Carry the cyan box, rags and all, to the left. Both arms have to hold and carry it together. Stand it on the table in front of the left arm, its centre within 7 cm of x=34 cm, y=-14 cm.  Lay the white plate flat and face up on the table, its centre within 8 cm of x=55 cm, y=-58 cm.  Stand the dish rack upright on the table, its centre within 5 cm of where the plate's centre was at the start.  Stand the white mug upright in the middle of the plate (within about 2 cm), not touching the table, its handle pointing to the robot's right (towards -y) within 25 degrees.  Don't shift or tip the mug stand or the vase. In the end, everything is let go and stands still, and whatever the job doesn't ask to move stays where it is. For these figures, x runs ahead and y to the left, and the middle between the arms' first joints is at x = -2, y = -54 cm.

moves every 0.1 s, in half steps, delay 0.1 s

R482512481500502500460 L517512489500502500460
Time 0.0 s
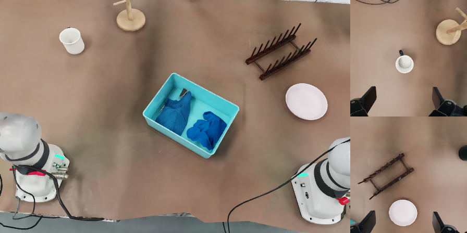C567 R663650441499600496600501497088e647601327 L385654455503600506600496501088e380597331

R463524464503504500460 L533524477500506500460
R446534446503508500460 L551534466500508500460
R433538432504510499475 L559536458500508500474
R429536419506510500492 L561534448501508501491
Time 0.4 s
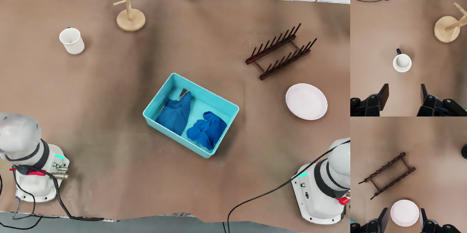C567 R659655439499600496600501496049e646599324 L389658453504600504600496499050e381596330

R430534415507510499500 L558530445503508500500
R433536412507510499500 L555530445504508502500
R436538412506510497500 L553530445504506502500
R437538413507510496500 L553530445504506502500
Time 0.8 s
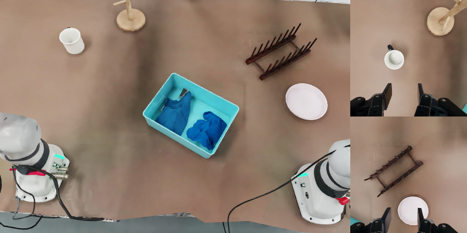C567 R649660430498600497600502492044e644595312 L399664448504600503600496493044e382595326

R439538418507510496500 L553532445501506501500
R440538419507510496500 L554532446501506501500
R441538420507510496500 L552532448504506502500
R443538422507512496500 L554532449504506502500
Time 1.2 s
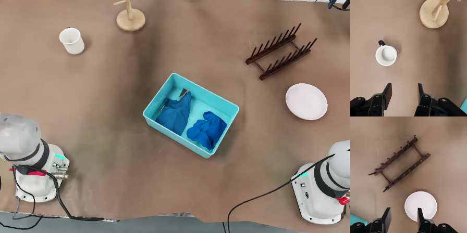C567 R640666420498600499599502488044e643592301 L407670441504600502599497489044e383594322

R443538422507512496500 L552532448504506502500
R443536422509510495500 L552530448503506500500
R441536423510510496500 L551530449503506500500
R441534423510510496500 L552530451503506500500
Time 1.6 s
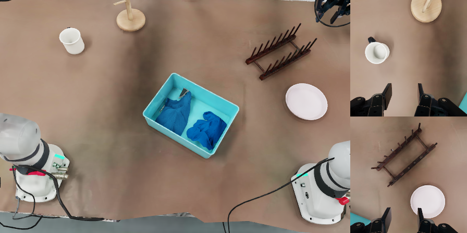C567 R631673411499600500599501484044e642592292 L415676435503600502599497484044e383593318

R441534423509510497500 L552530451503506500500
R443534425509512497500 L555530451503506500500
R441534426508512500500 L555530451503506500500
R438534426508512500500 L555530451504506499500
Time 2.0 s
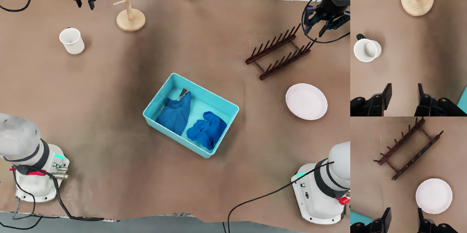C567 R621680401501600502598499480044e642592283 L425683429502600501598498479044e385593316

R437534425510512502500 L555530451504506499500
R437534425510512502500 L554528449504506499500
R437532425510512502500 L554528449503506500500
R438532426508512500500 L554528449501506499500
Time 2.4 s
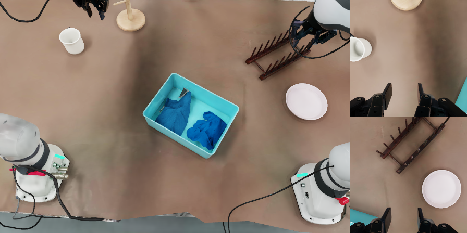C567 R613685393502600503597499476044e641593276 L432688424502600501597499475044e385593315

R438532426508512500500 L555528451503506497500
R438532429510510502500 L554528452503506497500
R438532429510510502500 L554530452503506497500
R441532429510512502500 L555530451
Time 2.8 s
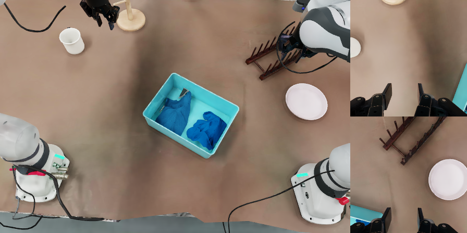C567 R604691383503600505596499472044e641594270 L440693418501600501596499471044e387593314

R441532429510512502500 L557530452501504499500
R443532430510512502500 L558530454501506499500
R443532430508512500500 L558532456501506499500
R443532430508512500500 L559534458501506499500
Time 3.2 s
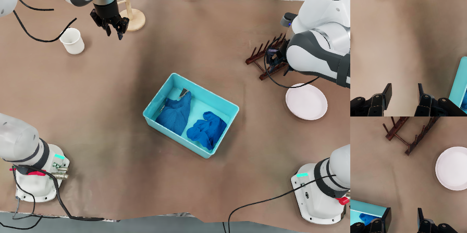C567 R593698373504600507595499468044e641596265 L449699410501600501594500466044e388593313

R443532433508512500500 L559538461501506499500
R443532433510512502500 L561540462500506497500
R444532435510512502500 L561542462500506497500
R444532435510512502500 L561542462499506499500
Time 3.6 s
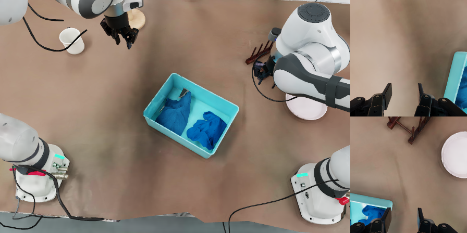C567 R585703365505600508593498464044e641596263 L457703404501600501593500463044e389593314

R445532433510512502500 L562542464500506500500
R445532436510510502500 L562542464500506500500
R445532436510510502500 L562542464500506500500
R444532438507510502500 L559542466501506501500
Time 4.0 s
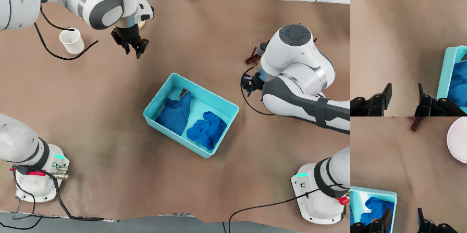C567 R576709355506599510592499460044e640597261 L465709398501600500591499459044e392594316

R442534436507512502500 L558542468503508500500
R441538437507512502500 L556540469504508502500
R438542437504512502500 L556540469504508502500
R435544437503512503500 L558540468503508503500
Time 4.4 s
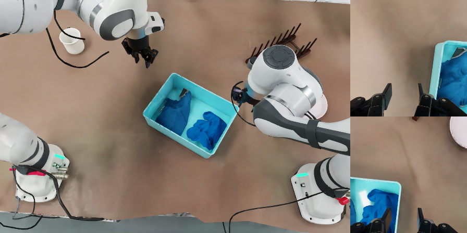C567 R568714346507599514590499457044e639598260 L474715392501600499589498455044e395595319

R432546437501510501500 L558540468503508503500
R432542440500510503500 L556538472501508501500
R435536446500510503500 L554534479501506501500
R442528456500508503500 L547528486
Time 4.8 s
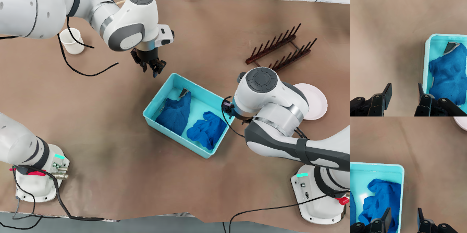C567 R561721337508598516588500453044e636597261 L481721386500600499587499451044e398596322

R457516475499506501500 L535518497
R465512483499506501500 L531514498503502500500
R469510491 L528510501
R471510492 L527508499
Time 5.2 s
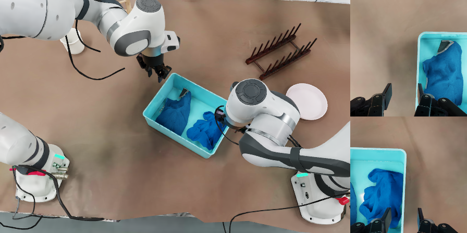C567 R555724331508599515587500451044e634596264 L485725383500600498586499450044e401598325

R472510491 L526508498
R473508492503504500500 L526508498504502502500
R475506494 L524508499
R476506495 L524508499
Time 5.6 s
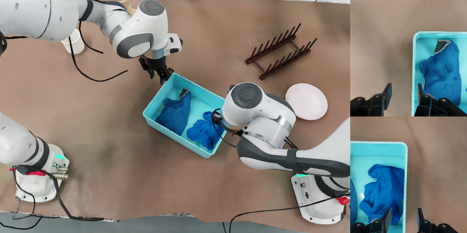C567 R553726329508599514587500450044e632596265 L488726382500600498586499449044e402598326

R476506495 L524508499
R480504499 L518506502
R483502502 L515504505
R486500505 L514502506
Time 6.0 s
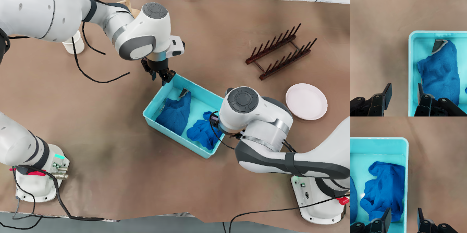C567 R552727328508599515587500450044e631596266 L489727381499600498586500449044e403599327

R487498507 L513500507
R489498505 L513500507
R494500503 L511500506
R496500501 L511500506
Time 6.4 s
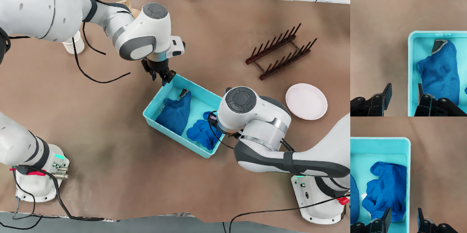C567 R550726328508598515586500449044e631596267 L489727381499600498586500449044e403599327

L510500505
L510500505
L507500504
L506500503
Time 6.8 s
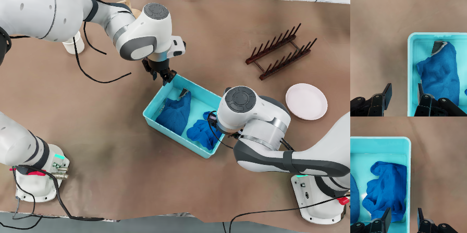C567 R550727328508599515586500449044e630596268 L490727381499600499586500449044e403599328

L506500503
L504500502
L504500502
L504500502
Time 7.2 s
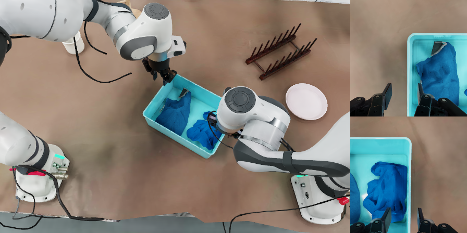C567 R550726328508598515586501449044e630596268 L490727381499600499586500449044e403599328

L504500502
L504500502
L504500502
hold
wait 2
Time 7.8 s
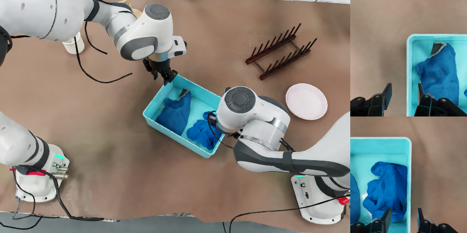C567 R550726328508598515586501449044e630596268 L490727381499600500586500449044e403599328

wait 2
R506528497 L502530496
R511552495 L503554494
R513558493 L503558492
R517566495 L499566490
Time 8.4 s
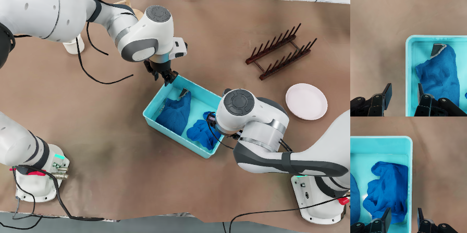C567 R550729328508598517586501449044e629596270 L491730381500600501586501449044e404600330

R517562500 L496560493
R514556503 L493552498
R514550503 L492542500
R514542500 L490534501
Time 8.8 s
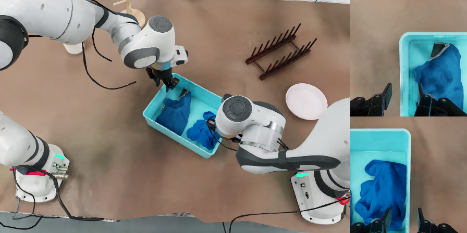C567 R551737329508598517586501449044e625595277 L492739380500600499586500449044e408603335

R513536499 L490526501
R514532498 L489520500
R516530499 L489518500
R517528498 L489518500
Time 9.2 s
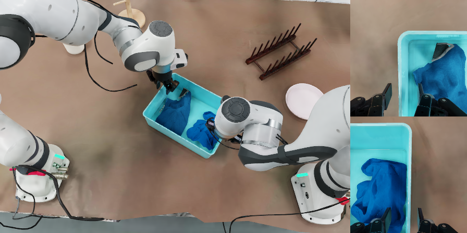C567 R551741329508598516586501449044e622594285 L492743380500600499586500449044e409605337

R517528498 L489520500
R517524498 L489516500
R516518496 L489510500
R517514498 L489504500
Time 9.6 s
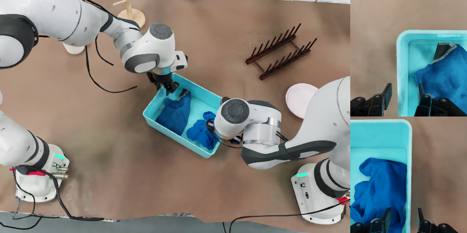C567 R551744330508598516586502449044e621595290 L493746380500600499586500449044e410606338

R517510495 L489500500
R517510495 L490500501
R517510495 L492498500
R517510495 L493496498
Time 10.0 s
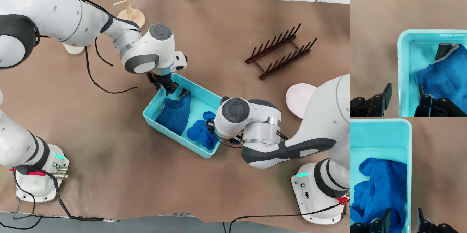C567 R551744330507599515586502449044e621595291 L492747381500600499586500449044e411606338

R517510495 L493496498
R517510495 L494494500
R517510495 L494494500
R516510496 L494494500
R513508496 L494494500
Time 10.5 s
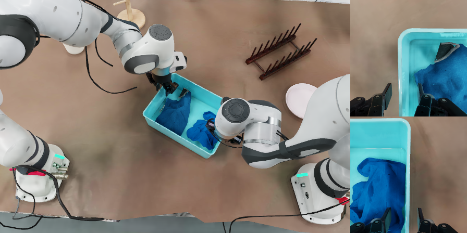C567 R552745329508599515586501449044e621595291 L492747380500600499586500449044e411606338

R507504499 L494494500
R504502502 L494494500
L494494500
L496494498
L496494498
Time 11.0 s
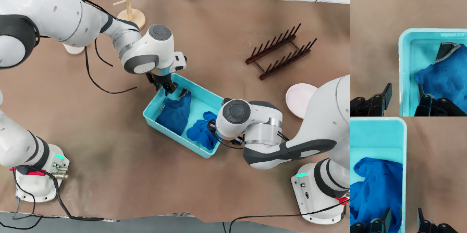C567 R552745329508599515586500449044e621595291 L492747381500600499586500449044e410606338

L497496500
L499496499
hold
hold
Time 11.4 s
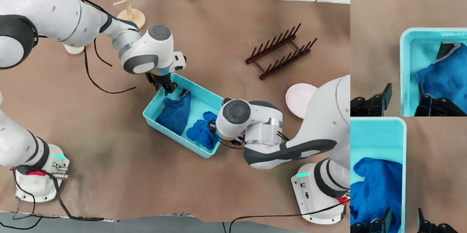C567 R553745329508599515586500449044e621595291 L491746380499600500586500449044e410606338

hold
R500500503501500499460 L499500499500502500460
R500500503501500499460 L500500500500502500460
R500500503501500499460 L500500500500502500460
R501498504501500499476 L500500500500502500474
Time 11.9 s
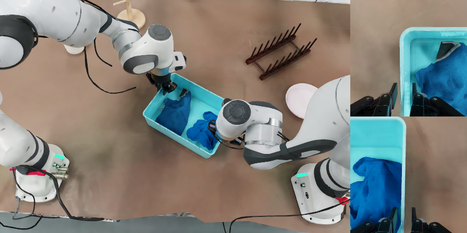C567 R553745329508599515586500449008e621595291 L491746380499600500586500449010e410606337

R501498504501502499492 L500500500500502500490
R504498504501500499493 L499500501500502500493
R504498504501500499493 L499500501500502500493
R504498504501500499493 L499500501500502500493
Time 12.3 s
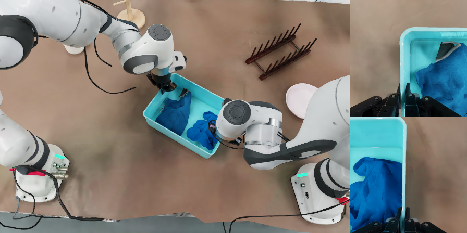C567 R552745329508599515586501449007e621595291 L491746380500600500586500449007e410606337

L499500499
hold
hold
hold
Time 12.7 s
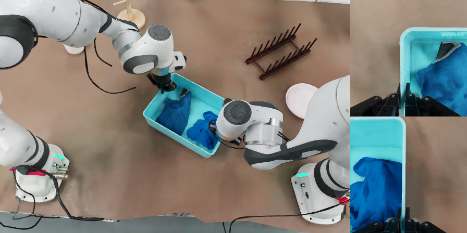C567 R552745329508599515586501448006e622595291 L491746381500600500586500449007e410606337

R501478501 L497480500
R500458503 L496460498
R484440509500496497494e519500421 L476442501499498501493
R470426518500492497494e517500418 L458428502499496501493
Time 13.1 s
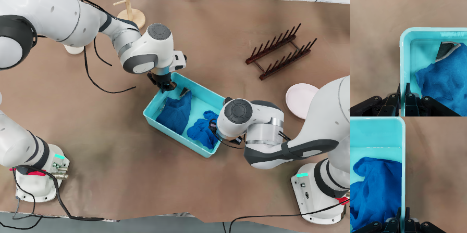C567 R553744329507599514585501448007e623594289 L492745381500600501586500448007e409605336

R450430528504488496493 L429434504497492500493
R435442536504486496493 L409444506497490500493
R425460540500484497493 L397466504496486501493
R427478539497486497494 L391482504496486501493
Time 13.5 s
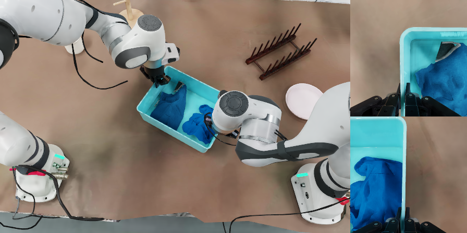C567 R546736333507598519588503452006e624594286 L484737383501600502587500451007e404600330

R441490525490492498494 L419494499494490503493
R434498518482494501494 L419502499494494503493
R430500522479494501494 L414504502496492501493
R420500529484492498494 L404502506496492501493
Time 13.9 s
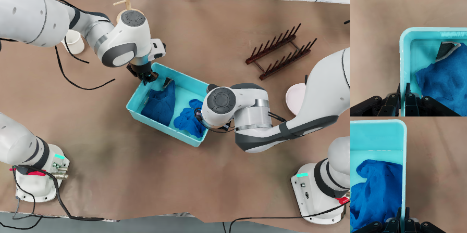C567 R538734339506597522591503459006e624596305 L472735384500600501591501458007e398597324

R414496531490490498494 L396500510497492500493
R410494533492490497494 L394496510499492499493
R411494534494488497494 L394494510499492499493
R411494537494488497494 L394494510500490500493
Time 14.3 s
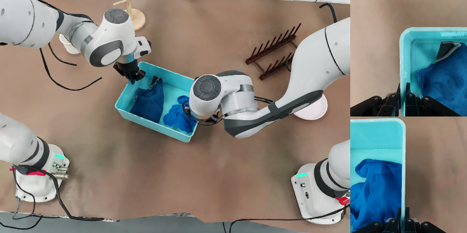C567 R527734345505598519593503463006e622601322 L459736385500600500593500463007e394595320

R414494540494488497494 L394496510500490500493
R415496541493486496494 L396496510499488499493
R415496544495486494494 L396498510499488499493
R417496546495486494494 L395498511499488499493
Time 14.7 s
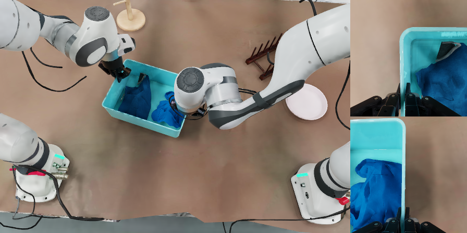C567 R515734350503598519595503469006e616608331 L445735387499600500595501469007e390593315

R417496546496486496494 L396498510499488499493
R417496546495486494494 L396498510499488499493
R418494547495484494494 L399498510499488499493
R418494547495484494494 L399498510500488497493
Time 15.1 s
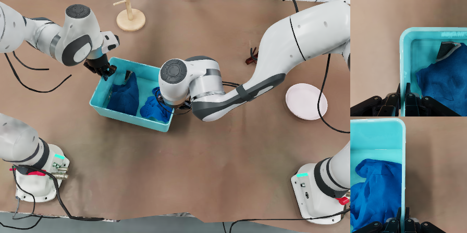C567 R502734357502598519597503475006e608616337 L429735389499600500597501476007e386593310

R418494547496484496494 L399498510500488497493
R418494547496484496494 L399498510500488497493
R418494547496486496494 L401496511500488500493
R418494550495486494494 L401496511500488500493
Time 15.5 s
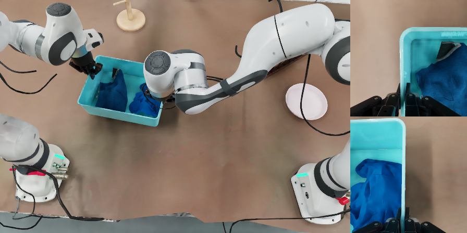C567 R491734363500598519598503481006e602623340 L417736390500600500598500482007e383592307

R416494551495486494494 L401496514500488500493
R415496553496484496494 L401496514500488500493
R415498553496486496494 L399496515501488501493
R415502553496486496494 L401500514501488501493
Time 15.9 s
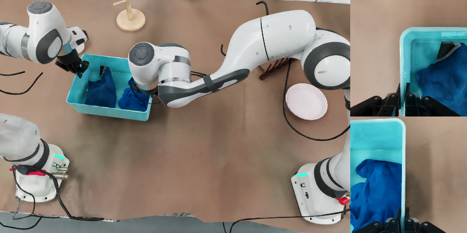C567 R478734370499598519599503489006e593634340 L402736391501600499599499489007e381592305

R416506551496486496495 L401502514501488501493
R438504539495488494495 L428502511501492501493
R447516534495492494495 L436514511501494501493
R457522530495494494495 L446520513
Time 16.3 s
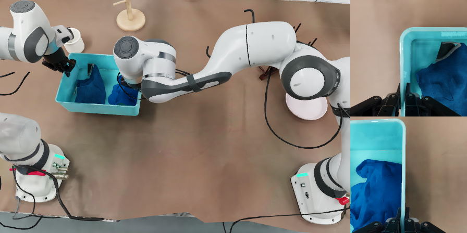C567 R469734375499598520600502494006e585643339 L391736392501600500600499494007e380592305

R461528529494494497494 L451526516501498501493
R472524523494496497494 L464524515
R482530519493498498494 L478530515
R494532517494498497494 L488532517
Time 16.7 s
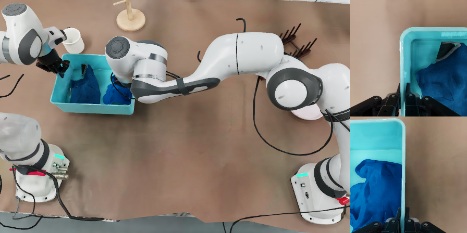C567 R462737377499598520600502496006e579651336 L384739392501600501600499497007e379592307

R500532514494498497494 L495534515
R501530513494498497494 L497532514
R501528513493500498494 L497530514
R501526513493500498494 L497528514
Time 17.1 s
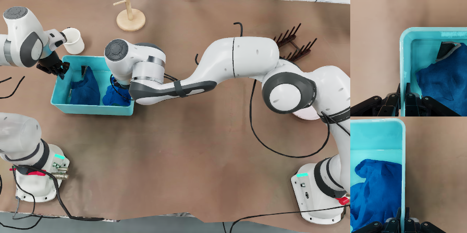C567 R462741378500598520600501496006e577654335 L384742393501600501600499497007e379592311

R500526514493498498494 L494528514
R500524514494498500494 L494524514
R500518514 L494520514
R501514513 L497514514
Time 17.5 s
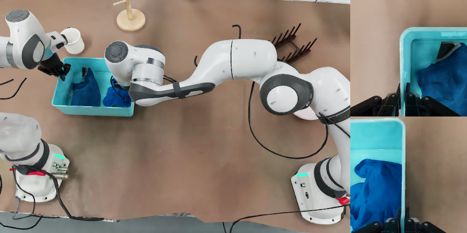C567 R462743378500598520600501497006e577656335 L384745393501600500600499497007e379593314

R501510513 L497510514
R501506513 L497508514
R501506513 L497506514
R501506513 L497506514
R500506511 L497506514
R500506511 L497506514
R501506510 L497506514
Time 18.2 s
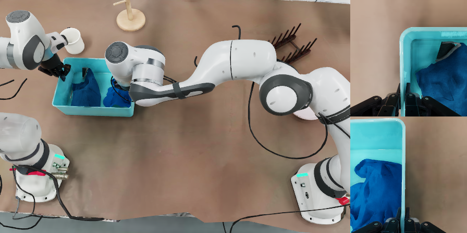C567 R462744378500598520600501497006e577657335 L384746393501600501600499497007e379593315

R500506508 L497508511
R501504507 L497506508
R501502504 L496504504
L496504501
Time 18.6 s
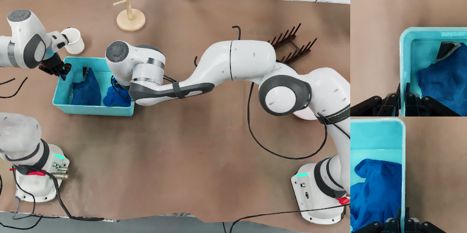C567 R462744379500598519600501496006e577658335 L384746394500600501600500496007e380593317

L496504498
L496504498
L496504498
L496504498
L496504498
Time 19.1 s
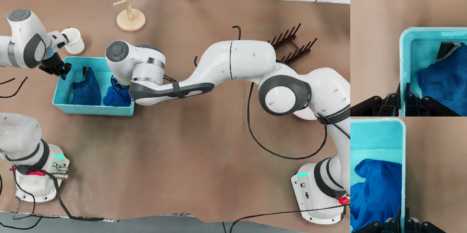C567 R462744379500598519600501496006e576658335 L384746395500600501600500496007e380593317

L497504497
R503502497 L499504499
R504502496 L500504497
R504502496 L500504497
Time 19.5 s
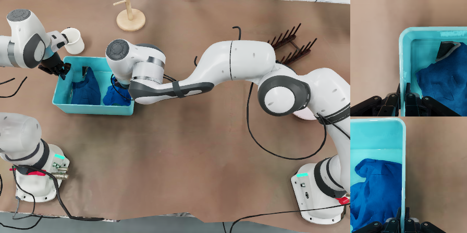C567 R461744380499598519600501497006e576659335 L383746395500600501600500496007e380593317

R506502495 L500504497
R504502493 L500504497
R504502493 L500504497
R504502493497500497530 L500504497497500500528
R506502495497500497530 L500504497497500500528
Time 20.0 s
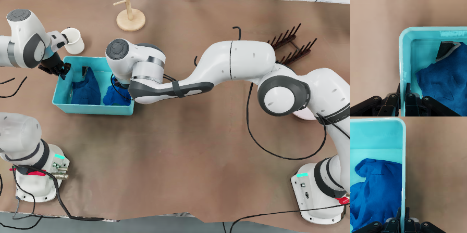C567 R461744380499598519600501497006e576659335 L383746395500600501600500496008e380593317

R506502495497500497530 L502504496497500500528
R502504493497502500517 L499502499499496499517
R500508489 L500496503
R499510487 L498490507501494499500
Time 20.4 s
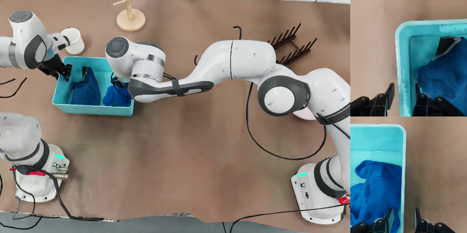C567 R462743381500598518600500498036e576659335 L383748393500600499600500493035e380593319

R499510487 L500488508503492500500
R499510487 L500488508503492500500
R499510487 L498488507501492499500
R500510489 L498490507501490499500
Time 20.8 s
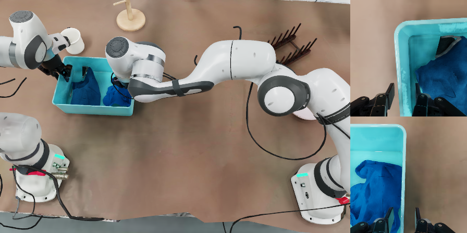C567 R462743381500598518600500498036e576659335 L383748394499600499600501492035e380593319

R500510489 L498490507501490499500
R500506492 L498490507501490499500
R500476489 L500460506501490499500
R499446487 L500430506501490499500
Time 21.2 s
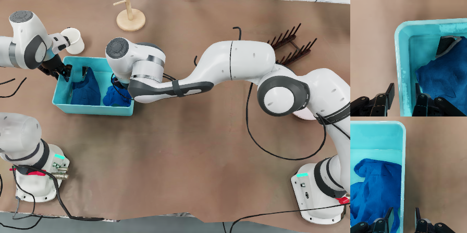C567 R462744380500598518600500498036e576659335 L383748394499600499600501492035e380593318

R505418485 L501404504501490499500
R515400486 L501382499503490497500
R537400487500500494500 L503370494504492499500
R560410488499500493500 L503368489503492497500
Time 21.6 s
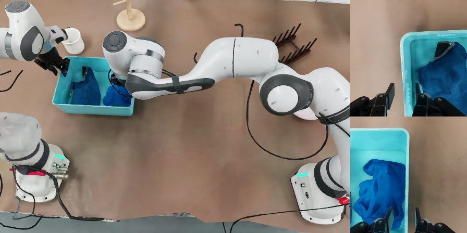C567 R461735379499599517600501498036e577655334 L383739396499600498600501492035e379593312

R587442490497498491500 L505400485503492497500
R608468492497496491500 L508434485503492497500
R626494494499496490494 L508464485502492496500
R632508491500496492494 L508482485500492497500
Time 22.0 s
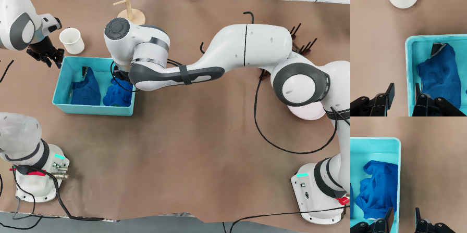C567 R469724378502599515600498499036e584644338 L382726397498600500600502493035e379592299

R633516490500498492494 L509490483499492496500
R635520486500498492500 L508490485499492496500
R635520486500500492500 L508490485499492496500
R635518486502500493500 L508488485499492496500
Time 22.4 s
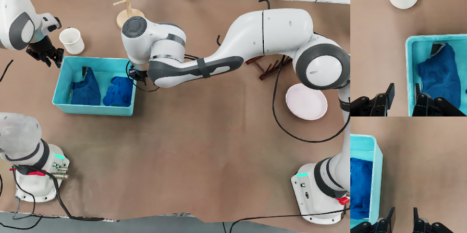C567 R482726378504599513600495503030e594635343 L382726396498600500600502493035e379592298

R635516486502500493500 L508488485499492496500
R636516487502500493500 L508488485500492497500
R636516487502500493500 L509488486500492497500
R638516488500500494500e579414470 L509488486500492497500
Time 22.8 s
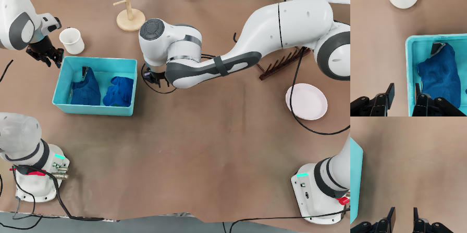C567 R496728378507599512600492504030e603627344 L382726396498600500600502493035e379592298

R638516488500500494500e576416464 L509488486500492497500
R639514490502500493500 L509488486500492497500
R642514493503500492500 L509488486500492497500
R642514493503500492500 L509488486502492496500
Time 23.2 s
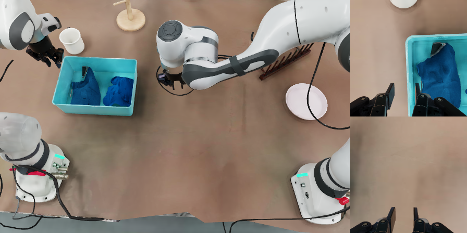C567 R509730377509599510599490506030e612619343 L382726396498600500600502493035e379592298

R640516491502500493500 L509488489502494496500
R640516491502500493500 L507490490
R642516490500500492500 L507492493
R640516489500500492500 L507494493
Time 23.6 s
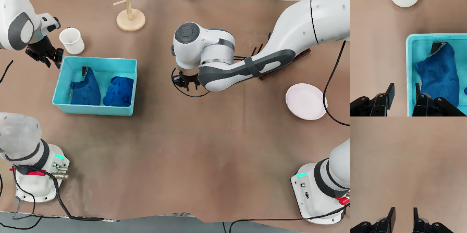C567 R526732377512599509599487510030e620613340 L382725395499600500600501495035e379593296

R640514489502500493500 L507496496
R639514490502502493500 L507496496
R642514490503502492500 L507496496
R642514490503502492500e531440410 L507496496
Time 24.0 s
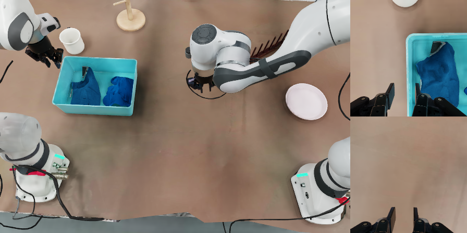C567 R538734376514599508598485512030e626608336 L382725395499600500600501495035e379593296

R642516490505502490500e524442406 L507496496
R643514491506502492500 L507496496
R643514494507504490500 L504496496
R644512496506504492500 L503496497
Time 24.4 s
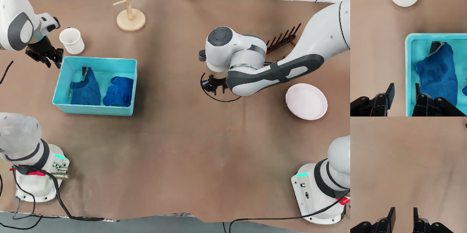C567 R554736376517598506597482515030e631602328 L383725395500600500600500497035e379593295

R646512494506504492500 L503498497
R643512494506504492500
R646514494507504490500
R645514493507504487500
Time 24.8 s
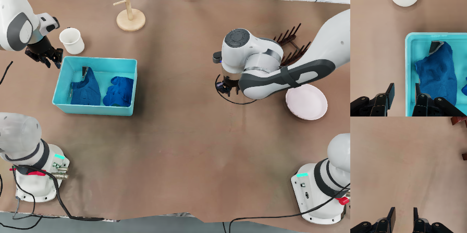C567 R566738375519598505597481517030e632599321 L383724394500600500600500497035e379593294

R645514493507504487500
R643512494507504490500
R642512496507504490500
R644510499509504489500
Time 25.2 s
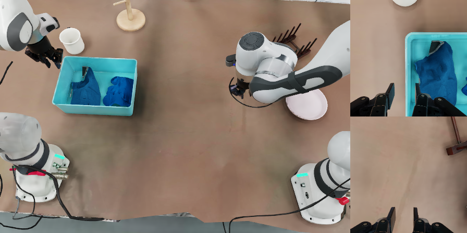C567 R580740374522597504595478520030e632596313 L383724394500600500600500497035e379593294

R647510499509504489500
R646510497509504489500
R646510497509506492500
R644508496509506492500
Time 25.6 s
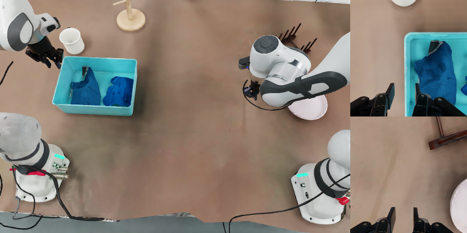C567 R595742374525597504594474523030e631594307 L383724394500600500600500496035e379593294

R637508497509506492500
R626506494509506492500
R612504493509506492500
R588500494510506493500
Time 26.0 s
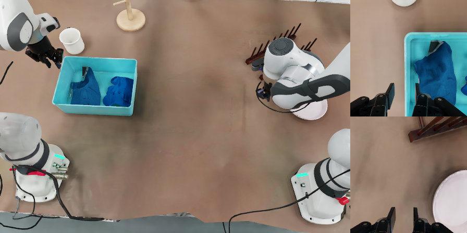C567 R608744374528596504593472524030e631594303 L383724394500600500600500496035e379593294

R581500495510506493500
R576498497510504493500
R578500495509504495500
R575500495509504495500
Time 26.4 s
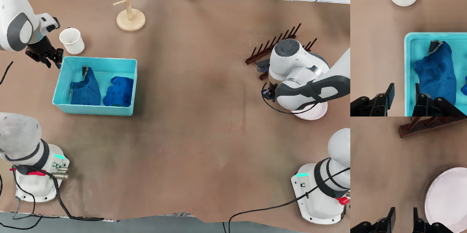C567 R614745374529596504593471524030e631593302 L383724394500600500600500496035e379593294

R572498495509506495500
R569498495510506493500
R569498495510504493500
R568498493510504493500
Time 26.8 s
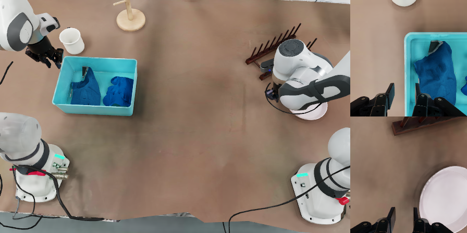C567 R617745375529596504592471525030e631593302 L383724394500600500600500496035e379593294

R562498493510506496500
R555496492510506496500
R553496492510506496500
R550494492509506495500e494496467
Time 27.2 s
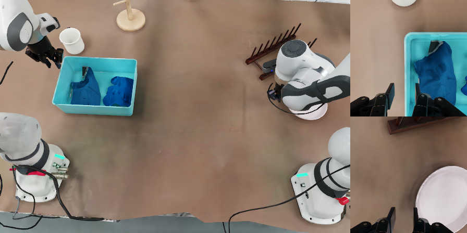C567 R619745375529596504592471525030e632593302 L383724394500600500600500496035e379593294

R550494492509506495500
R546494490509506495500
R540496487507506496500
R536498485507506496500
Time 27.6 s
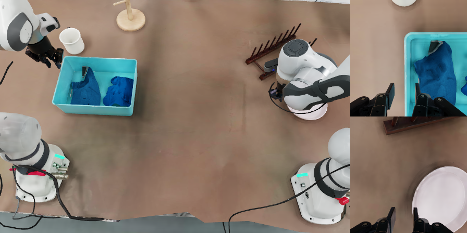C567 R621745375529595505592470525030e632593302 L383724394500600500600500496035e379593294

R536498485507506496500
R536498485507506496500
R536498485507506496500
R536498485507506496500
R533496488509506497500
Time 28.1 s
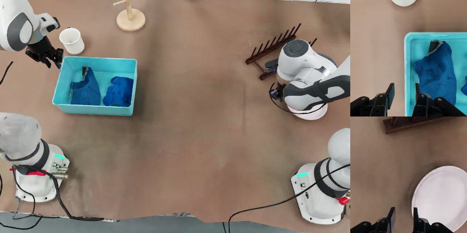C567 R622745375530595504592470524030e632593301 L383724394500600500600500496035e379593294

R524494491509504497500
R514494495507504496500
R509494497506502497500
R504496499
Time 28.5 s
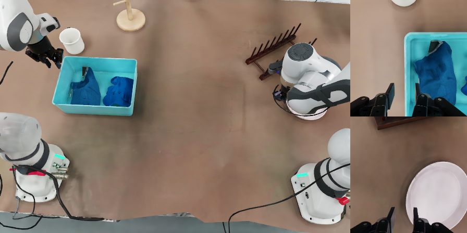C567 R625745374531595506592469523030e631593299 L383724394500600500600500496035e379593294

hold
hold
hold
hold
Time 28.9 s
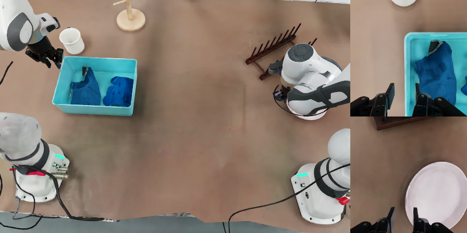C567 R625745374531595507592468522030e631593298 L383724394500600500600500496035e379593294

R510522499
R516540499
R514546498
R507558496493504507500
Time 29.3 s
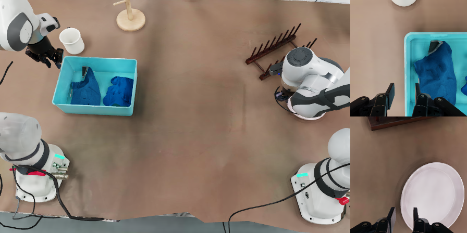C567 R629746374535593512591464521030e632593300 L383724394500600500600500496035e379593294

R496560498491504508500
R490558504490504510500
R487552510491504511500
R488544514493504510500
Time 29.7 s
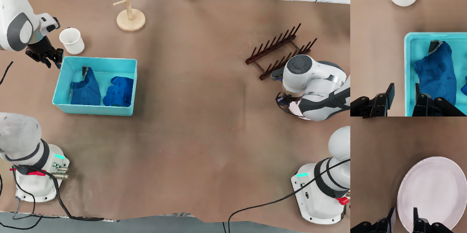C567 R631751372535593511591464521030e636594307 L383724394500600500600500496035e379593294

R492540515493504507500
R494536514493504507500
R497536514494504505500
R500534514493504504500
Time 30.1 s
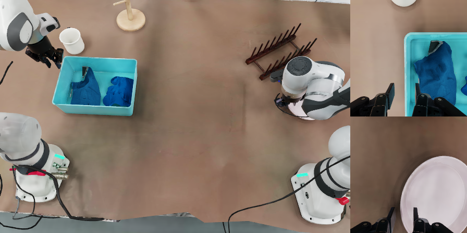C567 R630755372533594510591466522030e641595314 L383724394500600500600500496035e379593294

R498530513494504503500
R495524513494504503500
R493520513494504503500
R495516513494502503500
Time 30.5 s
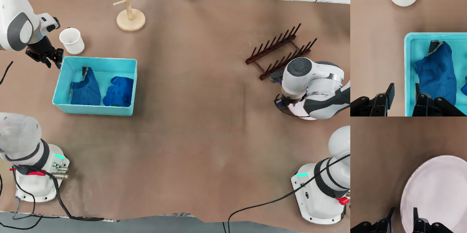C567 R631757373532594510592467521030e643596317 L383724394500600500600500496035e379593295

R495516513494502503500
R497516511494502503500
R497516511494502503500
R497516511494502503500
R497516511494502503500
R497516511494502503500
R497516508494502503500
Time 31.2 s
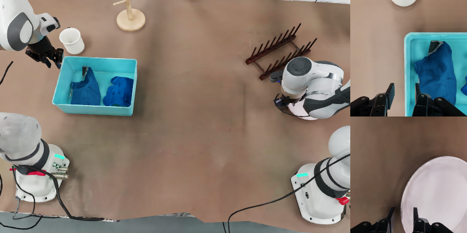C567 R631757373532594510592467521030e643597318 L383724394500600500600500496035e379593295

R494516503494502503500
R494512497
R495508494
R496504496
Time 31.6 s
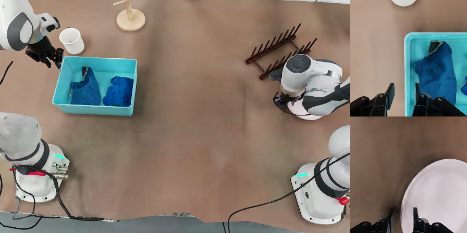C567 R631759375531595508593468520030e646598321 L383724394500600500600500496035e379593295

R497502494
R497502494
R497502494
R497502494
R497502494
R497502494
R497502494
R497502494
R497502497
R497500497
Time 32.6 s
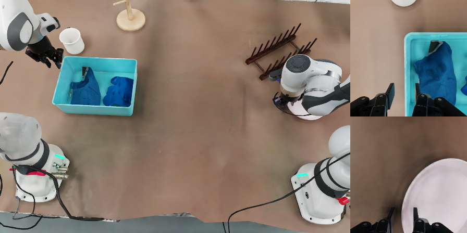C567 R630759374531595507593468521030e646598322 L383724394500600500600500496035e379593295

hold
hold
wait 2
R501498499500500500470
R503500500500500500470
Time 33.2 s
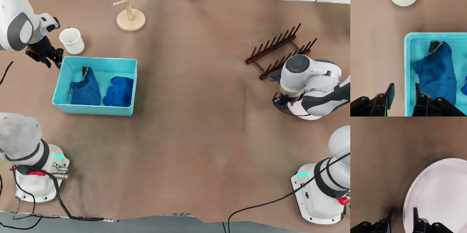C567 R630759374531595507592468521029e646598322 L383724394500600500600500496035e379593295

R503500500500500500472
R501500499500500500489
hold
hold
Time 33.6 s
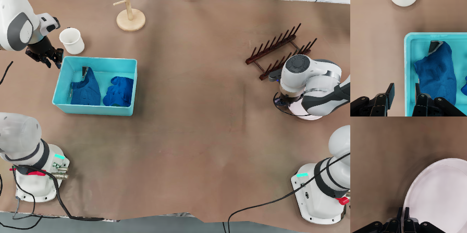C567 R630759374531595507592468521004e646598321 L383724394500600500600500496035e379593295

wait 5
R500476500
R499454499
R483432497500498500496
R470414495506494497496
R455418493510490493496
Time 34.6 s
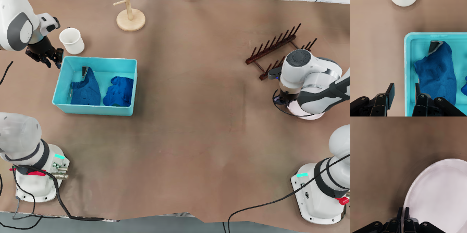C567 R627756374528596502594472522004e643597318 L383724394500600500600500496035e379593295

R444428493514488492496
R432446490514488492496
R423460488510488493496
R418472486506490495496
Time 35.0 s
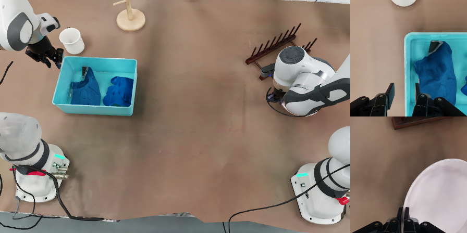C567 R617748372529596506592471527004e633594305 L383724394500600500600500496035e379593295

R415476489504492496496
R408478493506494497496
R401478494504494499496
R394482493503496500496
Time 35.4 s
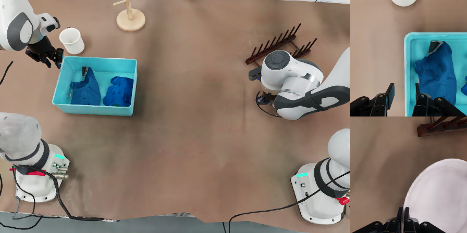C567 R605746370530595510589468533004e630594303 L383724394500600500600500496035e379593295

R391486490501496501496
R390490494500496503496
R390492497500494503496
R390494502499494501496
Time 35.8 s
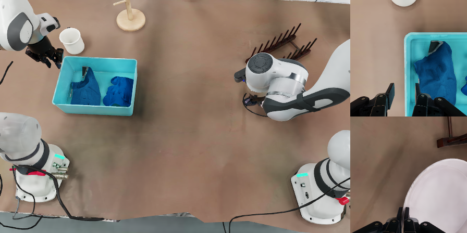C567 R592744368530594513587467537004e630594306 L383724394500600500600500496035e379593295

R388496504499494501496
R387498508499494501496
R388500512499496501496
R390502521499496501496
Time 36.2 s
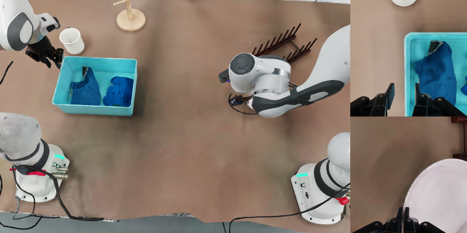C567 R577743368529594515585467542004e631597316 L383724394500600500600500496035e379593295

R393504527499496501496e475544587
R397504534497494500496e468548583
R398506538499494499496
R402506545499494499496
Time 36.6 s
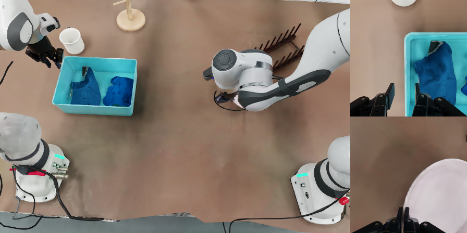C567 R563743372527595516583468546004e629602328 L383724394500600500600500496035e379593295

R405508548500494500496
R408510554500494500496
R411510557500492497496
R413512563500490497496
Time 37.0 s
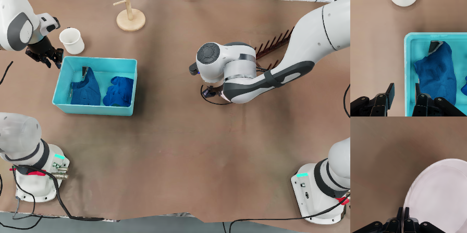C567 R550742378526595517581469549004e625609337 L383724394500600500600500496035e379593295

R413512565499490496496
R416512568499490496496
R419512571499488496496
R420514573500488497496
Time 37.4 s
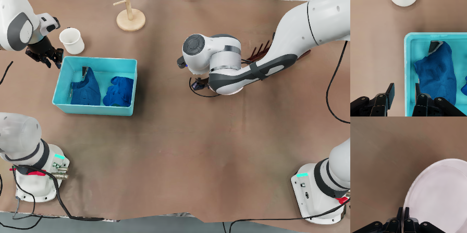C567 R539743388525595518579469553004e620617344 L383724394500600500600500496035e379593295

R421514574500488497496
R424514574500488497496
R424514574499488496496
R421512574499488496496
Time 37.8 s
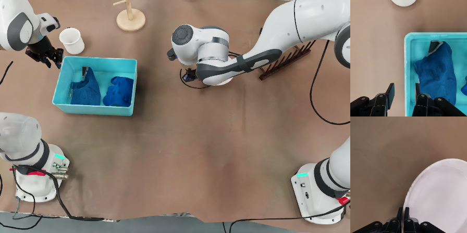C567 R528744400524595519576469558004e613626349 L383724394500600500600500496035e379593295

R420514573502488496496
R419518574502488496496
R419522571502488496496
R438520551502490496496
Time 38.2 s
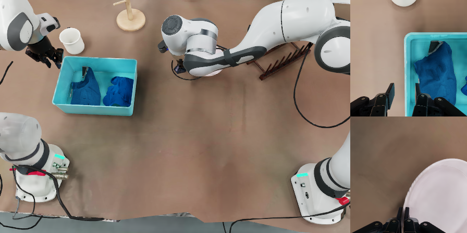C567 R520744409523595520573469561004e607634352 L383724394500600500600500496035e379593295

R446532542502492496496
R454538535502494496496
R457538533502494496496
R464530523502496496496
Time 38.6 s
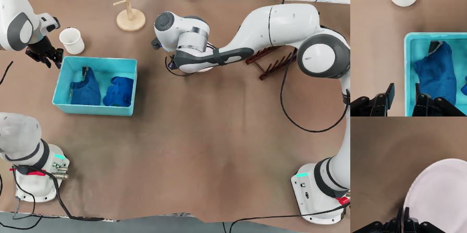C567 R514748416522595521571470563004e602643354 L383724394500600500600500496035e379593295

R471530513502496496496
R479528506502496496496
R483526502503496494496
R484524501503496494496
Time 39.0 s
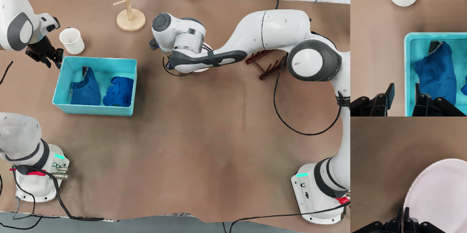C567 R512753418522596520571470564004e599649354 L383724394500600500600500496035e379593295

R484522501503496494496
R484520501504496496496
R484520501504496496496
R484520501504496496496
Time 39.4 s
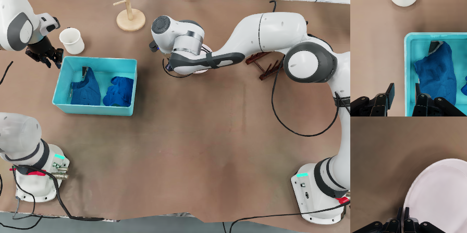C567 R512756419523595520571470564004e597652354 L383724394500600500600500496035e379593295

R483514500503496497496
R483508500503496497496
R482504498504496499496
R482502498504496499496
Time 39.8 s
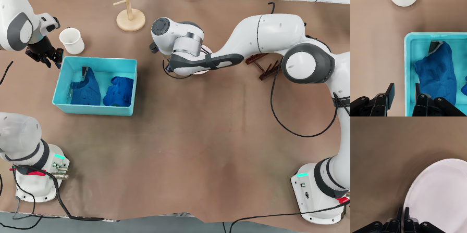C567 R512758419523595519571470563004e597653354 L383724394500600500600500496035e379593295

R482502498504494499496
R482502498504494499496
R482502498504494499496e476502484
R482502498504496499496e476502484
R482502498504496499496
R482498492
R480496491
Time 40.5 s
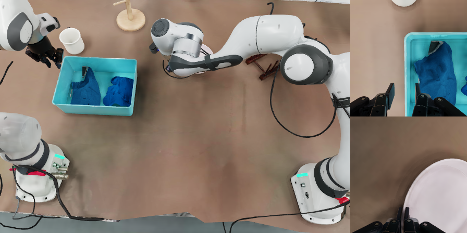C567 R512759420524595521571468563004e596653354 L383724394500600500600500496035e379593295

R480496491
R482496492
R483496491500496500514
R482496490500496500512
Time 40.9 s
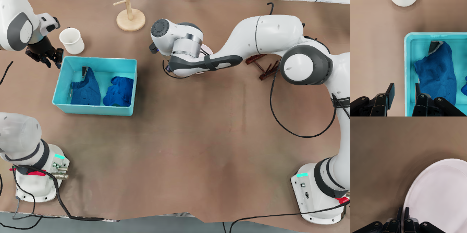C567 R512759420524595521570468563004e596653354 L383724394500600500600500496035e379593295

R482496490500496500512
R482496490
R482496490
R482496490
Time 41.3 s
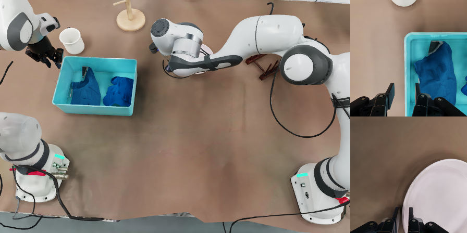C567 R512759420524595521570468564016e596653354 L383724394500600500600500496035e379593295

R485496490
R487498493
R490498493
R492498494
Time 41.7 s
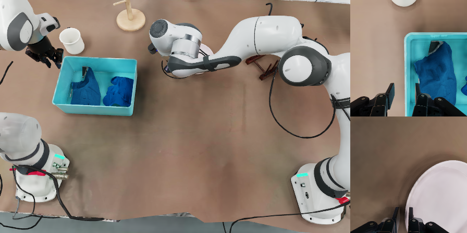C567 R511759419524595522570468564016e595653353 L383724394500600500600500496035e379593295

R488470490 L502502511499502501500
R483442485 L505504523500504503500
R492418486499500501514 L506504533500506503500
R505402485497500500514 L509508541498508504500
R533408488494502500523 L513512546497510503500
R558422492493502501510 L514516550496510504500
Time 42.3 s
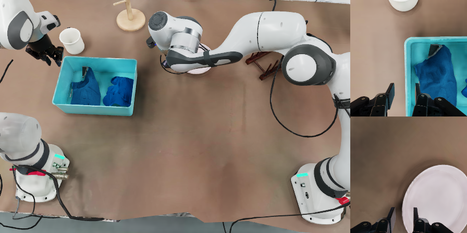C567 R509749421522595522571469563030e596649352 L383724397499600502600501494035e379593296

R584448498491502503535 L514518550496510504500
R600466502491502503526 L515520551496508504500
R603478502490500504524 L517520550496508504500
R600484499491500505510 L517518550496508504500
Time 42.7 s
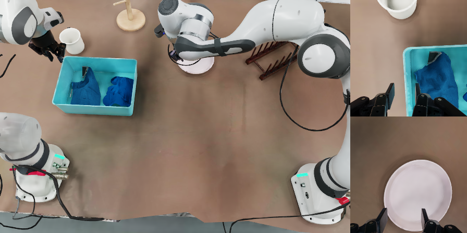C567 R519740425521596520573471562061e604640354 L384724402498600502600502491035e379592302

R595484496491500505500 L517518550496510504500
R592482496493500507500 L517518550496510504500
R591480494493500507500 L518518549498510504500
R591480497493502507500e566434482 L518518549498508504500
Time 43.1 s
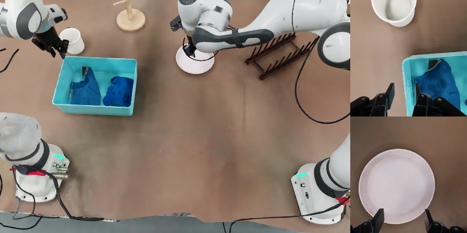C567 R533738429519597516575475562066e615634356 L385725408496600502599504487035e380592308

R592480498493502507500e563438479 L520518547497508503500
R593478500494502505500 L520518547496508504500
R593478503496502504500 L520518550496510504500
R593480503496502504500 L520520550496510504500
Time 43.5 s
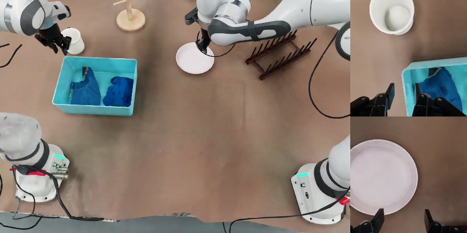C567 R546736433516598513577480561066e624628355 L386726413495600502599506484035e380593314

R593480503494502505500 L521520549496510504500
R590482503496502507500 L523522547496508504500
R589480501496502507500 L523520547496508504500
R586480501494502508500 L523520547497508503500
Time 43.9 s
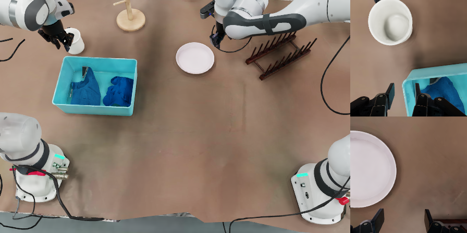C567 R560734438514598511578482560066e631624354 L387726419493600503598507481035e381594319

R585480500494502508500 L523520547497508503500
R583480501494502508500 L523520547497510503500
R585480502496502507500 L523520547497510506500
R583480501496502507500 L524520546497510506500
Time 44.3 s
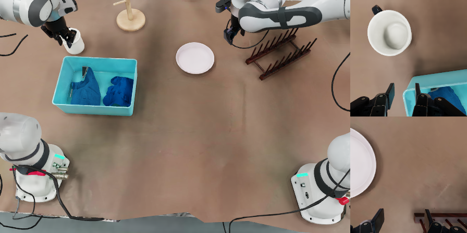C567 R574732442511599508580487559066e639621352 L388727425492600503597509478035e381595324

R583480501496502507500 L524522546497508506500
R582480502496502507500 L524522546496508504500
R582480502494502508500 L524522546496508504500
R581482504494502508500 L524522546496508504500
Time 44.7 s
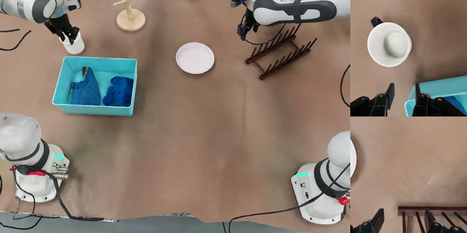C567 R587730446509599505581490557066e646619351 L389728430490599504596511474035e382596329

R579482502495502510500e529474473 L524522546496508504500
R579482502497502508500e528476474 L523522545496508504500
R581482504496504507500 L523520545496508504500
R585484505497504506500 L523520542496510504500
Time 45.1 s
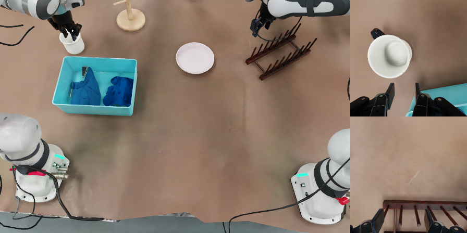C567 R600728449504600502582495556066e651618349 L390729436489599506595512471035e382598334

R581486504497504506500 L523520539496510504500
R571488502497502506500 L522520535494508505500
R558490500 L520520530494506505500
R534490495 L518518522494504503500
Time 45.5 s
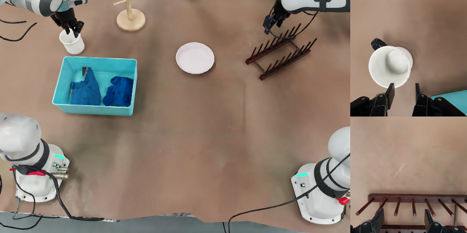C567 R614727452501600501584498555066e657617348 L391730442488599507594513468035e383599338

R524490496497502503500 L518518519494504503500
R517490495 L517516515494502503500
R519488496 L517516515494502503500
R521488496 L517516512494502503500
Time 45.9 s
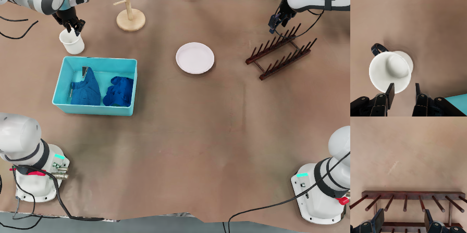C567 R618727452501600501584499554066e658617348 L392730444488599507593513467035e383600340

R521488496 L517516512494502503500
R521490496 L515516510493502504500
R519490496 L515516510493502504500
R519490496 L518516510493502504500
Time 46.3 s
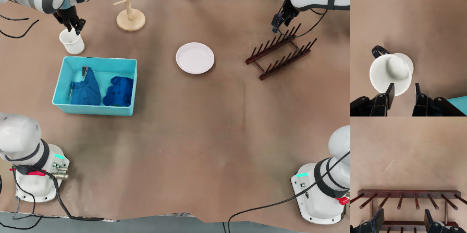C567 R621726453500600501584499554066e659617347 L392730445488599507593514467035e383601341

R511490495 L517516509494502503500
R506490492 L517516506494502503500
R502490490 L514516503494502503500
R499492490 L514516503494502503500
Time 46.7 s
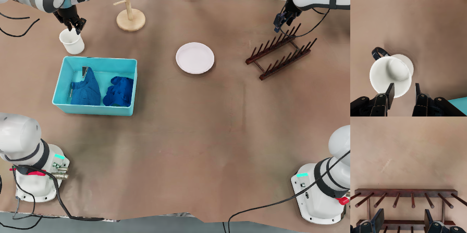C567 R623726454500600501584499554066e660617347 L392730446488599507593514467035e383601342

R499492490 L514516503494502503500
R499492490 L514516503494502503500
R499492490 L514516503494502503500
R499492490 L514516503494502503500
R500492492 L514514503
R503492494 L510510505
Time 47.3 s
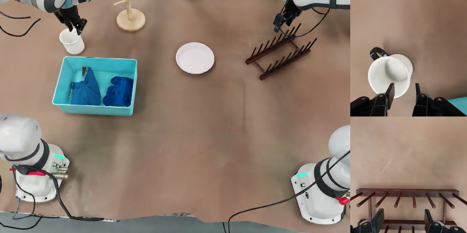C567 R622726453500600500584500554066e660617347 L393731446487599506593514466035e384602343

R503494494 L503506503
R502498496
L496496498
L494494497
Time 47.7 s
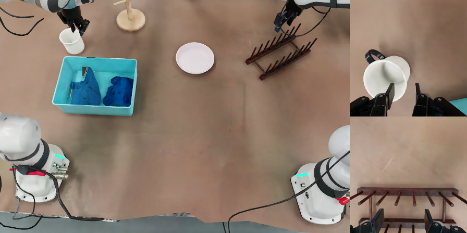C567 R623725453500600500584500554066e660617347 L395733446487599504593514465035e384603345

L494494497
L494494497
L494494497
L496494496
L496494496
L496494496
L496494496
L496494496
L496494496
L499494496
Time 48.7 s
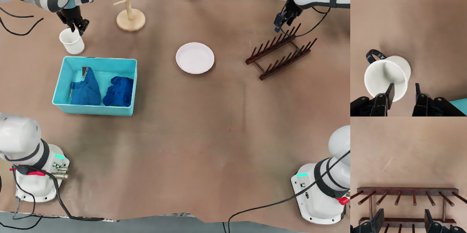C567 R623725453500600500584500554066e659617347 L394733447487599504593514465035e384603345

L499494496
L500496494
L500498494
R500528500 L499524493500504500500
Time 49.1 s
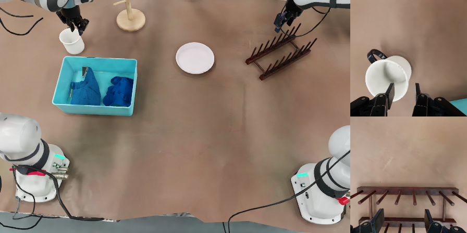C567 R623725453500600499584500554066e659617346 L394732447487599504593514465035e384603345

R501550499 L497546491500506500500
R500552500 L497550491500506500500
R496558507 L499562499
R491558514 L498562504
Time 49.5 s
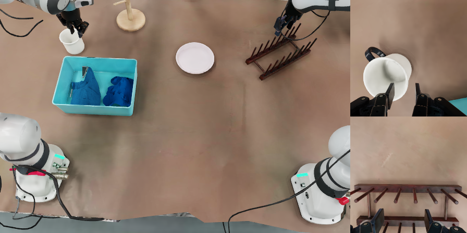C567 R624729450501600498584500554066e659617347 L393735445486599504592515464035e384603346

R490558518 L498560507
R491554520 L501554507
R492550521 L501546507
R494544522 L503540509
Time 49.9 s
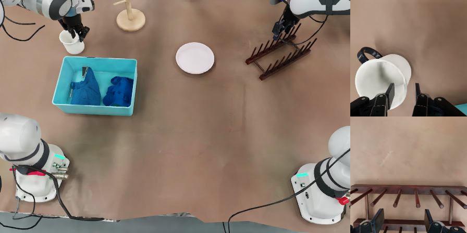C567 R624735450500600497584501554066e659618348 L392742445486599503592514463035e384605349

R494540522 L503534509
R492538521 L503532509
R492538521 L503532509
R492536521 L503532509
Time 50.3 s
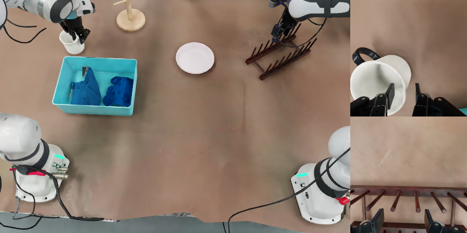C567 R624738450500600497584502555066e660620350 L392745445486599503592514463035e385607351

R491530520504502502500 L504526507
R491524520504502502500 L504522507
R492520521506502500500 L505518509
R491518522506502500500 L505516509
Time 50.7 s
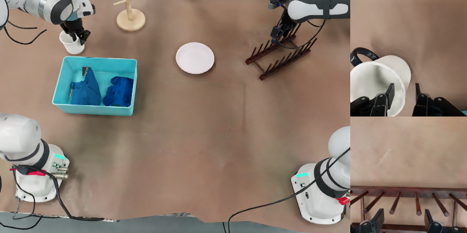C567 R624740450500600497584502555066e660621350 L392747445486599503592514463035e385607352

R492518521506502500500 L505514509
R492518521506502500500 L505514509
R492518521506502500500 L505514509
R492518521506502500500 L505514509
R492518521506502500500 L505514509
R492516518 L505514506
R491512514 L503512503
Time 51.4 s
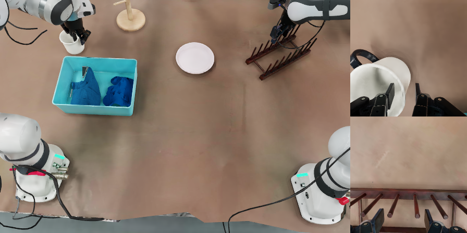C567 R624741451500600499584500555066e660622351 L392747446486599504592514463035e385608352

R494504511 L501508501
R494498511
R495494510
R495494510
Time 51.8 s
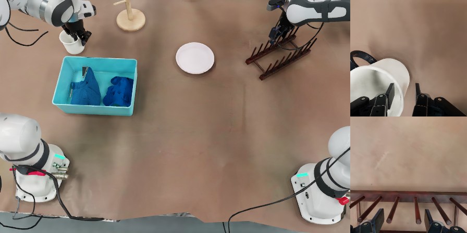C567 R623743451500600499584500554066e661623352 L393749446487599505592514463035e385608353

R495494510
R495494510
R495494510
R495494510
R497494508
R497496508
R498498504
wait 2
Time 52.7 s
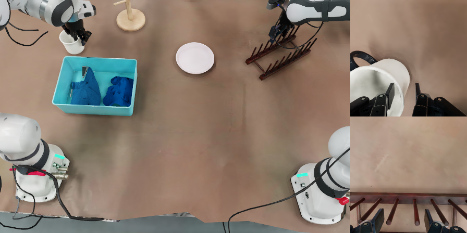C567 R623742452500600500584500554066e661623352 L393749446487599505592514463035e385608353

hold
R500500500499500501460 L500500500500500500464
R500500500499500501460 L500500500500500500464
R500500500499500501460 L500500500500500500466
R501500499499500501460 L500500500500500500482
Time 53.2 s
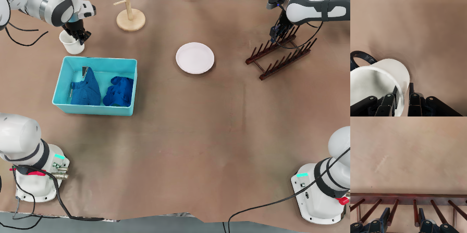C567 R623742453500600500584500554047e661623352 L392749446487599505592514463013e385608353

R500500497499500501460 L501500499500502500492
R500500497499500501460 L501500499500502500492
L501500499500502500492
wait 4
R500490497 L501476499
R500478497 L501454499
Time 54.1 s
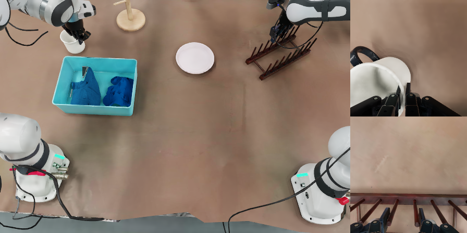C567 R623742453499600500584500554047e661623352 L392749446487599505592514463008e385608353

R503466494 L513428496499508499492
R504456493 L524404494499514499492
R510450482 L549402484499524499492
R515446469 L569410477499532499492
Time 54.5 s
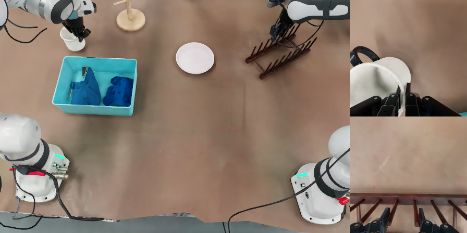C567 R622740453498600500584502554047e662623351 L394744447486599506590515459008e385607351

R521450455 L584434470497538497492
R523454440 L592456463496540498492
R526462429 L592472460496542498492
R526468423 L590478462496542498492
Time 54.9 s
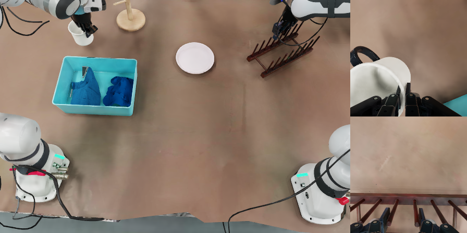C567 R623736451498600500585502553047e663620349 L407736445488599509581515443008e387603345

R528474422 L589478466497542500492
R528478424 L586476471497542500492
R526480426 L586476474500542500492
R528482427 L584476476500542500492
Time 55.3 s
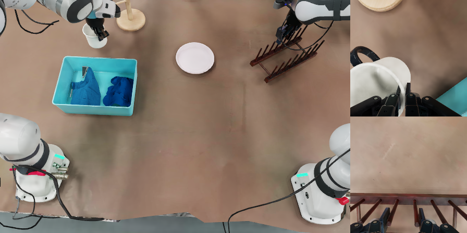C567 R626735443498600498585503553047e664615343 L422736441491599510567514427008e390603344

R528482427 L585476480500542500492
R529482429 L585476483501544499492
R530480427 L588476488503544500492
R532480429 L589476493503544500492
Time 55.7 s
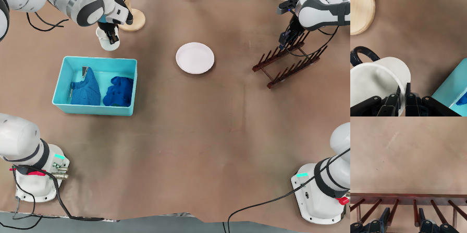C567 R628735435497600498584503554047e664610338 L437735436493599511548513413008e392603344

R532480429503500494490 L592478496503544500492
R533482430503500494490 L593482497501544499492
R533482430503500494490 L596486500500544500492
R533484430504500496490e444446426 L598490501500542500492
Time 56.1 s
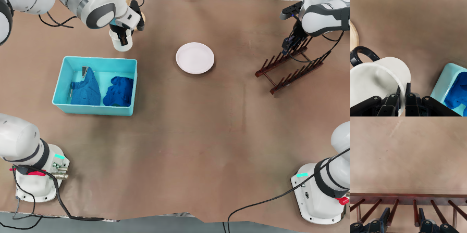C567 R630734428497600497584504554047e663607333 L449734433496599513530514406008e395604343

R536484430506500495490 L599490503500542500492
R537482432506500495490 L599490503500542500492
R542482433506500492490 L599490503499544501492
R542480433506500492490 L597488504499544501492
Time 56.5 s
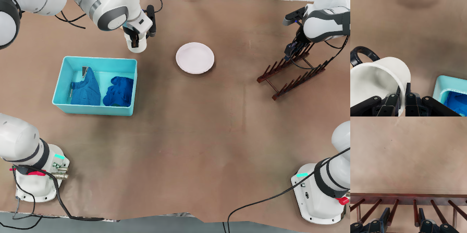C567 R631735421496600497584505554047e659602327 L463734432499599514509514401008e398606346

R543482435506500492490 L597488504499544501492
R543482435507500493490 L597488504499542501492
R544484436507500493490 L597488504499542501492
R547484436507502490490 L597488504499542501492
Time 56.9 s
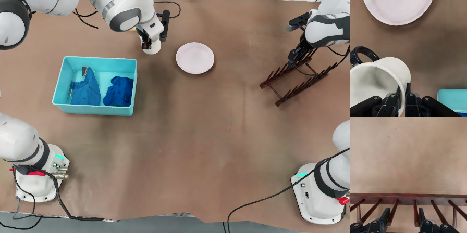C567 R633734413495600496584506555047e655599321 L477734430502599514488515402008e402609349

R548484438507502490490 L599486506499542501492
R548484438507502490490 L600486507499542501492
R550484439509502489490 L602486506499542501492
R553484442509502489490 L603486507499544501492
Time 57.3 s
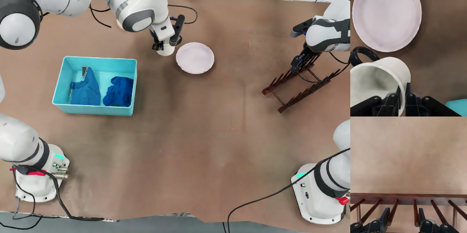C567 R635734404494600496583507555047e647596314 L493733428505599514465515408008e407614353

R553488442509502486490 L603488507499544501492
R553490445509502486490 L603488507497542500492
R552494448510502488490 L603496507497542500492
R550500451510502490490 L603502507497542500492
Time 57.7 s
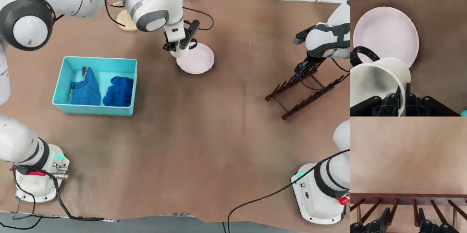C567 R637735397495600495583507555047e641594310 L506734427507599513448515416008e411619356

R545494466510502490490 L575500509497530500492
R542500474510504490490 L560516512497520500492
R537502481510504490490 L545524513497512500492
R536506485510504490490 L539526512497508500492
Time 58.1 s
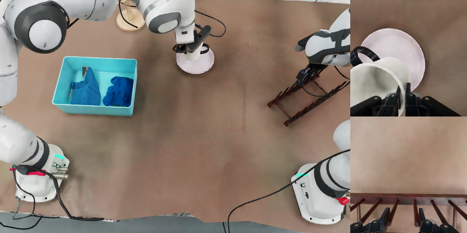C567 R640738392496600496583506555047e638594307 L517738426509599511435514425008e417627360

R533500488509502492490 L528516512
R531502492509502492490 L521512513
R531502498507502493490 L514508515
R530504499507502493490 L508506514
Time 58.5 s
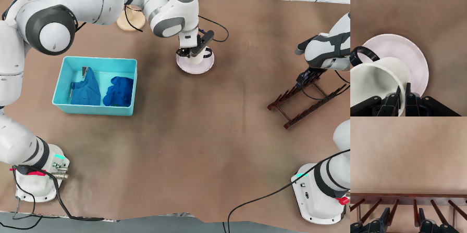C567 R640740390497600496583505555047e638594307 L520743426509599510434514426008e419631362

R528506501507502493490 L507506516
R527506502509504495490 L508504514
R527508502507506496490 L510504513
R527508502507506496490 L511504514
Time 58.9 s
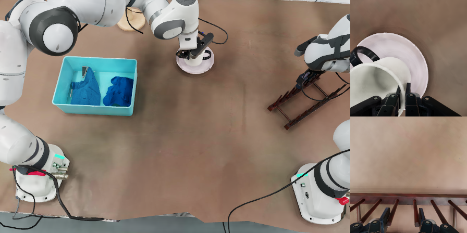C567 R641741390497600497583504556047e639594308 L519746426508599509434512426008e420633362

R527510499506506495490 L514504515
R526508498504506496490 L512498516
R524506496504504496490 L512492516
R523504495503504497490 L511490514
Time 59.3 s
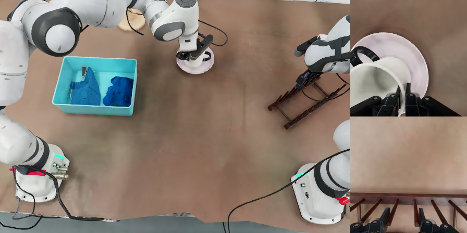C567 R641742391498600498583503556047e640594309 L520748426508599509433512426008e421634363

R521504496503504497490 L511490514
R521504496503504497490 L511490514
R521504496503506497490 L510490513
R521504496504506499490 L510490510
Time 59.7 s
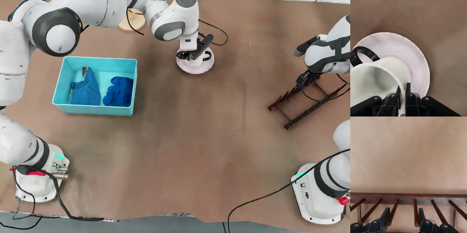C567 R641742391499600498583502556047e640594309 L520748427508599510434513426008e421634363

R521504496504506499490 L508490509
R521504496504506499490 L507490507
R521504496504506499490 L505490509
R521504496504506499490 L505490509
R521504496504506499490 L505490509
R520502495503504497490 L505490509
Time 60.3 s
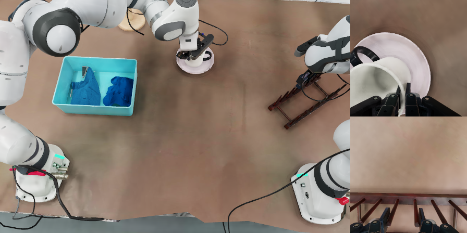C567 R642742391499600499583502555047e641594309 L520748427509599510434513426008e421635363

R514502495 L505490509
R510500496 L505490509
R507500496 L505492506
R507500496 L503496503
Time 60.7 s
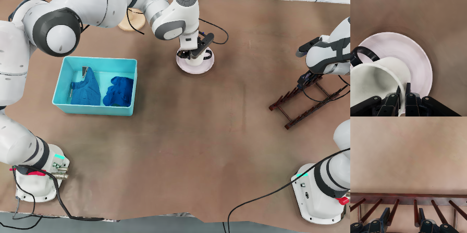C567 R643742391499600499584502555047e641594309 L521747428509599510434514426008e421635363

R507500496
R507500496
R507500496
R507500496
R507500496
R506500495
R504500496
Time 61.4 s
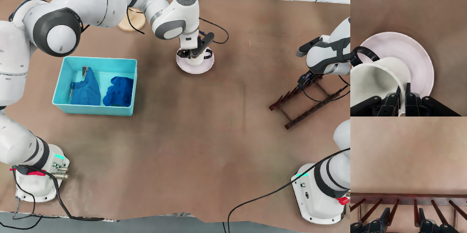C567 R643742391499600499584502554047e641594309 L521747428509599510434514427008e421635363

R503500494
R503500494
R503500494
R503500494
R503500494
R503500494
R503500494
R503500494
R503500494
R503500494
R503500494
R503500494 L500506500
R503500494 L499512501
R503500494 L499512501
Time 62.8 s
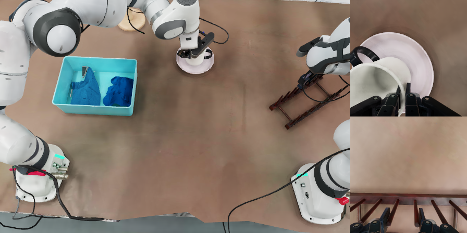C567 R643742391499600499584501554047e641594309 L521747428509599510433514427008e421635363

R503500494 L500512503
R503500494500500497516 L501508504500500500522
R503500494500500497516 L501504504501500499522
R503500494500500497516 L500504503501500499522
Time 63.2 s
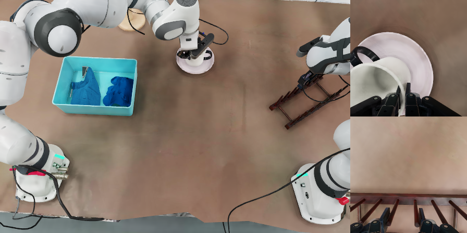C567 R644742391499600499584501554053e641594309 L521748428509599510434513426019e421636363

R503498497501500499509 L499506501500500500511
R498494504 L496510498
R497492508 L494512497
R497490508 L496512496
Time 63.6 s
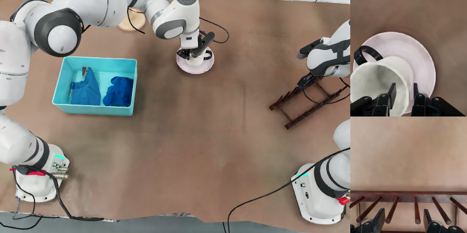C567 R644743389499600499585501553063e641594309 L522747429510599510434514426030e421636363

R496490507 L496512496
R496490507 L496512496
R496490507 L496512496
R496490507 L496512496
R496466507 L495488494
R496442507 L493462493
R497412506 L492432491
R501390504 L487406493
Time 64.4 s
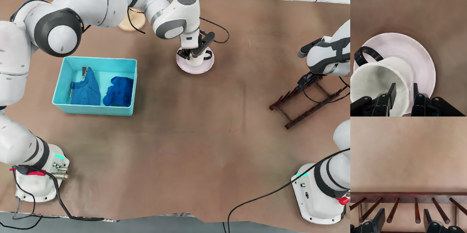C567 R644740390498600500585502552063e636594305 L522745428510599510434514427030e421634363

R498374504499496496500 L482384492
R494368503 L478376491
R493402501 L478408491
R490438498 L479446492
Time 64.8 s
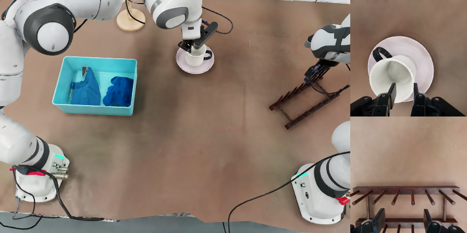C567 R645726391501600500585499552063e626594295 L522731428510599510434514427030e419630361

R489472497498496504500 L480482491
R486490497498496507500 L482502490
R487496498497496508500 L483508491
R487498498497496508500 L485504492
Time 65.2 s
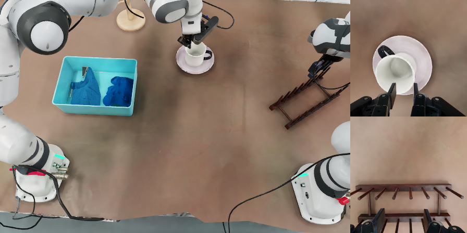C567 R645721391503600501585497552063e622595290 L522726428509599510433514427030e418627359

R486498497497496508500 L486502494
R486498497497496508500 L487500495
R486498497497496508500 L487500495
R486498497497496508500 L487500495
R486498497497496508500 L487500495
R489496497497496506500 L487500495
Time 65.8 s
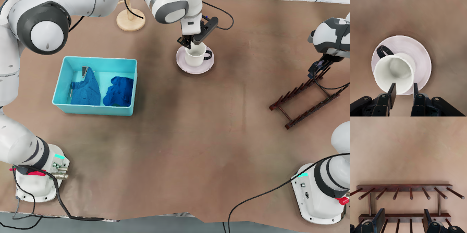C567 R645721391502600501585498553063e622594290 L521727428509599510433514427030e418627359

R492496500 L487500495
R493496504 L490496495
R494494505 L495494494
R494494505 L499492496
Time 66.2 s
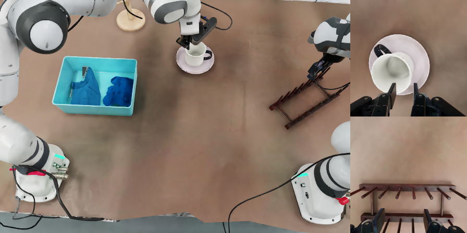C567 R644721390500600500584500554063e622594290 L520728428509599509434513426030e417627359

R494494505 L499492496
R494494505 L497492497
R494494505 L497494497
R497496506 L497494497
R498498504 L497494497
L499494499
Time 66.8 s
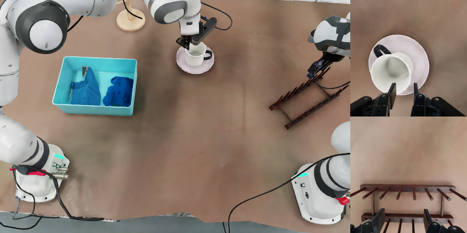C567 R644720390500600500584500554063e622594289 L520728427509599509433513426030e417626359

L499494499
hold
hold
hold
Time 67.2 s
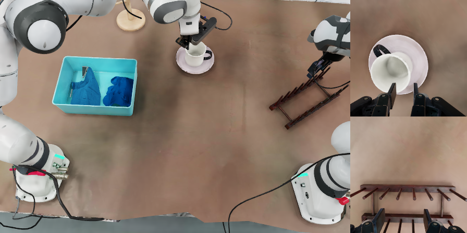C567 R644720390500600500584500554063e622594289 L520727427509599509433513427030e417625359

hold
hold
hold
hold
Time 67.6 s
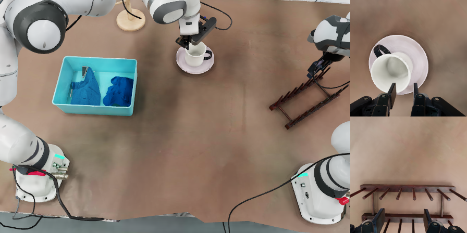C567 R644720390500600500584500554063e622594289 L520727427509599510433513427030e417625359

hold
hold
hold
hold
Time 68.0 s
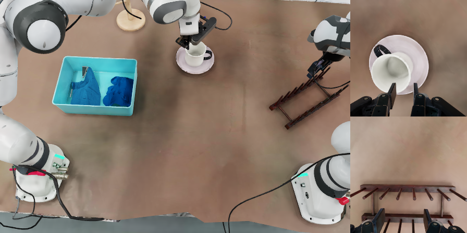C567 R644720390500600500584500554063e622594290 L520727427509599510433513427030e417625359

hold
hold
hold
hold
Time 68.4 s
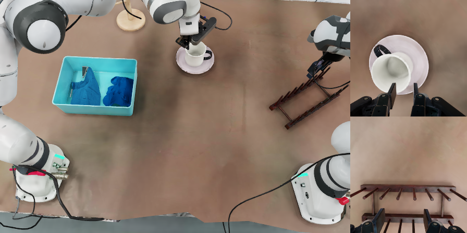C567 R644720390500600500584500554063e622594290 L520727427509599510433513427030e417625359

hold
hold
hold
hold
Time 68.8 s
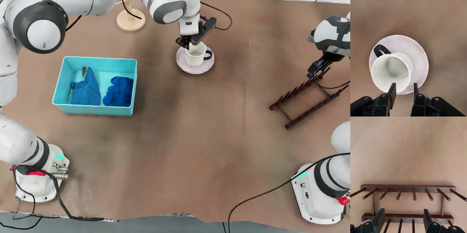C567 R644720390500600499584501554063e622594290 L520727427509599510433513427030e417625359

done
